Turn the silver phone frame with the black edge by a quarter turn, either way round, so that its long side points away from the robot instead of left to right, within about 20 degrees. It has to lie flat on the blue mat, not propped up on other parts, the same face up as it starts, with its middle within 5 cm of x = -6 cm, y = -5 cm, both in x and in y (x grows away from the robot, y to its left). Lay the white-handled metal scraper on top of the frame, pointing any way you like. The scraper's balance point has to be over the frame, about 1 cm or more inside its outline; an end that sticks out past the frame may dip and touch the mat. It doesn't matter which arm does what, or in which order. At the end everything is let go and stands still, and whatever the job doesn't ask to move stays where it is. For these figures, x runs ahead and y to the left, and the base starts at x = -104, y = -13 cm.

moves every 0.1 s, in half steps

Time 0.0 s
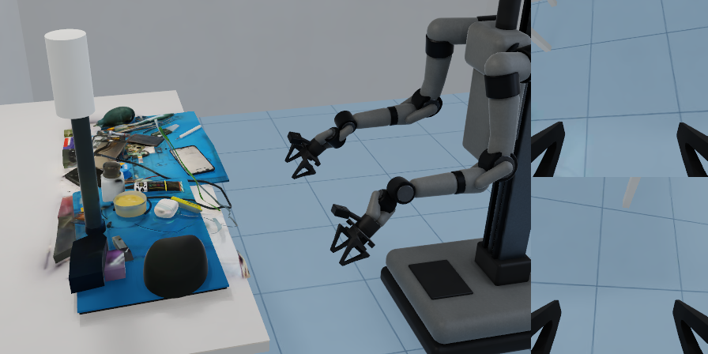C527 R518763785428569497476479595089e633706800 L547761646431568474482519596089e659706682

R504484493503492497500 B500500502
R508466485508484494500 L497500505
R512440474511474488500 L496500507
R513426470514468483500 L497500503
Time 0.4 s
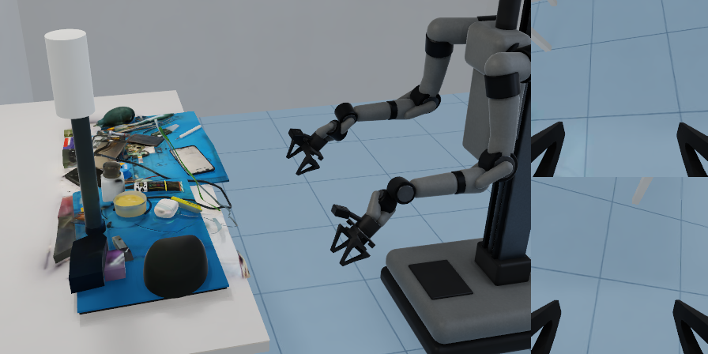C527 R521756781434574492463477590089e631704805 L547761646431568474481519596089e659706682

R511416470516464483500 L497500503
R510414474518464486500 L497498503
R515416473516466483500 L497498503
R517420473516466483500 L497498503
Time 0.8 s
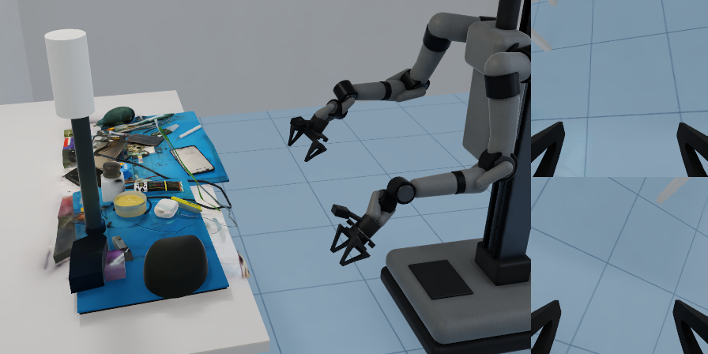C527 R525741774447584486439474575089e623692815 L547761646431568474481519596089e659706682

R513414472516466485500 L497498503
R512414474518466484500 L497500503
R512414474516466483500
R510410474516466485500
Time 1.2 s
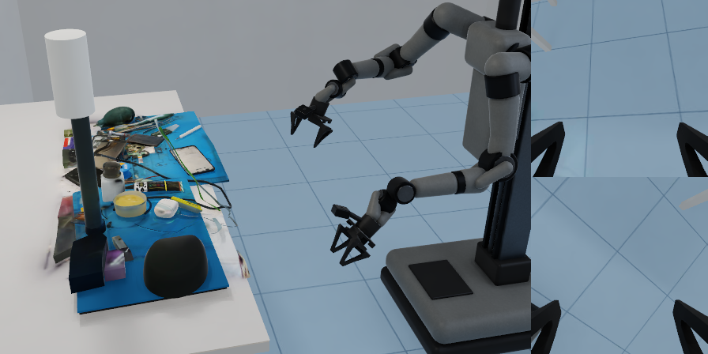C527 R529725766462591483420477555089e611674821 L547761646431568474481519596089e659706682

R509412479518468486500
R511414478518468484500
R509412479516468485500
R505408477515468487500
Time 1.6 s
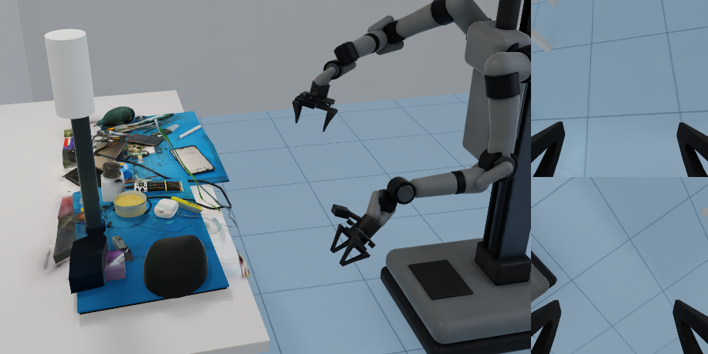C527 R534711761479597487407485532089e604651820 L547761646431568474481519596089e659706682

R504408474515466487500
R507410471515466487500
R509408463515464487500
R511410462516464485500
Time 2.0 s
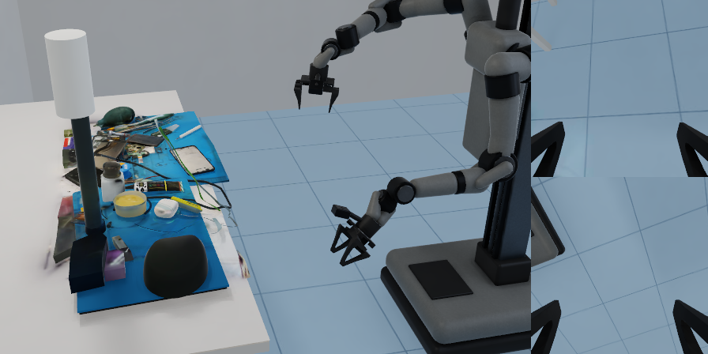C527 R536695756494600494401494509089e601632814 L547761646431568474481519596089e659706682

R509428469513470489500
R508442475508476492500
R505474489505488495500
R500496498e502484490
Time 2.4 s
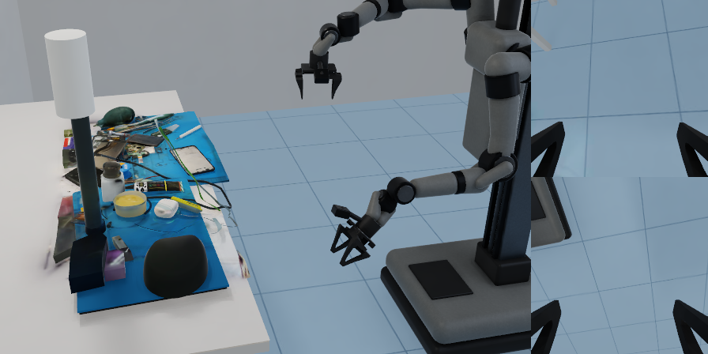C527 R538685752499600499400499496089e601624810 L547761646432568473481519596089e659706682

R501506502e501490494
hold
R499496498
hold
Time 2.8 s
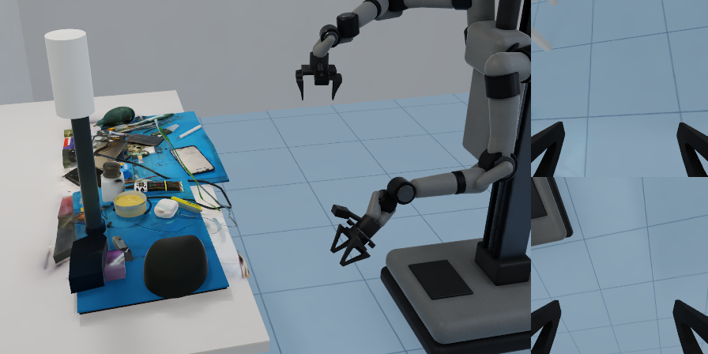C527 R538686752500600500400500497089e601623809 L547761646432568473481519596089e659706682

hold
hold
hold
hold
hold
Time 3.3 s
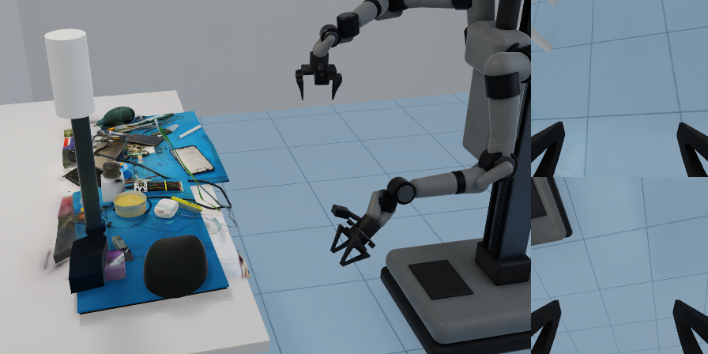C527 R538686752499600499400499496089e601623809 L547761646432568473481519596089e658706682

hold
B505500503
B510499506
B515499508
B518498508
B519498508
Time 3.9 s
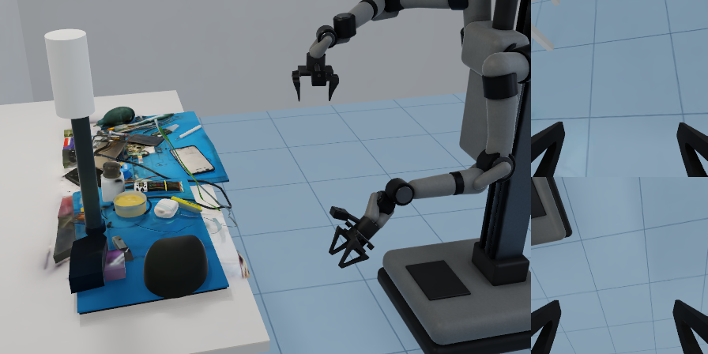C527 R535686749499600499400499494089e597622807 L546761643432568472480519596089e657706681

B519497508
B519497509
B519497509
B519497509
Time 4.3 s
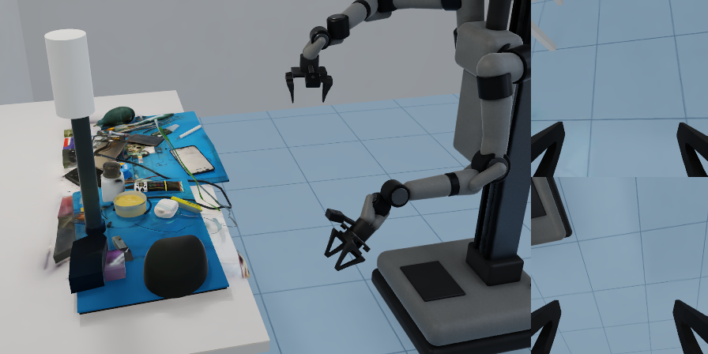C527 R530686746499600499400499492089e591622805 L543761640432568471478519596089e653706680

B519497509
B519497509
B519497509
B519497508
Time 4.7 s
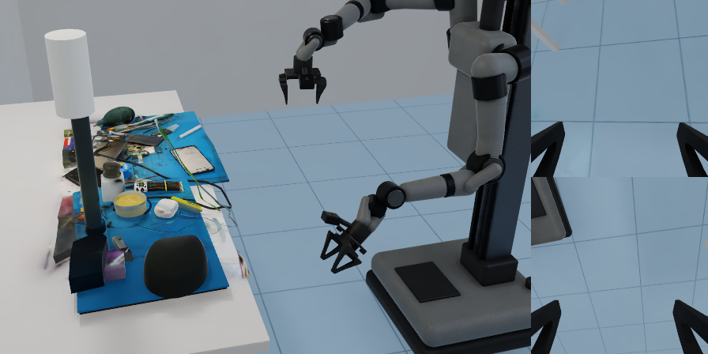C527 R525686742499600499400499490089e585622803 L540761637433568470476519595089e649706679

B519497508
B519497508
B519497509
B519497509
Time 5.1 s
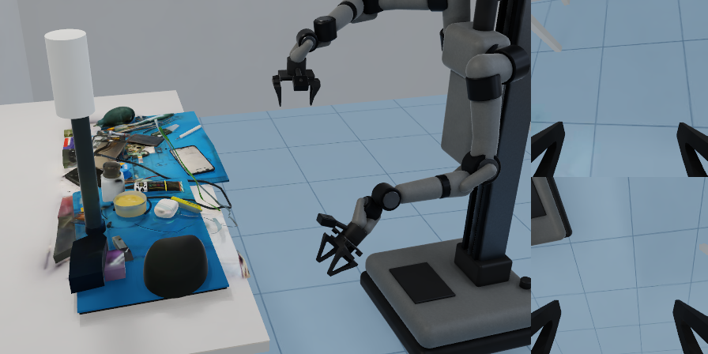C527 R520686739499600499401499489089e579622800 L537761634434568469474519595089e646706678

B519497509
B519497509
B519497509
B519497509
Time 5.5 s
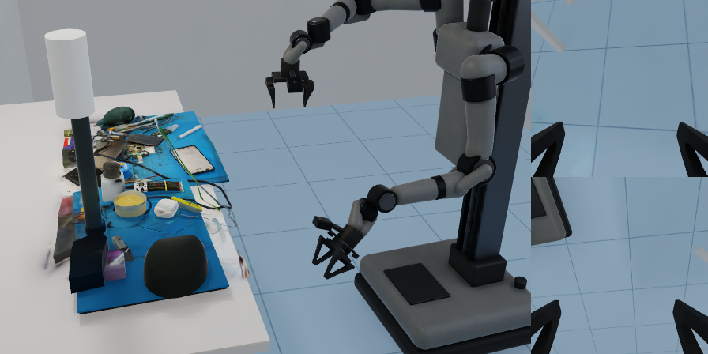C527 R515686735499600499401499487089e573622798 L534761630434568467473519594089e642706676

B519497508
B519497508
B519497508
B519497509
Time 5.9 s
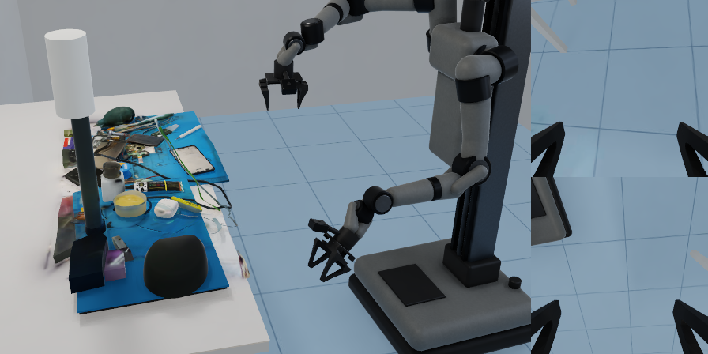C527 R511686732499600499401499485089e568622795 L531761627435568466471519594089e638706675

B519497509
B519497509
B519497509
B519497509
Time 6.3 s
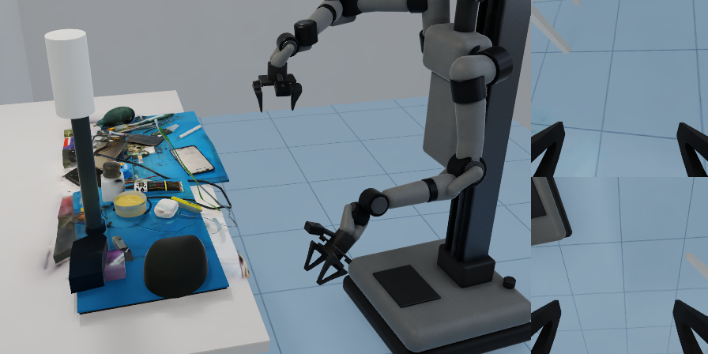C527 R506686728499600499401499483089e562622793 L529761624436568465469519593089e635706674

B519497509
B519497508
B519498508
B519498509
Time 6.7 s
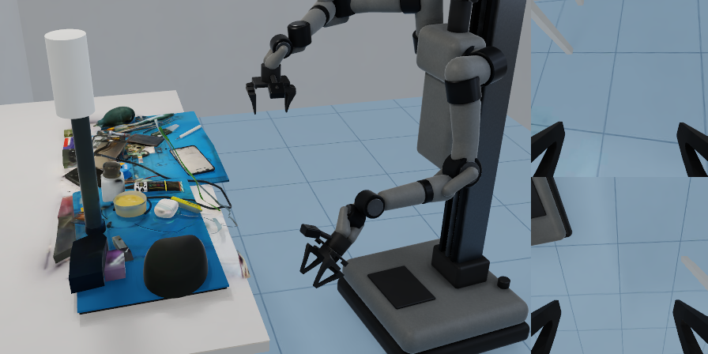C527 R501686724499600499402499481089e556622790 L526761621436568464467519593089e631706673

B519498509
B519498509
B519498509
B519498508
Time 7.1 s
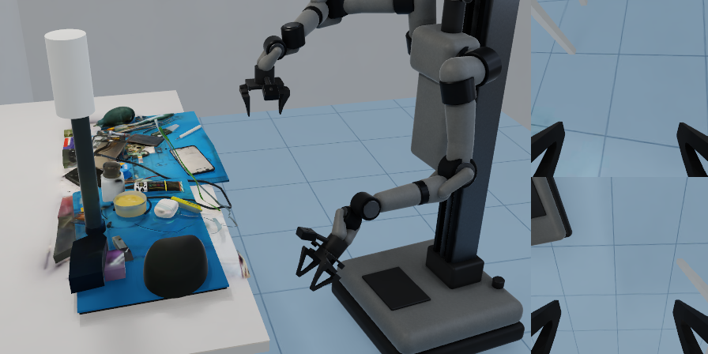C527 R497686720499600499402499479089e550622787 L524761617437568462465519592089e628706671

B519498508
B519499509
B519499509
B519499509
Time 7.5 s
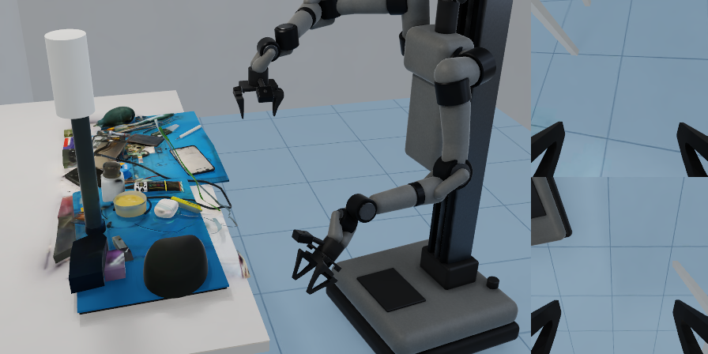C527 R493686716499600499403499477089e545622784 L522761614438568461464519591089e624706670

B519499509
B519498509
B519498509
B519498509
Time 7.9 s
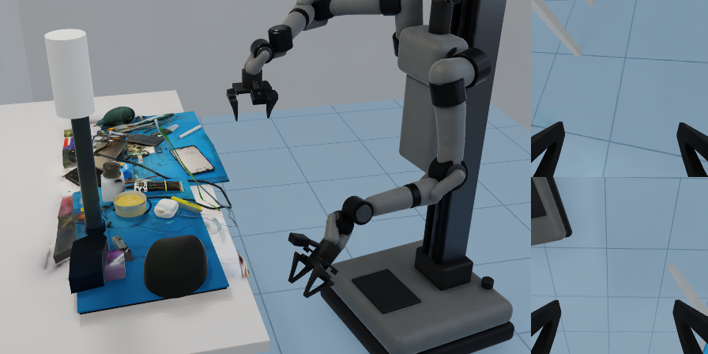C527 R488686712499600499403499475089e539622781 L519761610438568460462519591089e621706668

B519499508
B519499508
B519499508
B519499509
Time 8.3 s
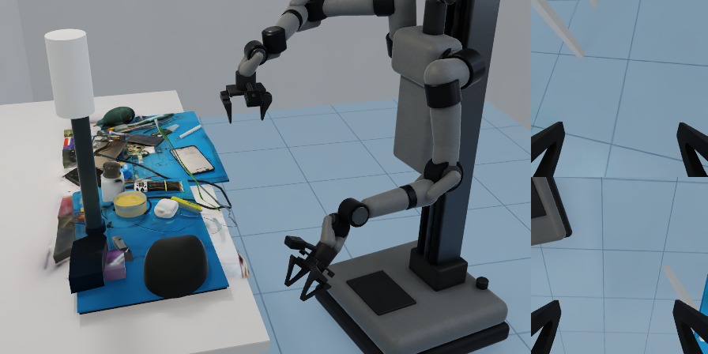C527 R484686708499600499404499474089e534622778 L517761607439568459460519590089e618706667

B519499509
B519498509
B519498509
B519498509
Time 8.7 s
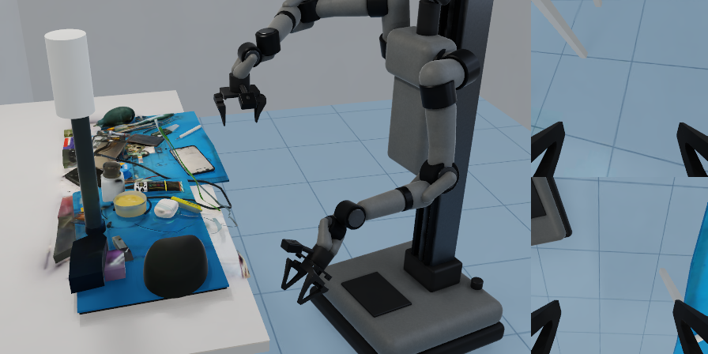C527 R480686704499600499404499472089e528622775 L515761603440568458459519589089e614706665

B519499508
B520499508
B520499509
B520499509
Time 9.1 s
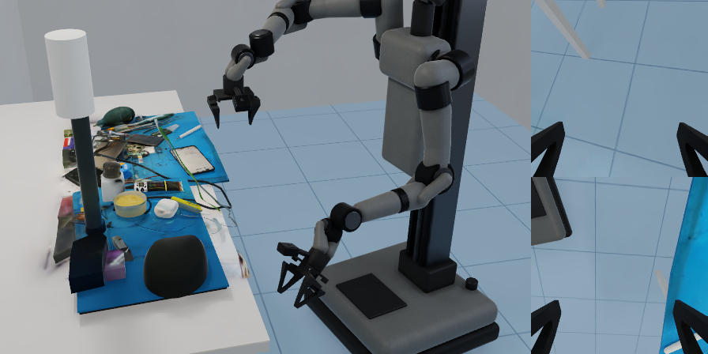C527 R476686699499600499405499470089e523622771 L513761599441568457457519588089e611706663

B519498509
B519498508
B519498508
B519499509
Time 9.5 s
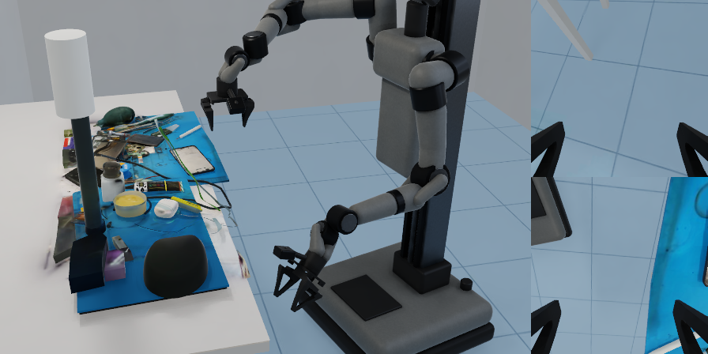C527 R472686695500600499405499468089e517622768 L511761596442568455455519587089e608706661

B519499509
B519499509
B519499509
B519498509
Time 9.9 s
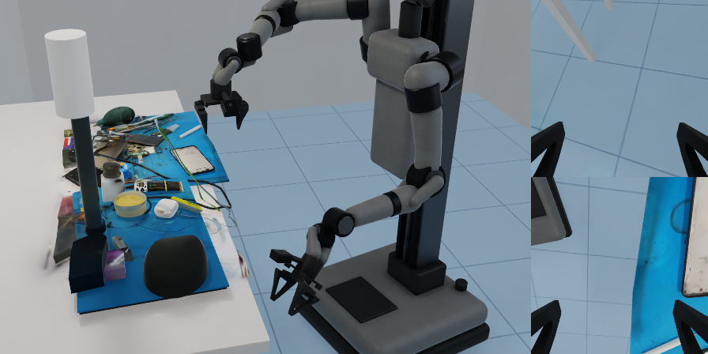C527 R468686690500600499406499466089e512622764 L509761592443568454454519586089e605706659

B519498508
B519498508
B519499508
B519499509
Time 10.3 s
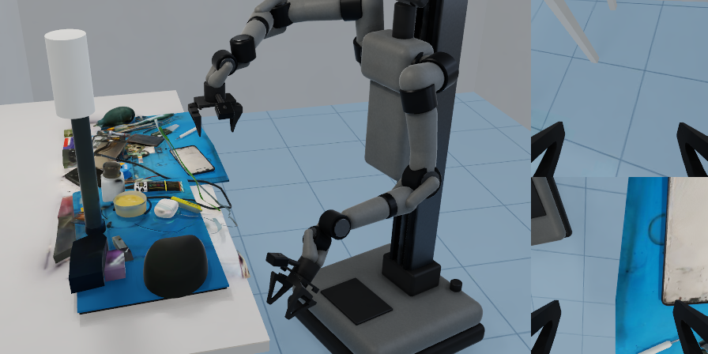C527 R465686686500600499407499464089e507622760 L507761588443568453452519586089e601706657

B519499509
B519499509
B520498509
B520498509
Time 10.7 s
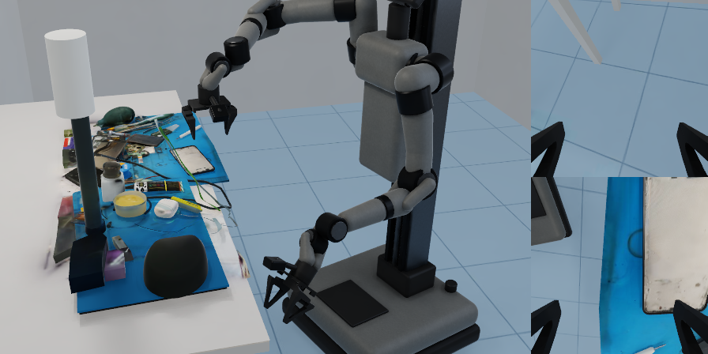C527 R461686681500600499407499463089e502622756 L505761584444568452450519585089e598706655

B520498509
B519498508
B519499508
B519499508
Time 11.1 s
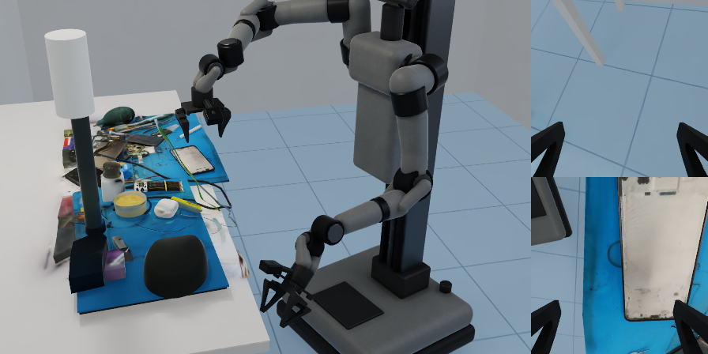C527 R457686677500600499408499461089e497622752 L503761581445568451449519584089e595706653

B519499509
B519499509
B519498509
B519498509
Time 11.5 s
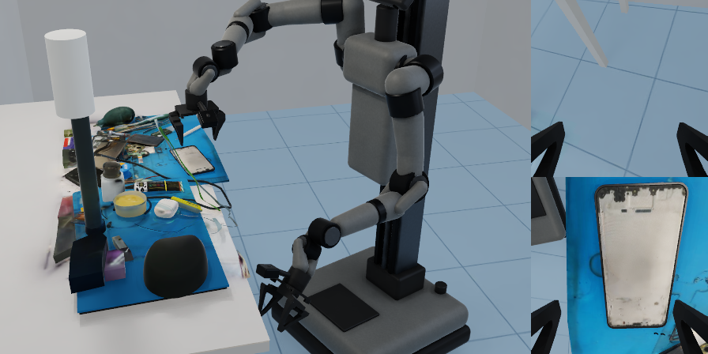C527 R454686672500600499409499459089e492622748 L502761577446568450447519583089e592706651

B519498508
B515499506
B510500503
B505500501
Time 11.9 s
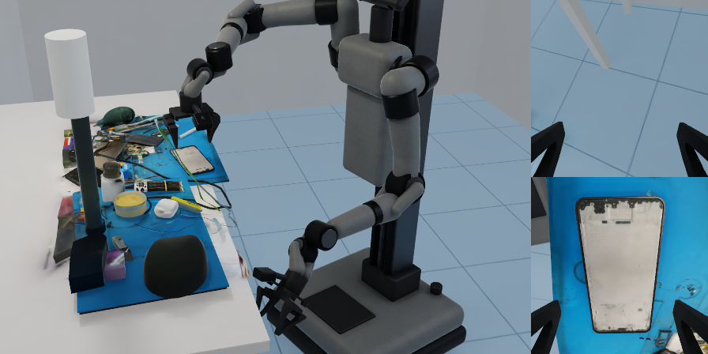C527 R451686668500600499409499458089e488622745 L500761574447568449446519582089e590706649

hold
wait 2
R497506500
R497512500
R496518502500498500500
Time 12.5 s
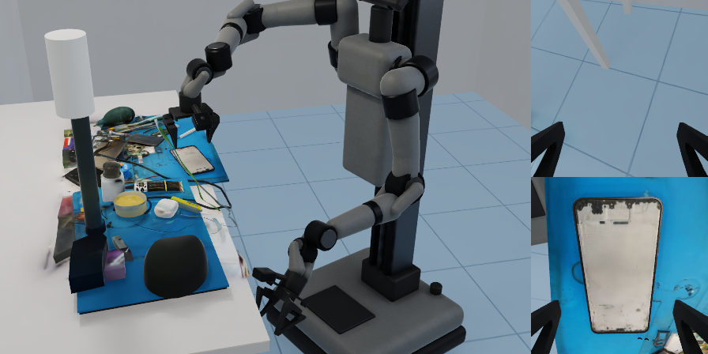C527 R451686668499600499409499458089e488623745 L500761574447568449446519582089e589706649

R498522503
R495522504
R495514504
R495514504501498498500e502496497
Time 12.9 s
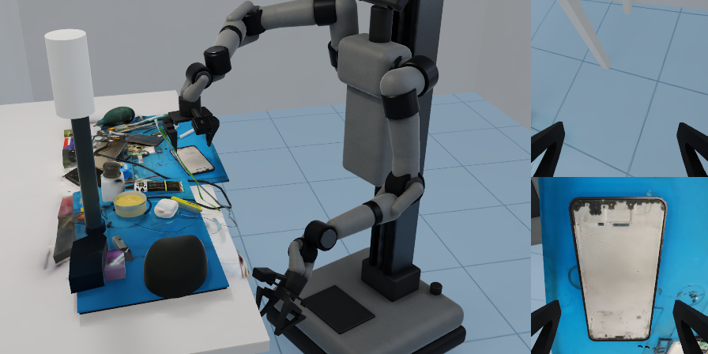C527 R450689668500600499410499457089e487624745 L500761574447568449446519582089e589706649

R496516502e502496497
R499518502
R501514496
R501518498
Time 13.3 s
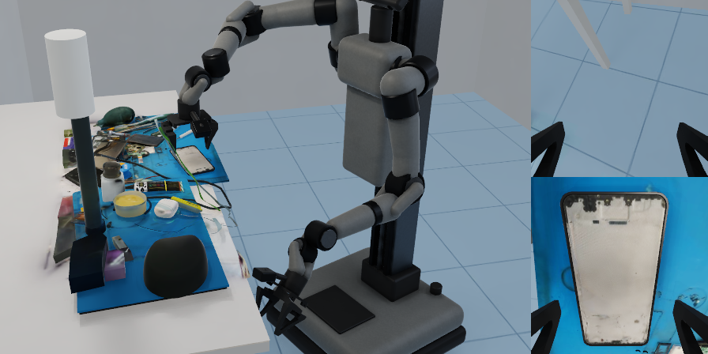C527 R449691668499600499410499456089e488624745 L500761574447568449446519582089e589706649

R502516501
R502518501
R500518500
R502522501
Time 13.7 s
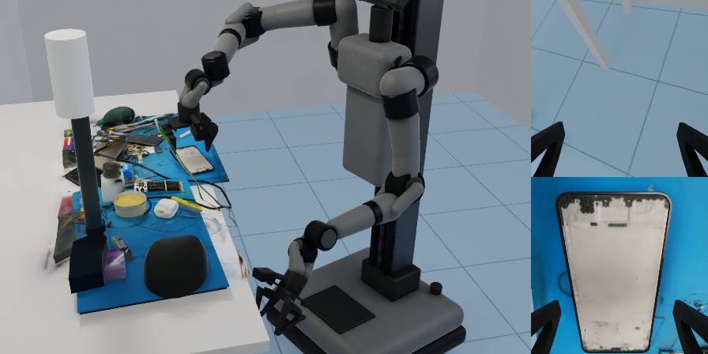C527 R449693668500600499410499456089e487625745 L500761574447568449446519582089e589706649

R502524501
R502524501
R502518501
R502512501
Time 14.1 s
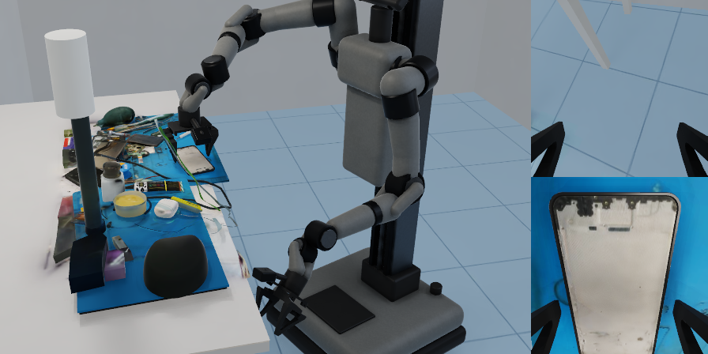C527 R450696669500600499410500456089e487626745 L500761574447568449446519582089e589706649

R500506500
R500506500
R502506501
R502504501
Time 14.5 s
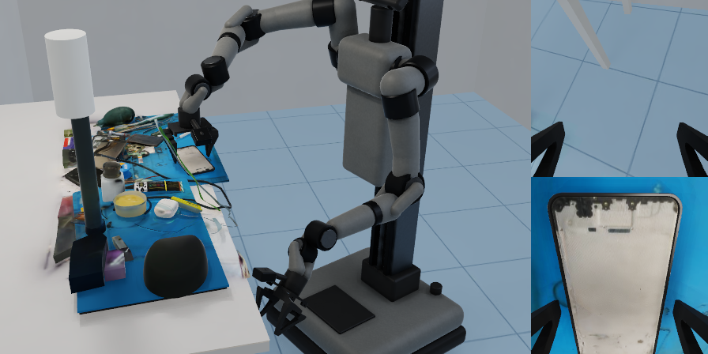C527 R450696668500600499410500456089e487627744 L500761574447568449446519582089e589706649

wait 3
R500502500
R500504500
R500504500500500500471
R499502502500500500471
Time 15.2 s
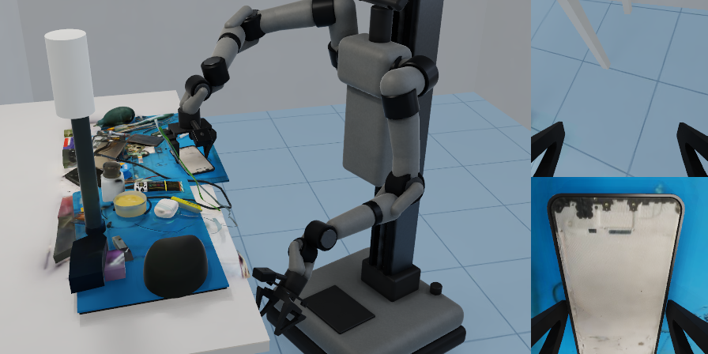C527 R450697668500600499410500456076e487627744 L500761574447568449446519582089e589706649

R499502502500500500483
R499500502500500500487
R499500502500500500487
R499500502500500500487
R497494500500496500490
R494486498500490500490
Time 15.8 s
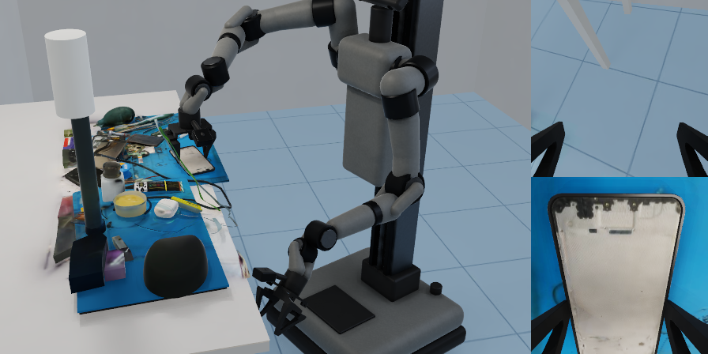C527 R450697668501600499411500454074e487627745 L500761574447568449446519582089e589706649

R492478497500478500490
R487472498500470500490
R486474500500468503490
R486482502500466503490
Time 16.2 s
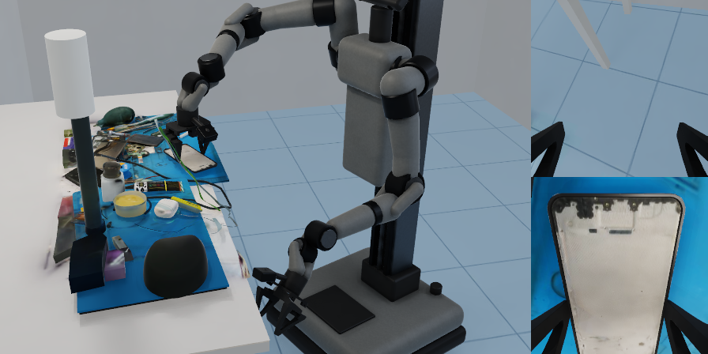C527 R449694667501600499424500435074e487626746 L500761574447568449446519582089e589706649

R490486500500464500490
R489486502500464500490
R488490503500464500490
R491496506500464500490
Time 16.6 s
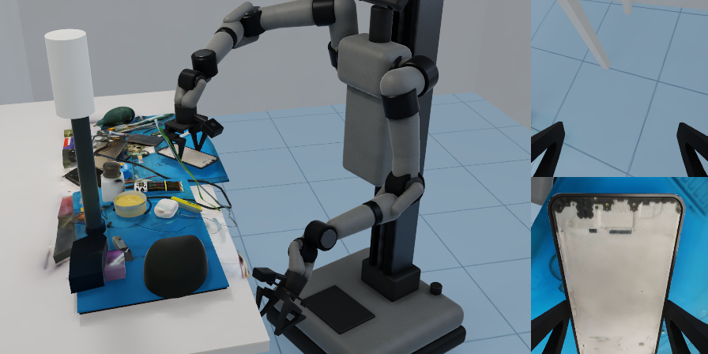C527 R448692666500600499445499417074e487625747 L500761574447568449446519582089e589706649

R492500504500466500490e503494500
R492498504502466501490e502492497
R492494501502464501490
R493490495499462502490
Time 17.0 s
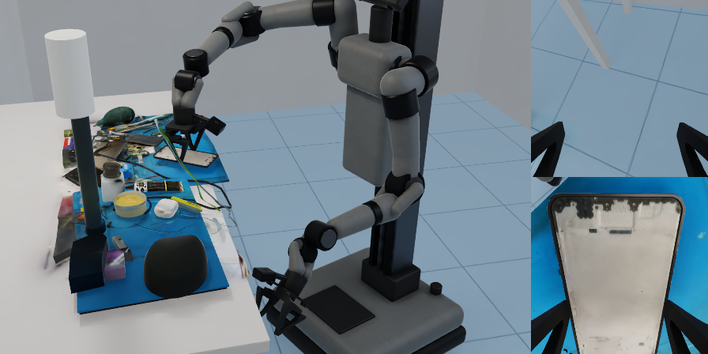C527 R447693667500600499468499405074e487625747 L500761574447568449446519582089e589706649

R493494495500464500490
R494504501501464498490
R497506500501462498490
R497502498500462500490e500502480
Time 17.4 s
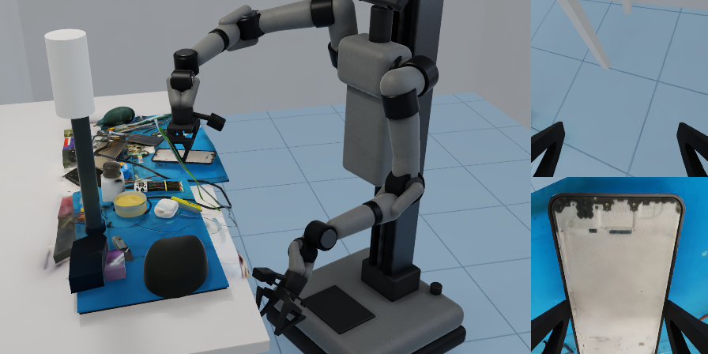C527 R446693667501600499495499400074e486627745 L500761574447568449446519582089e589706649

R497502498502464501490e500500476
R493500495500464503490
R496500492499466502490
R497508493497470500490
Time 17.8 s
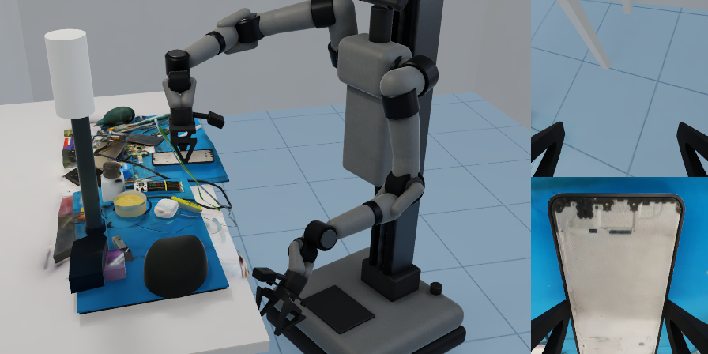C527 R445694666500600500520500402074e486628741 L500761574447568449446519582089e589706649

R501516498500476500490
R500514497498488499490e503498482
R499506494e503492485
hold
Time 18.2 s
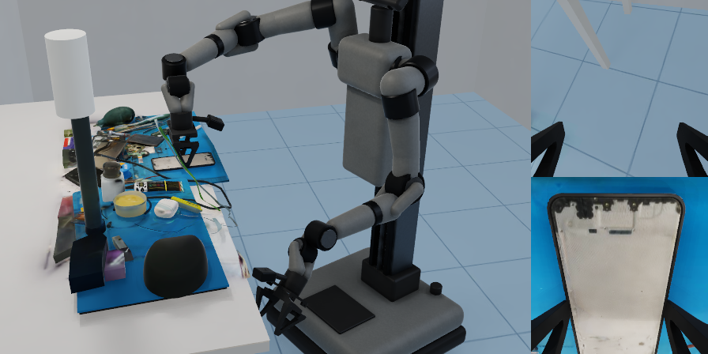C527 R445697666501600499527499404074e486629738 L500761574447568449446519582089e589706649

hold
hold
hold
R501500498502500501517
R500500500500500500517
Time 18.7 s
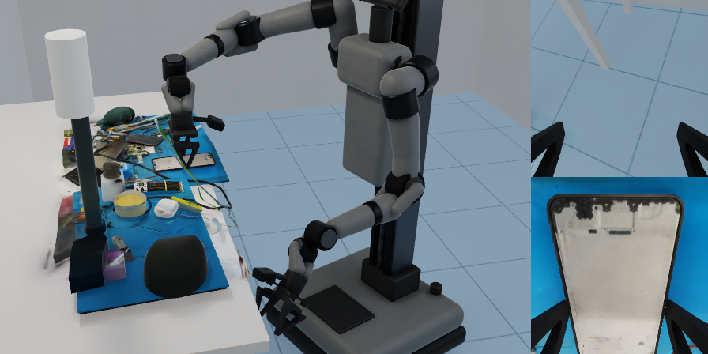C527 R446697666501600499528499404082e486629738 L500761574447568449446519582089e589706649

R500500500500500500514
R497498500
R494498501
R496498502
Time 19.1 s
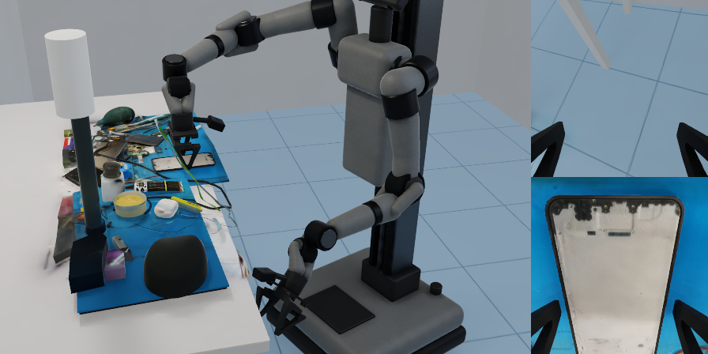C527 R446697666501600499528499404089e486629738 L500761574447568449446519582089e589706649

R497498500
R498486499500506500500
R498478499500510500500
R497462505502522501500
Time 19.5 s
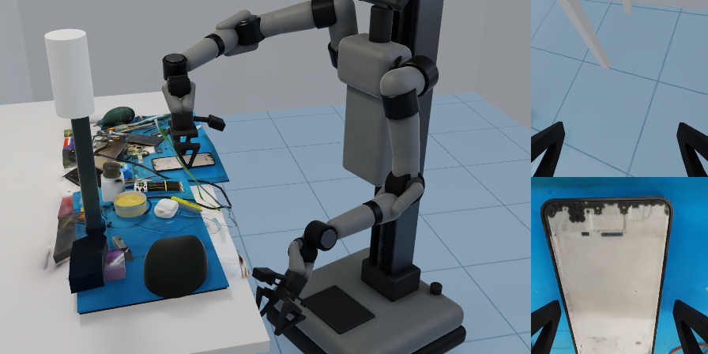C527 R446696665502600499524499403089e487628739 L500761574447568449446519582089e589706649

R495450511500532503500
R491456523500538503500
R491468530502540501500
R493484537502540501493
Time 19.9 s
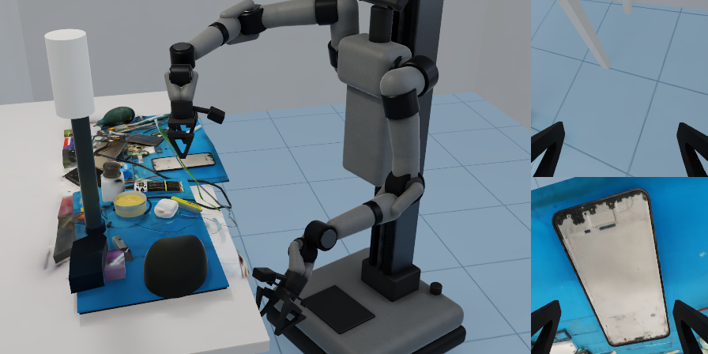C527 R446690668501600499498499400088e488622745 L500761574447568449446519582089e589706649

R495490538502540501493e516466533
R494492535500542500492e515468530
R491488533499542502500
R493488530499540502495
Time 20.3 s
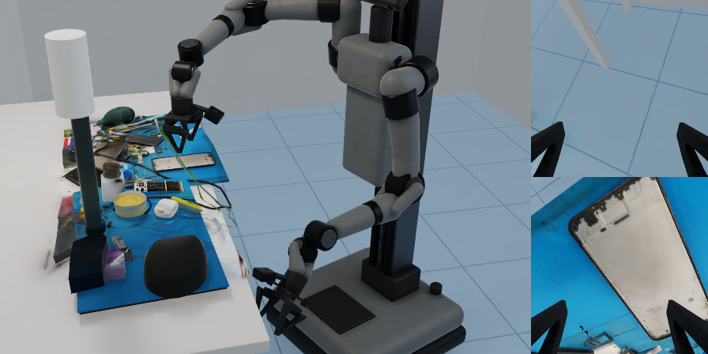C527 R445690675501600500471500404078e491617750 L500761574447568449446519582089e589706649

R496492534499540502500
R497494532499540502494
R497492532500540500500
R497490532498540499494
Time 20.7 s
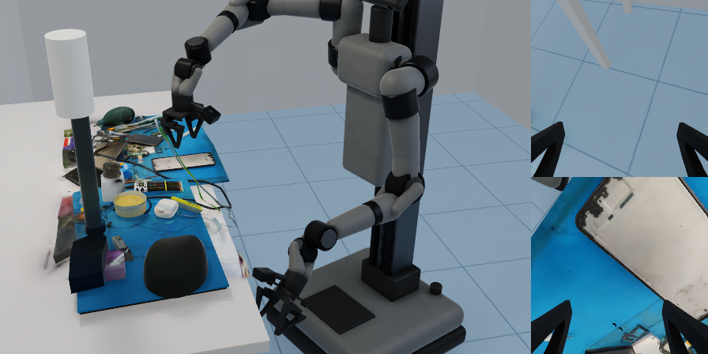C527 R445690681501600500445500416071e493614755 L500761574447568449446519582089e589706649

R497492532497542500500
R497494535499542502494
R498494533500540500500
R498494533500540500494
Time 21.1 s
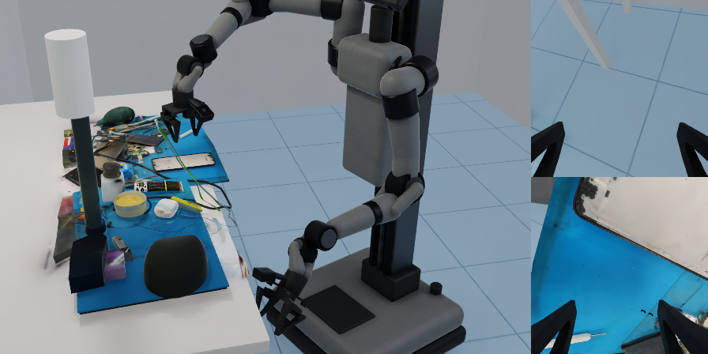C527 R444690687500600499424500435064e494612758 L500761574447568449446519582089e589706649

R497494532500540500500
R498496533500540500495
R499496532500540500500
R499496532500540500494
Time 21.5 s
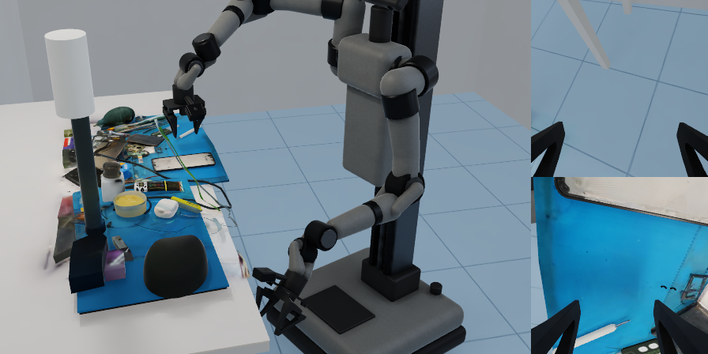C527 R443690694500600500409500459057e495611760 L500761574447568449446519582089e589706649

R499496532498540499500
R499494532498540499494
R500496534500542500500
R498494530499542502494
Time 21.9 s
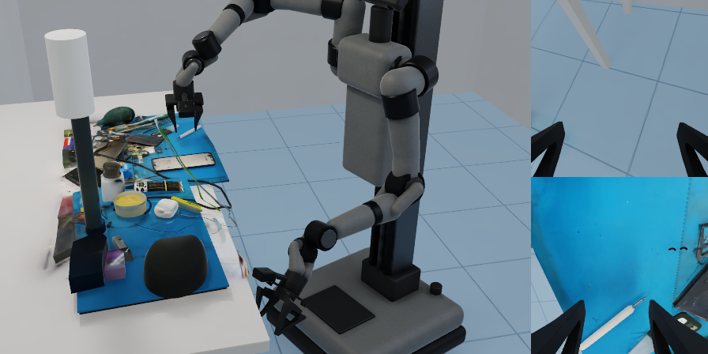C527 R442689700499600500401499486049e496611761 L500761574447568449446519582089e589706649

R501498530498540499500
R501502533500540497494
R503502534500540497500e493518517
R501500533498540499495e493520517
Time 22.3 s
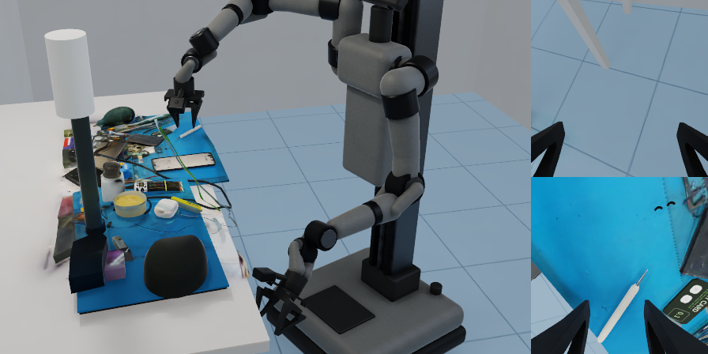C527 R442689706498600499401499513042e495613763 L500761574447568449446519582089e589706649

R502504536500542497500
R504508535501538496494
R502504528500532497500
R499502526500528500500
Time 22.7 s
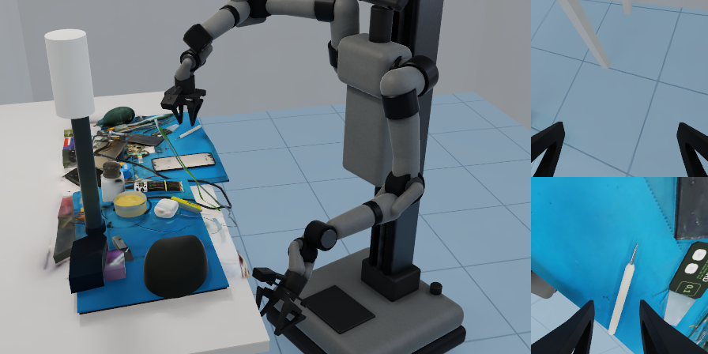C527 R442689711498600499407499536035e493616765 L500761574447568449446519582089e589706649

R502502518501516498500
R504504515501514496500e505488496
R503502517500518497500e508484496
R497494515499520502500
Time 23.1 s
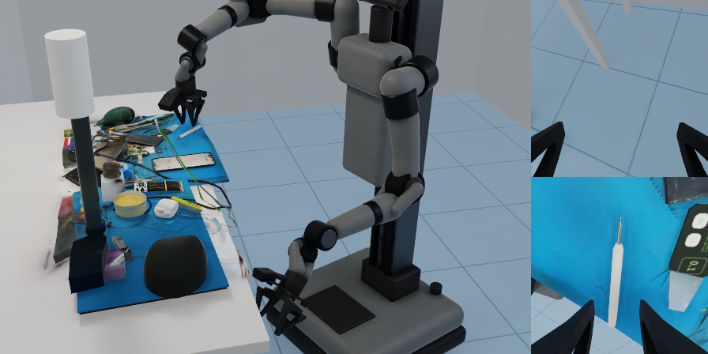C527 R442691716500600501412500547035e494616765 L500761574447568449446519582089e589706649

R495486504496518502500
R497492508497514500500
R500500510500506497500e505488496
R503502507e505488496
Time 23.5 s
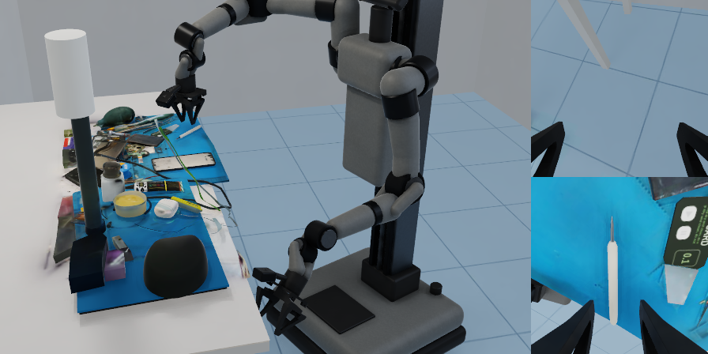C527 R442691717500600501416500554035e494615765 L500761574447568449446519582089e589706649

R498494499
R498488486
R500490490
R499494494
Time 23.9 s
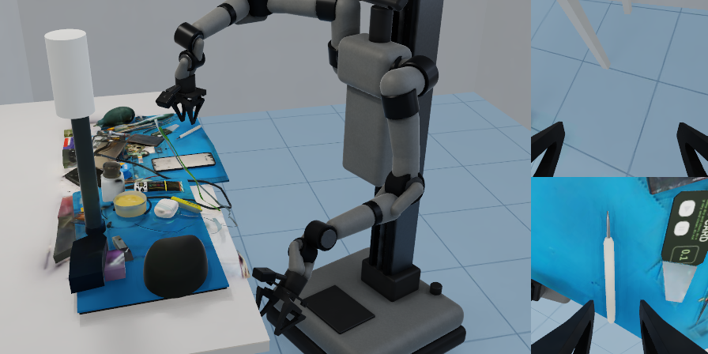C527 R442691717500600501415500553035e494615765 L500761574447568449446519582089e589706649

R499494494
R499494494
R499494494
R499494494
R500494497
R500496497
R500496497
R500496497
R500496497
R501496496
R501496496
R500496497
R500496497
R500496497
R500496497
R500496497
R500496497
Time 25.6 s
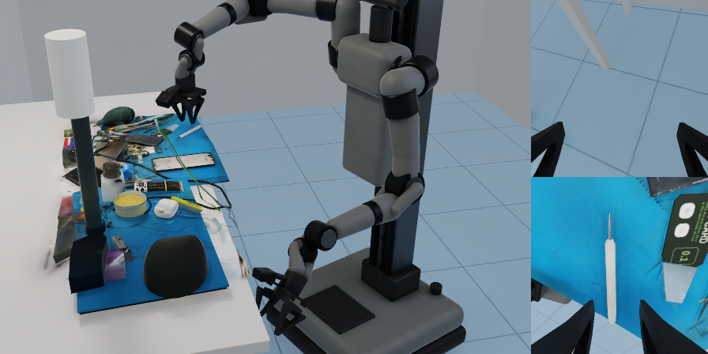C527 R442690717500600500415500553035e494615765 L500761574447568449446519582089e589706649

R500496497
hold
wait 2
R501506498
R504512498
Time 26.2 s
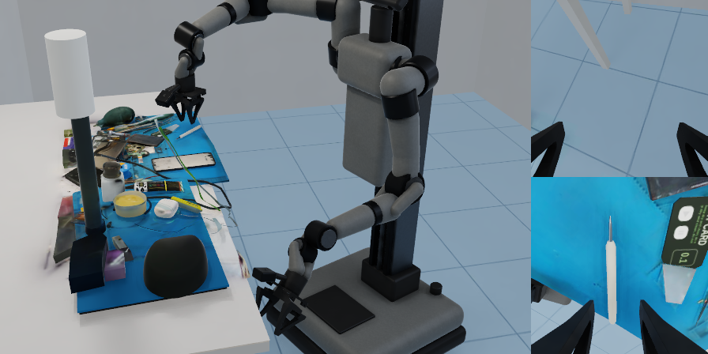C527 R442690716500600499415500553035e494614765 L500761574447568449446519582089e589706649

R506516499
R506520502
R509524501e504492491
R509520504e505488489
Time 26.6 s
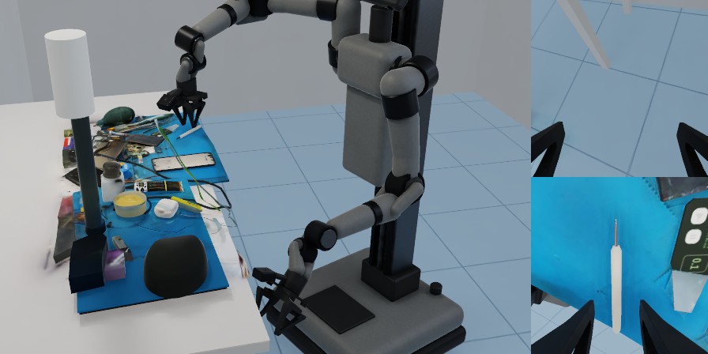C527 R443694717501600500415501553035e494614765 L500761574447568449446519582089e589706649

R500510503
R494502491
R500516497
R500520503
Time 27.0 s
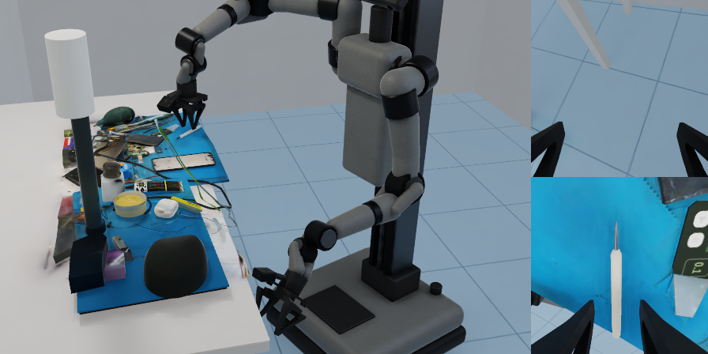C527 R443694716500600499415500553035e495614764 L500761574447568449446519582089e589706649

R502524504
R502520504
R504514505e501494491
R504510505e503492492
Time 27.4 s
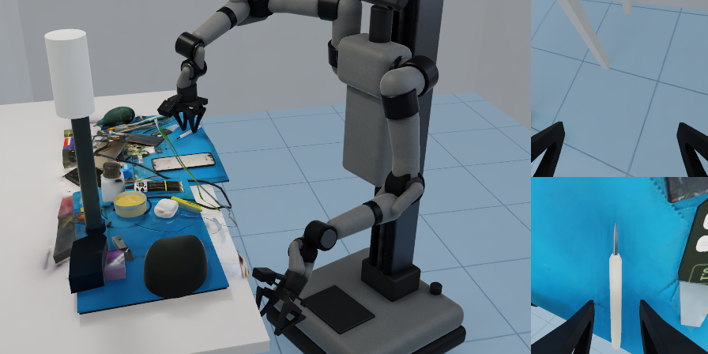C527 R443698716500600500415500553035e494614763 L500761574447568449446519582089e589706649

hold
R499496494
hold
hold
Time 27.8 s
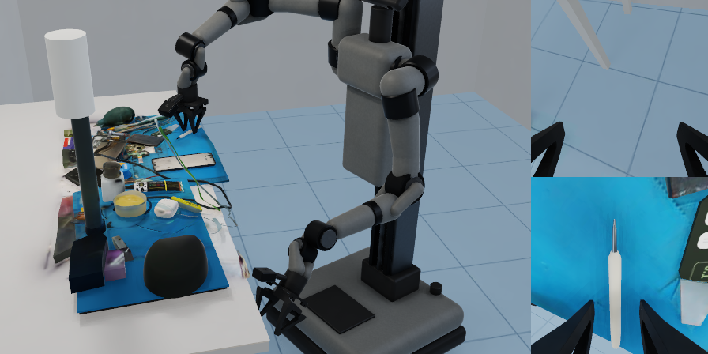C527 R443697716500600500415500553035e495614763 L500761574447568449446519582089e589706649

hold
hold
R500502500500500500465
R500502500500500500465
R500500500500500500479
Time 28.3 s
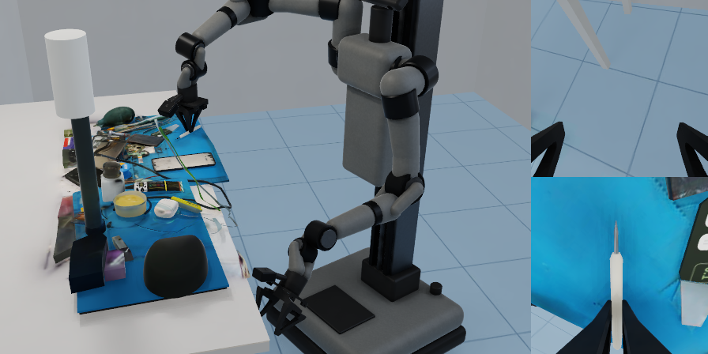C527 R443697716500600500415500553008e495614763 L500761574447568449446519582089e589706649

R499500502502500501493
R500502503502500501493
R500502503500500500493
R499490502
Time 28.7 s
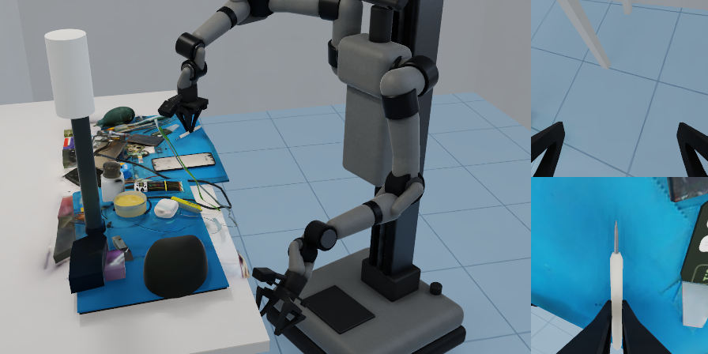C527 R443697716500600499415501553008e495613762 L500761574447568449446519582089e589706649

R499482502
R499470492502498501493
R498462482502496501493
R499458460502490501493
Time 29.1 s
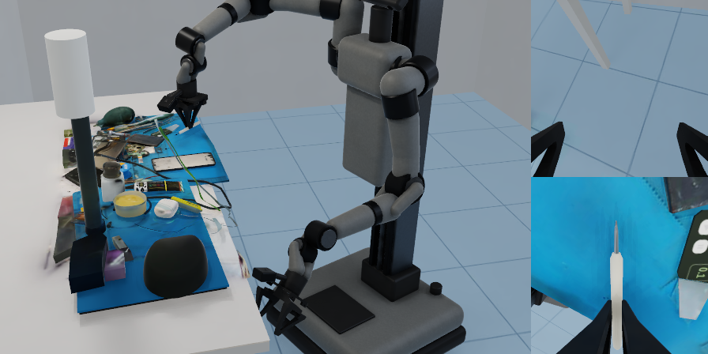C527 R443692713500600498414501552008e495612761 L500761574447568449446519582089e589706649

R501460444502484501493
R503472431502482501493e498484444
R504484429502482501493e500486438
R501490434503482502493
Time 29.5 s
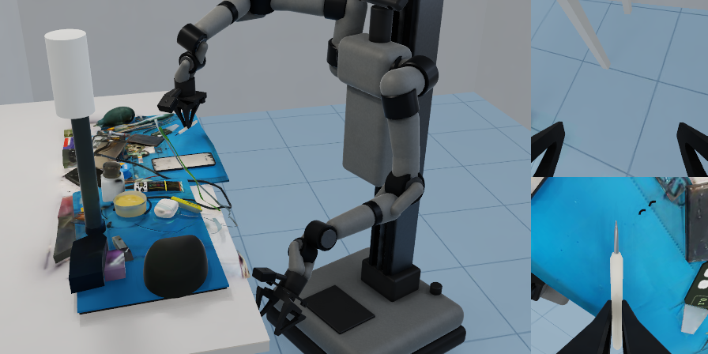C527 R444687700500600499409501542007e495610751 L500761574447568449446519582089e589706649

R501494430502482501493
R502498428502482501493
R503498424502482501493
R502498450500488500493
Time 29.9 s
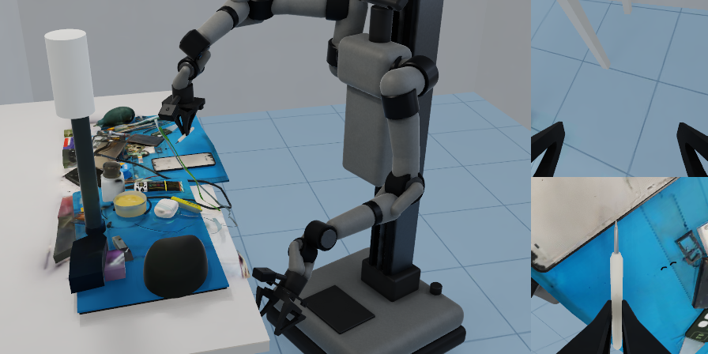C527 R444687686501600500405501531007e494610740 L500761574447568449446519582089e589706649

R502502450499486502493
R498504442500484503493e510500445
R498506437500484503493e513502438
R507510439502484501493
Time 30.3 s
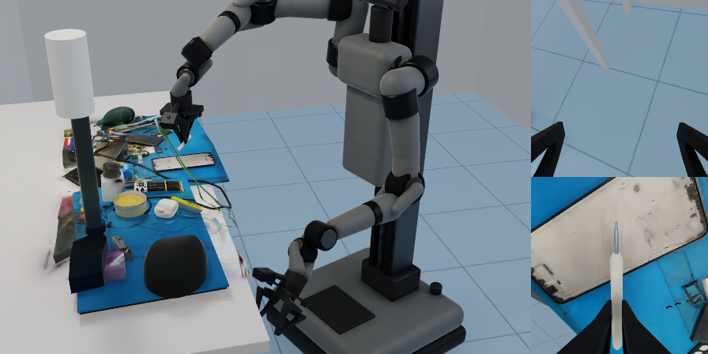C527 R444688675500600499402501522008e495611731 L500761574447568449446519582089e589706649

R504512454502488501493
R499514467502492501493
R500514480
R500518486501496498493
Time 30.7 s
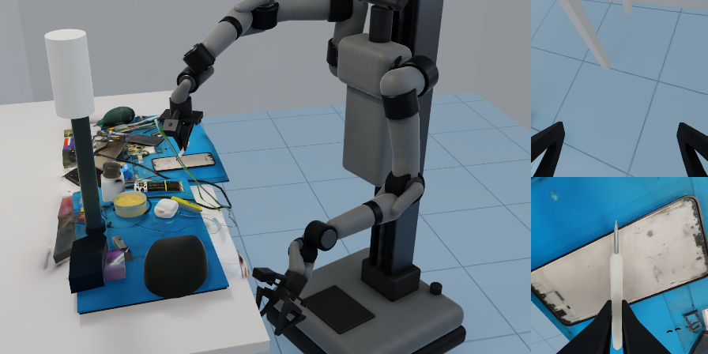C527 R444690668500600499401500517007e496613725 L500761574447568449446519582089e589706649

R500518490
R500518490502496501493
R500518490
R497512493
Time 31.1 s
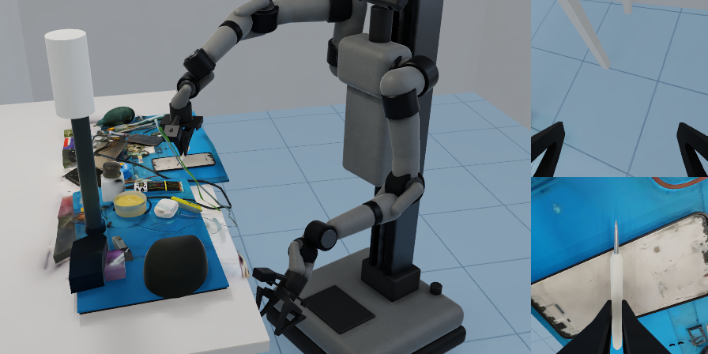C527 R445693666501600499401501515007e496614723 L500761574447568449446519582089e589706649

R497514498
R496514502
R495512504
R496510502
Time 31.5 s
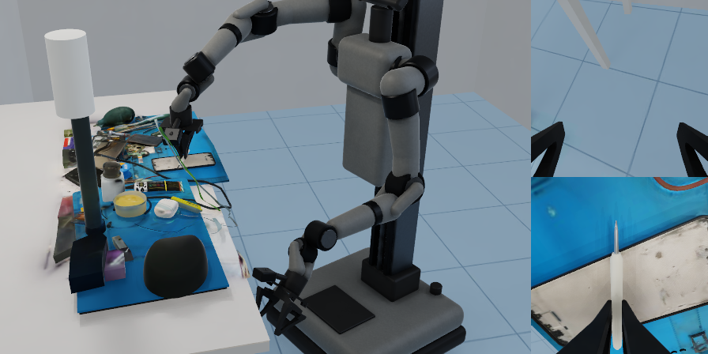C527 R445695666500600500401500515007e496616722 L500761574447568449446519582089e589706649

R496506502
R497504500
R496504502
R497504500
R497504500
R496502502
R496502502
R496502502
R496502502
R496502502
hold
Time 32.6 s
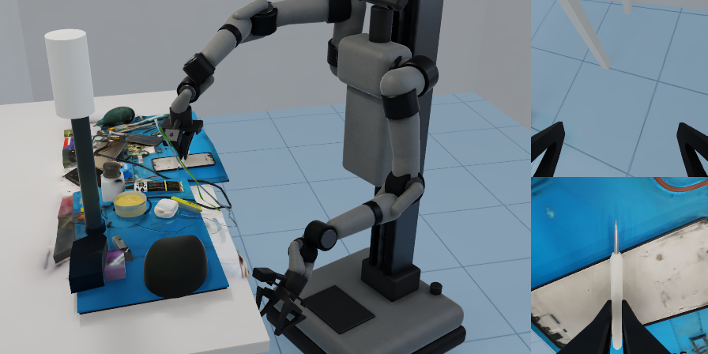C527 R445695666500600500401500515007e496616722 L500761574447568449446519582089e589706649

hold
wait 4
R500500500500498500523
R500500500500498500523
R502500501498500499520
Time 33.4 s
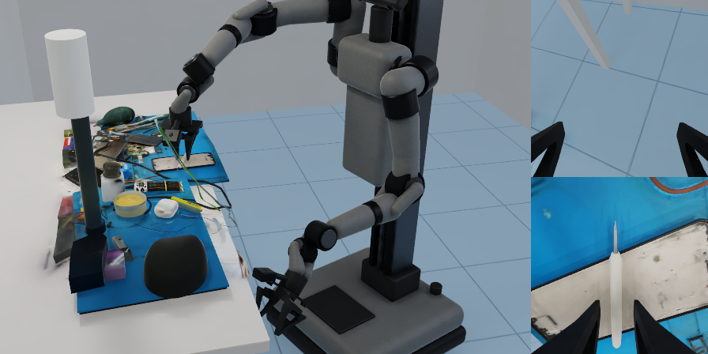C527 R444695666499600500401499514028e495616722 L500761574447568449446519582089e589706649

hold
hold
hold
R504502498
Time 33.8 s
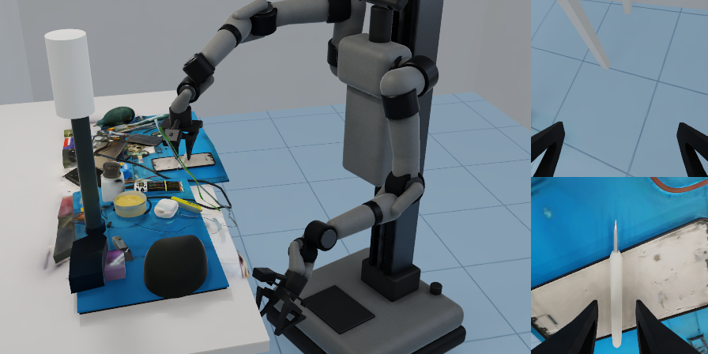C527 R444695666499600499401500514030e495616723 L500761574447568449446519582089e589706649

R503488500500500500505
R503474500500500500505
R504448508
R506428516
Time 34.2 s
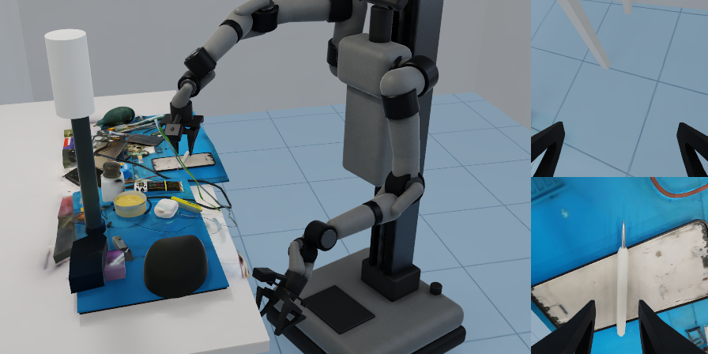C527 R445690666500600498401500513034e496613724 L500761574447568449446519582089e589706649

R508424540
R512430555
R512448558
R508460550
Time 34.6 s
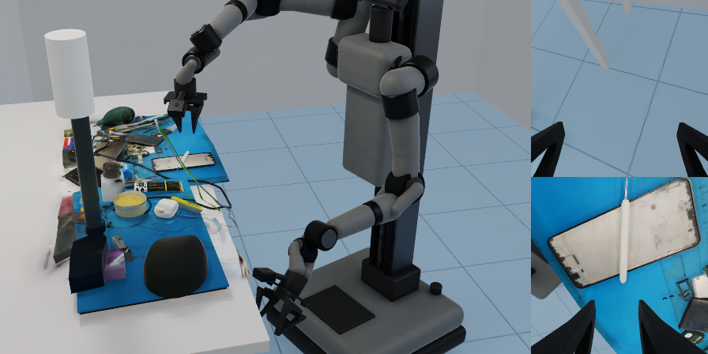C527 R447678674499600498401499512034e499605732 L500761574447568449446519582089e589706649

R508480530
R505492513
R504500505
R507500505
R504500505
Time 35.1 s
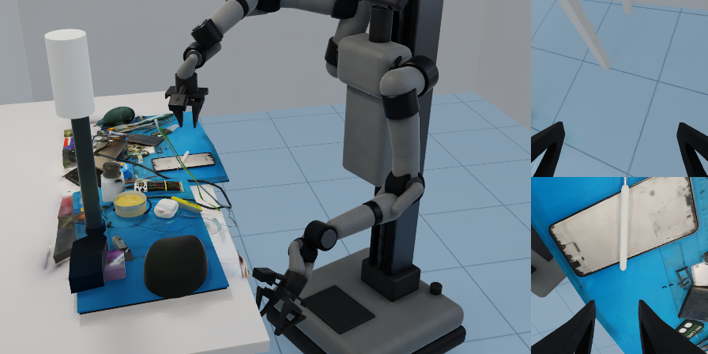C527 R448676676499600498401499513034e500603735 L500761574447568449446519582089e589706649

R504500505
R504500505
R504500505
R504500505
R504500505
R504500505
R502498504
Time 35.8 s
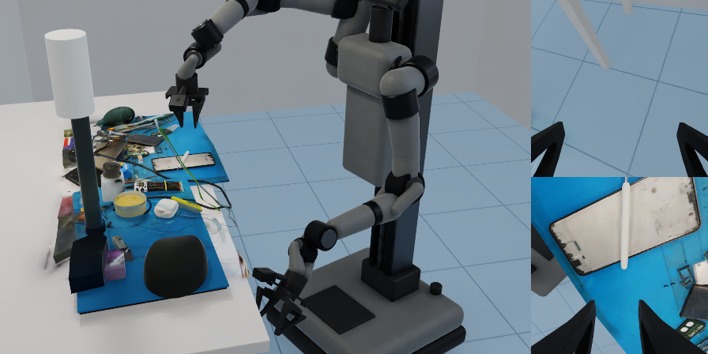C527 R448677677499600499401499513034e500603735 L500761574447568449446519582089e589706649

hold
hold
hold
hold
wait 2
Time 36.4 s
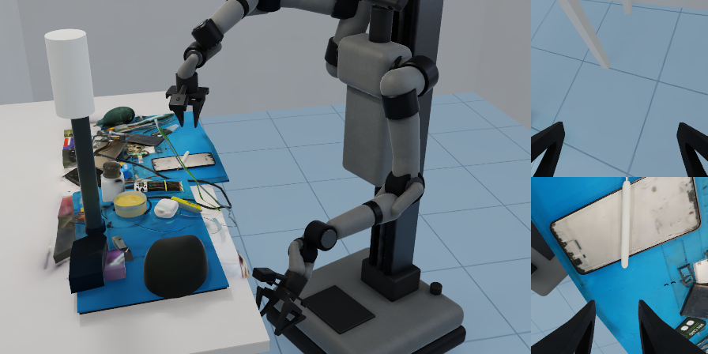C527 R448676677499600499401499514034e500603735 L500761574447568449446519582089e589706649

hold
hold
hold
hold
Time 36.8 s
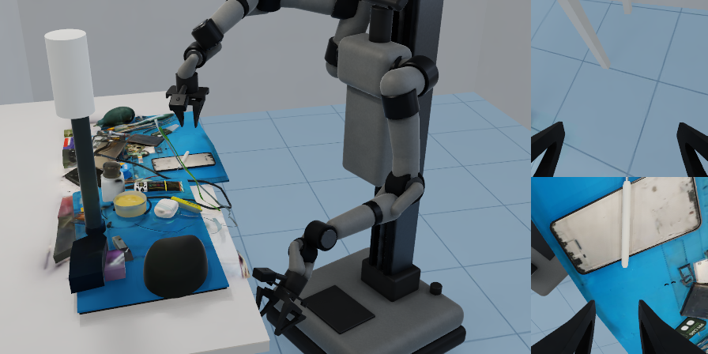C527 R448676677499600499401500514034e500603735 L500761574447568449446519582089e589706649

hold
hold
hold
hold
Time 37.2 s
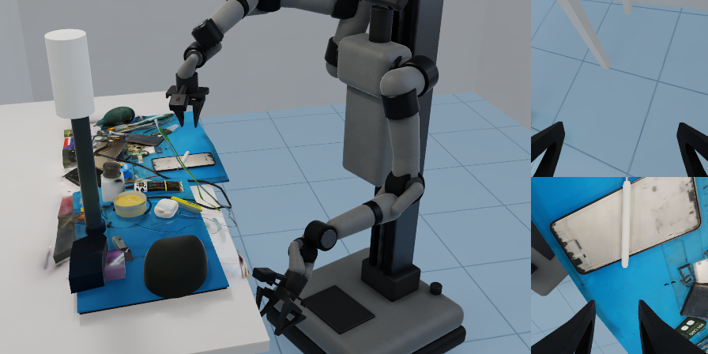C527 R448676677499600499401500514034e500603735 L500761574447568449446519582089e589706649

hold
hold
hold
hold
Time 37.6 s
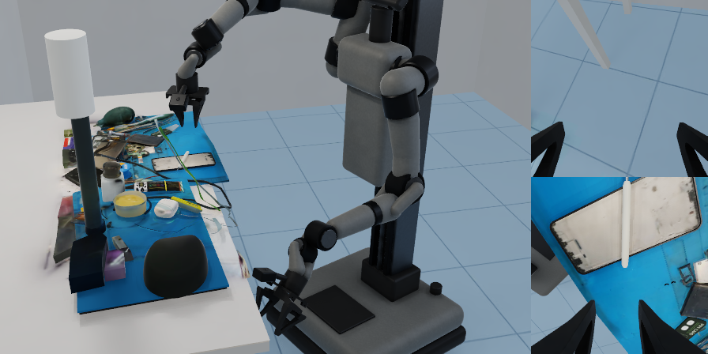C527 R448676677499600499401500514034e500603735 L500761574447568449446519582089e589706649

done
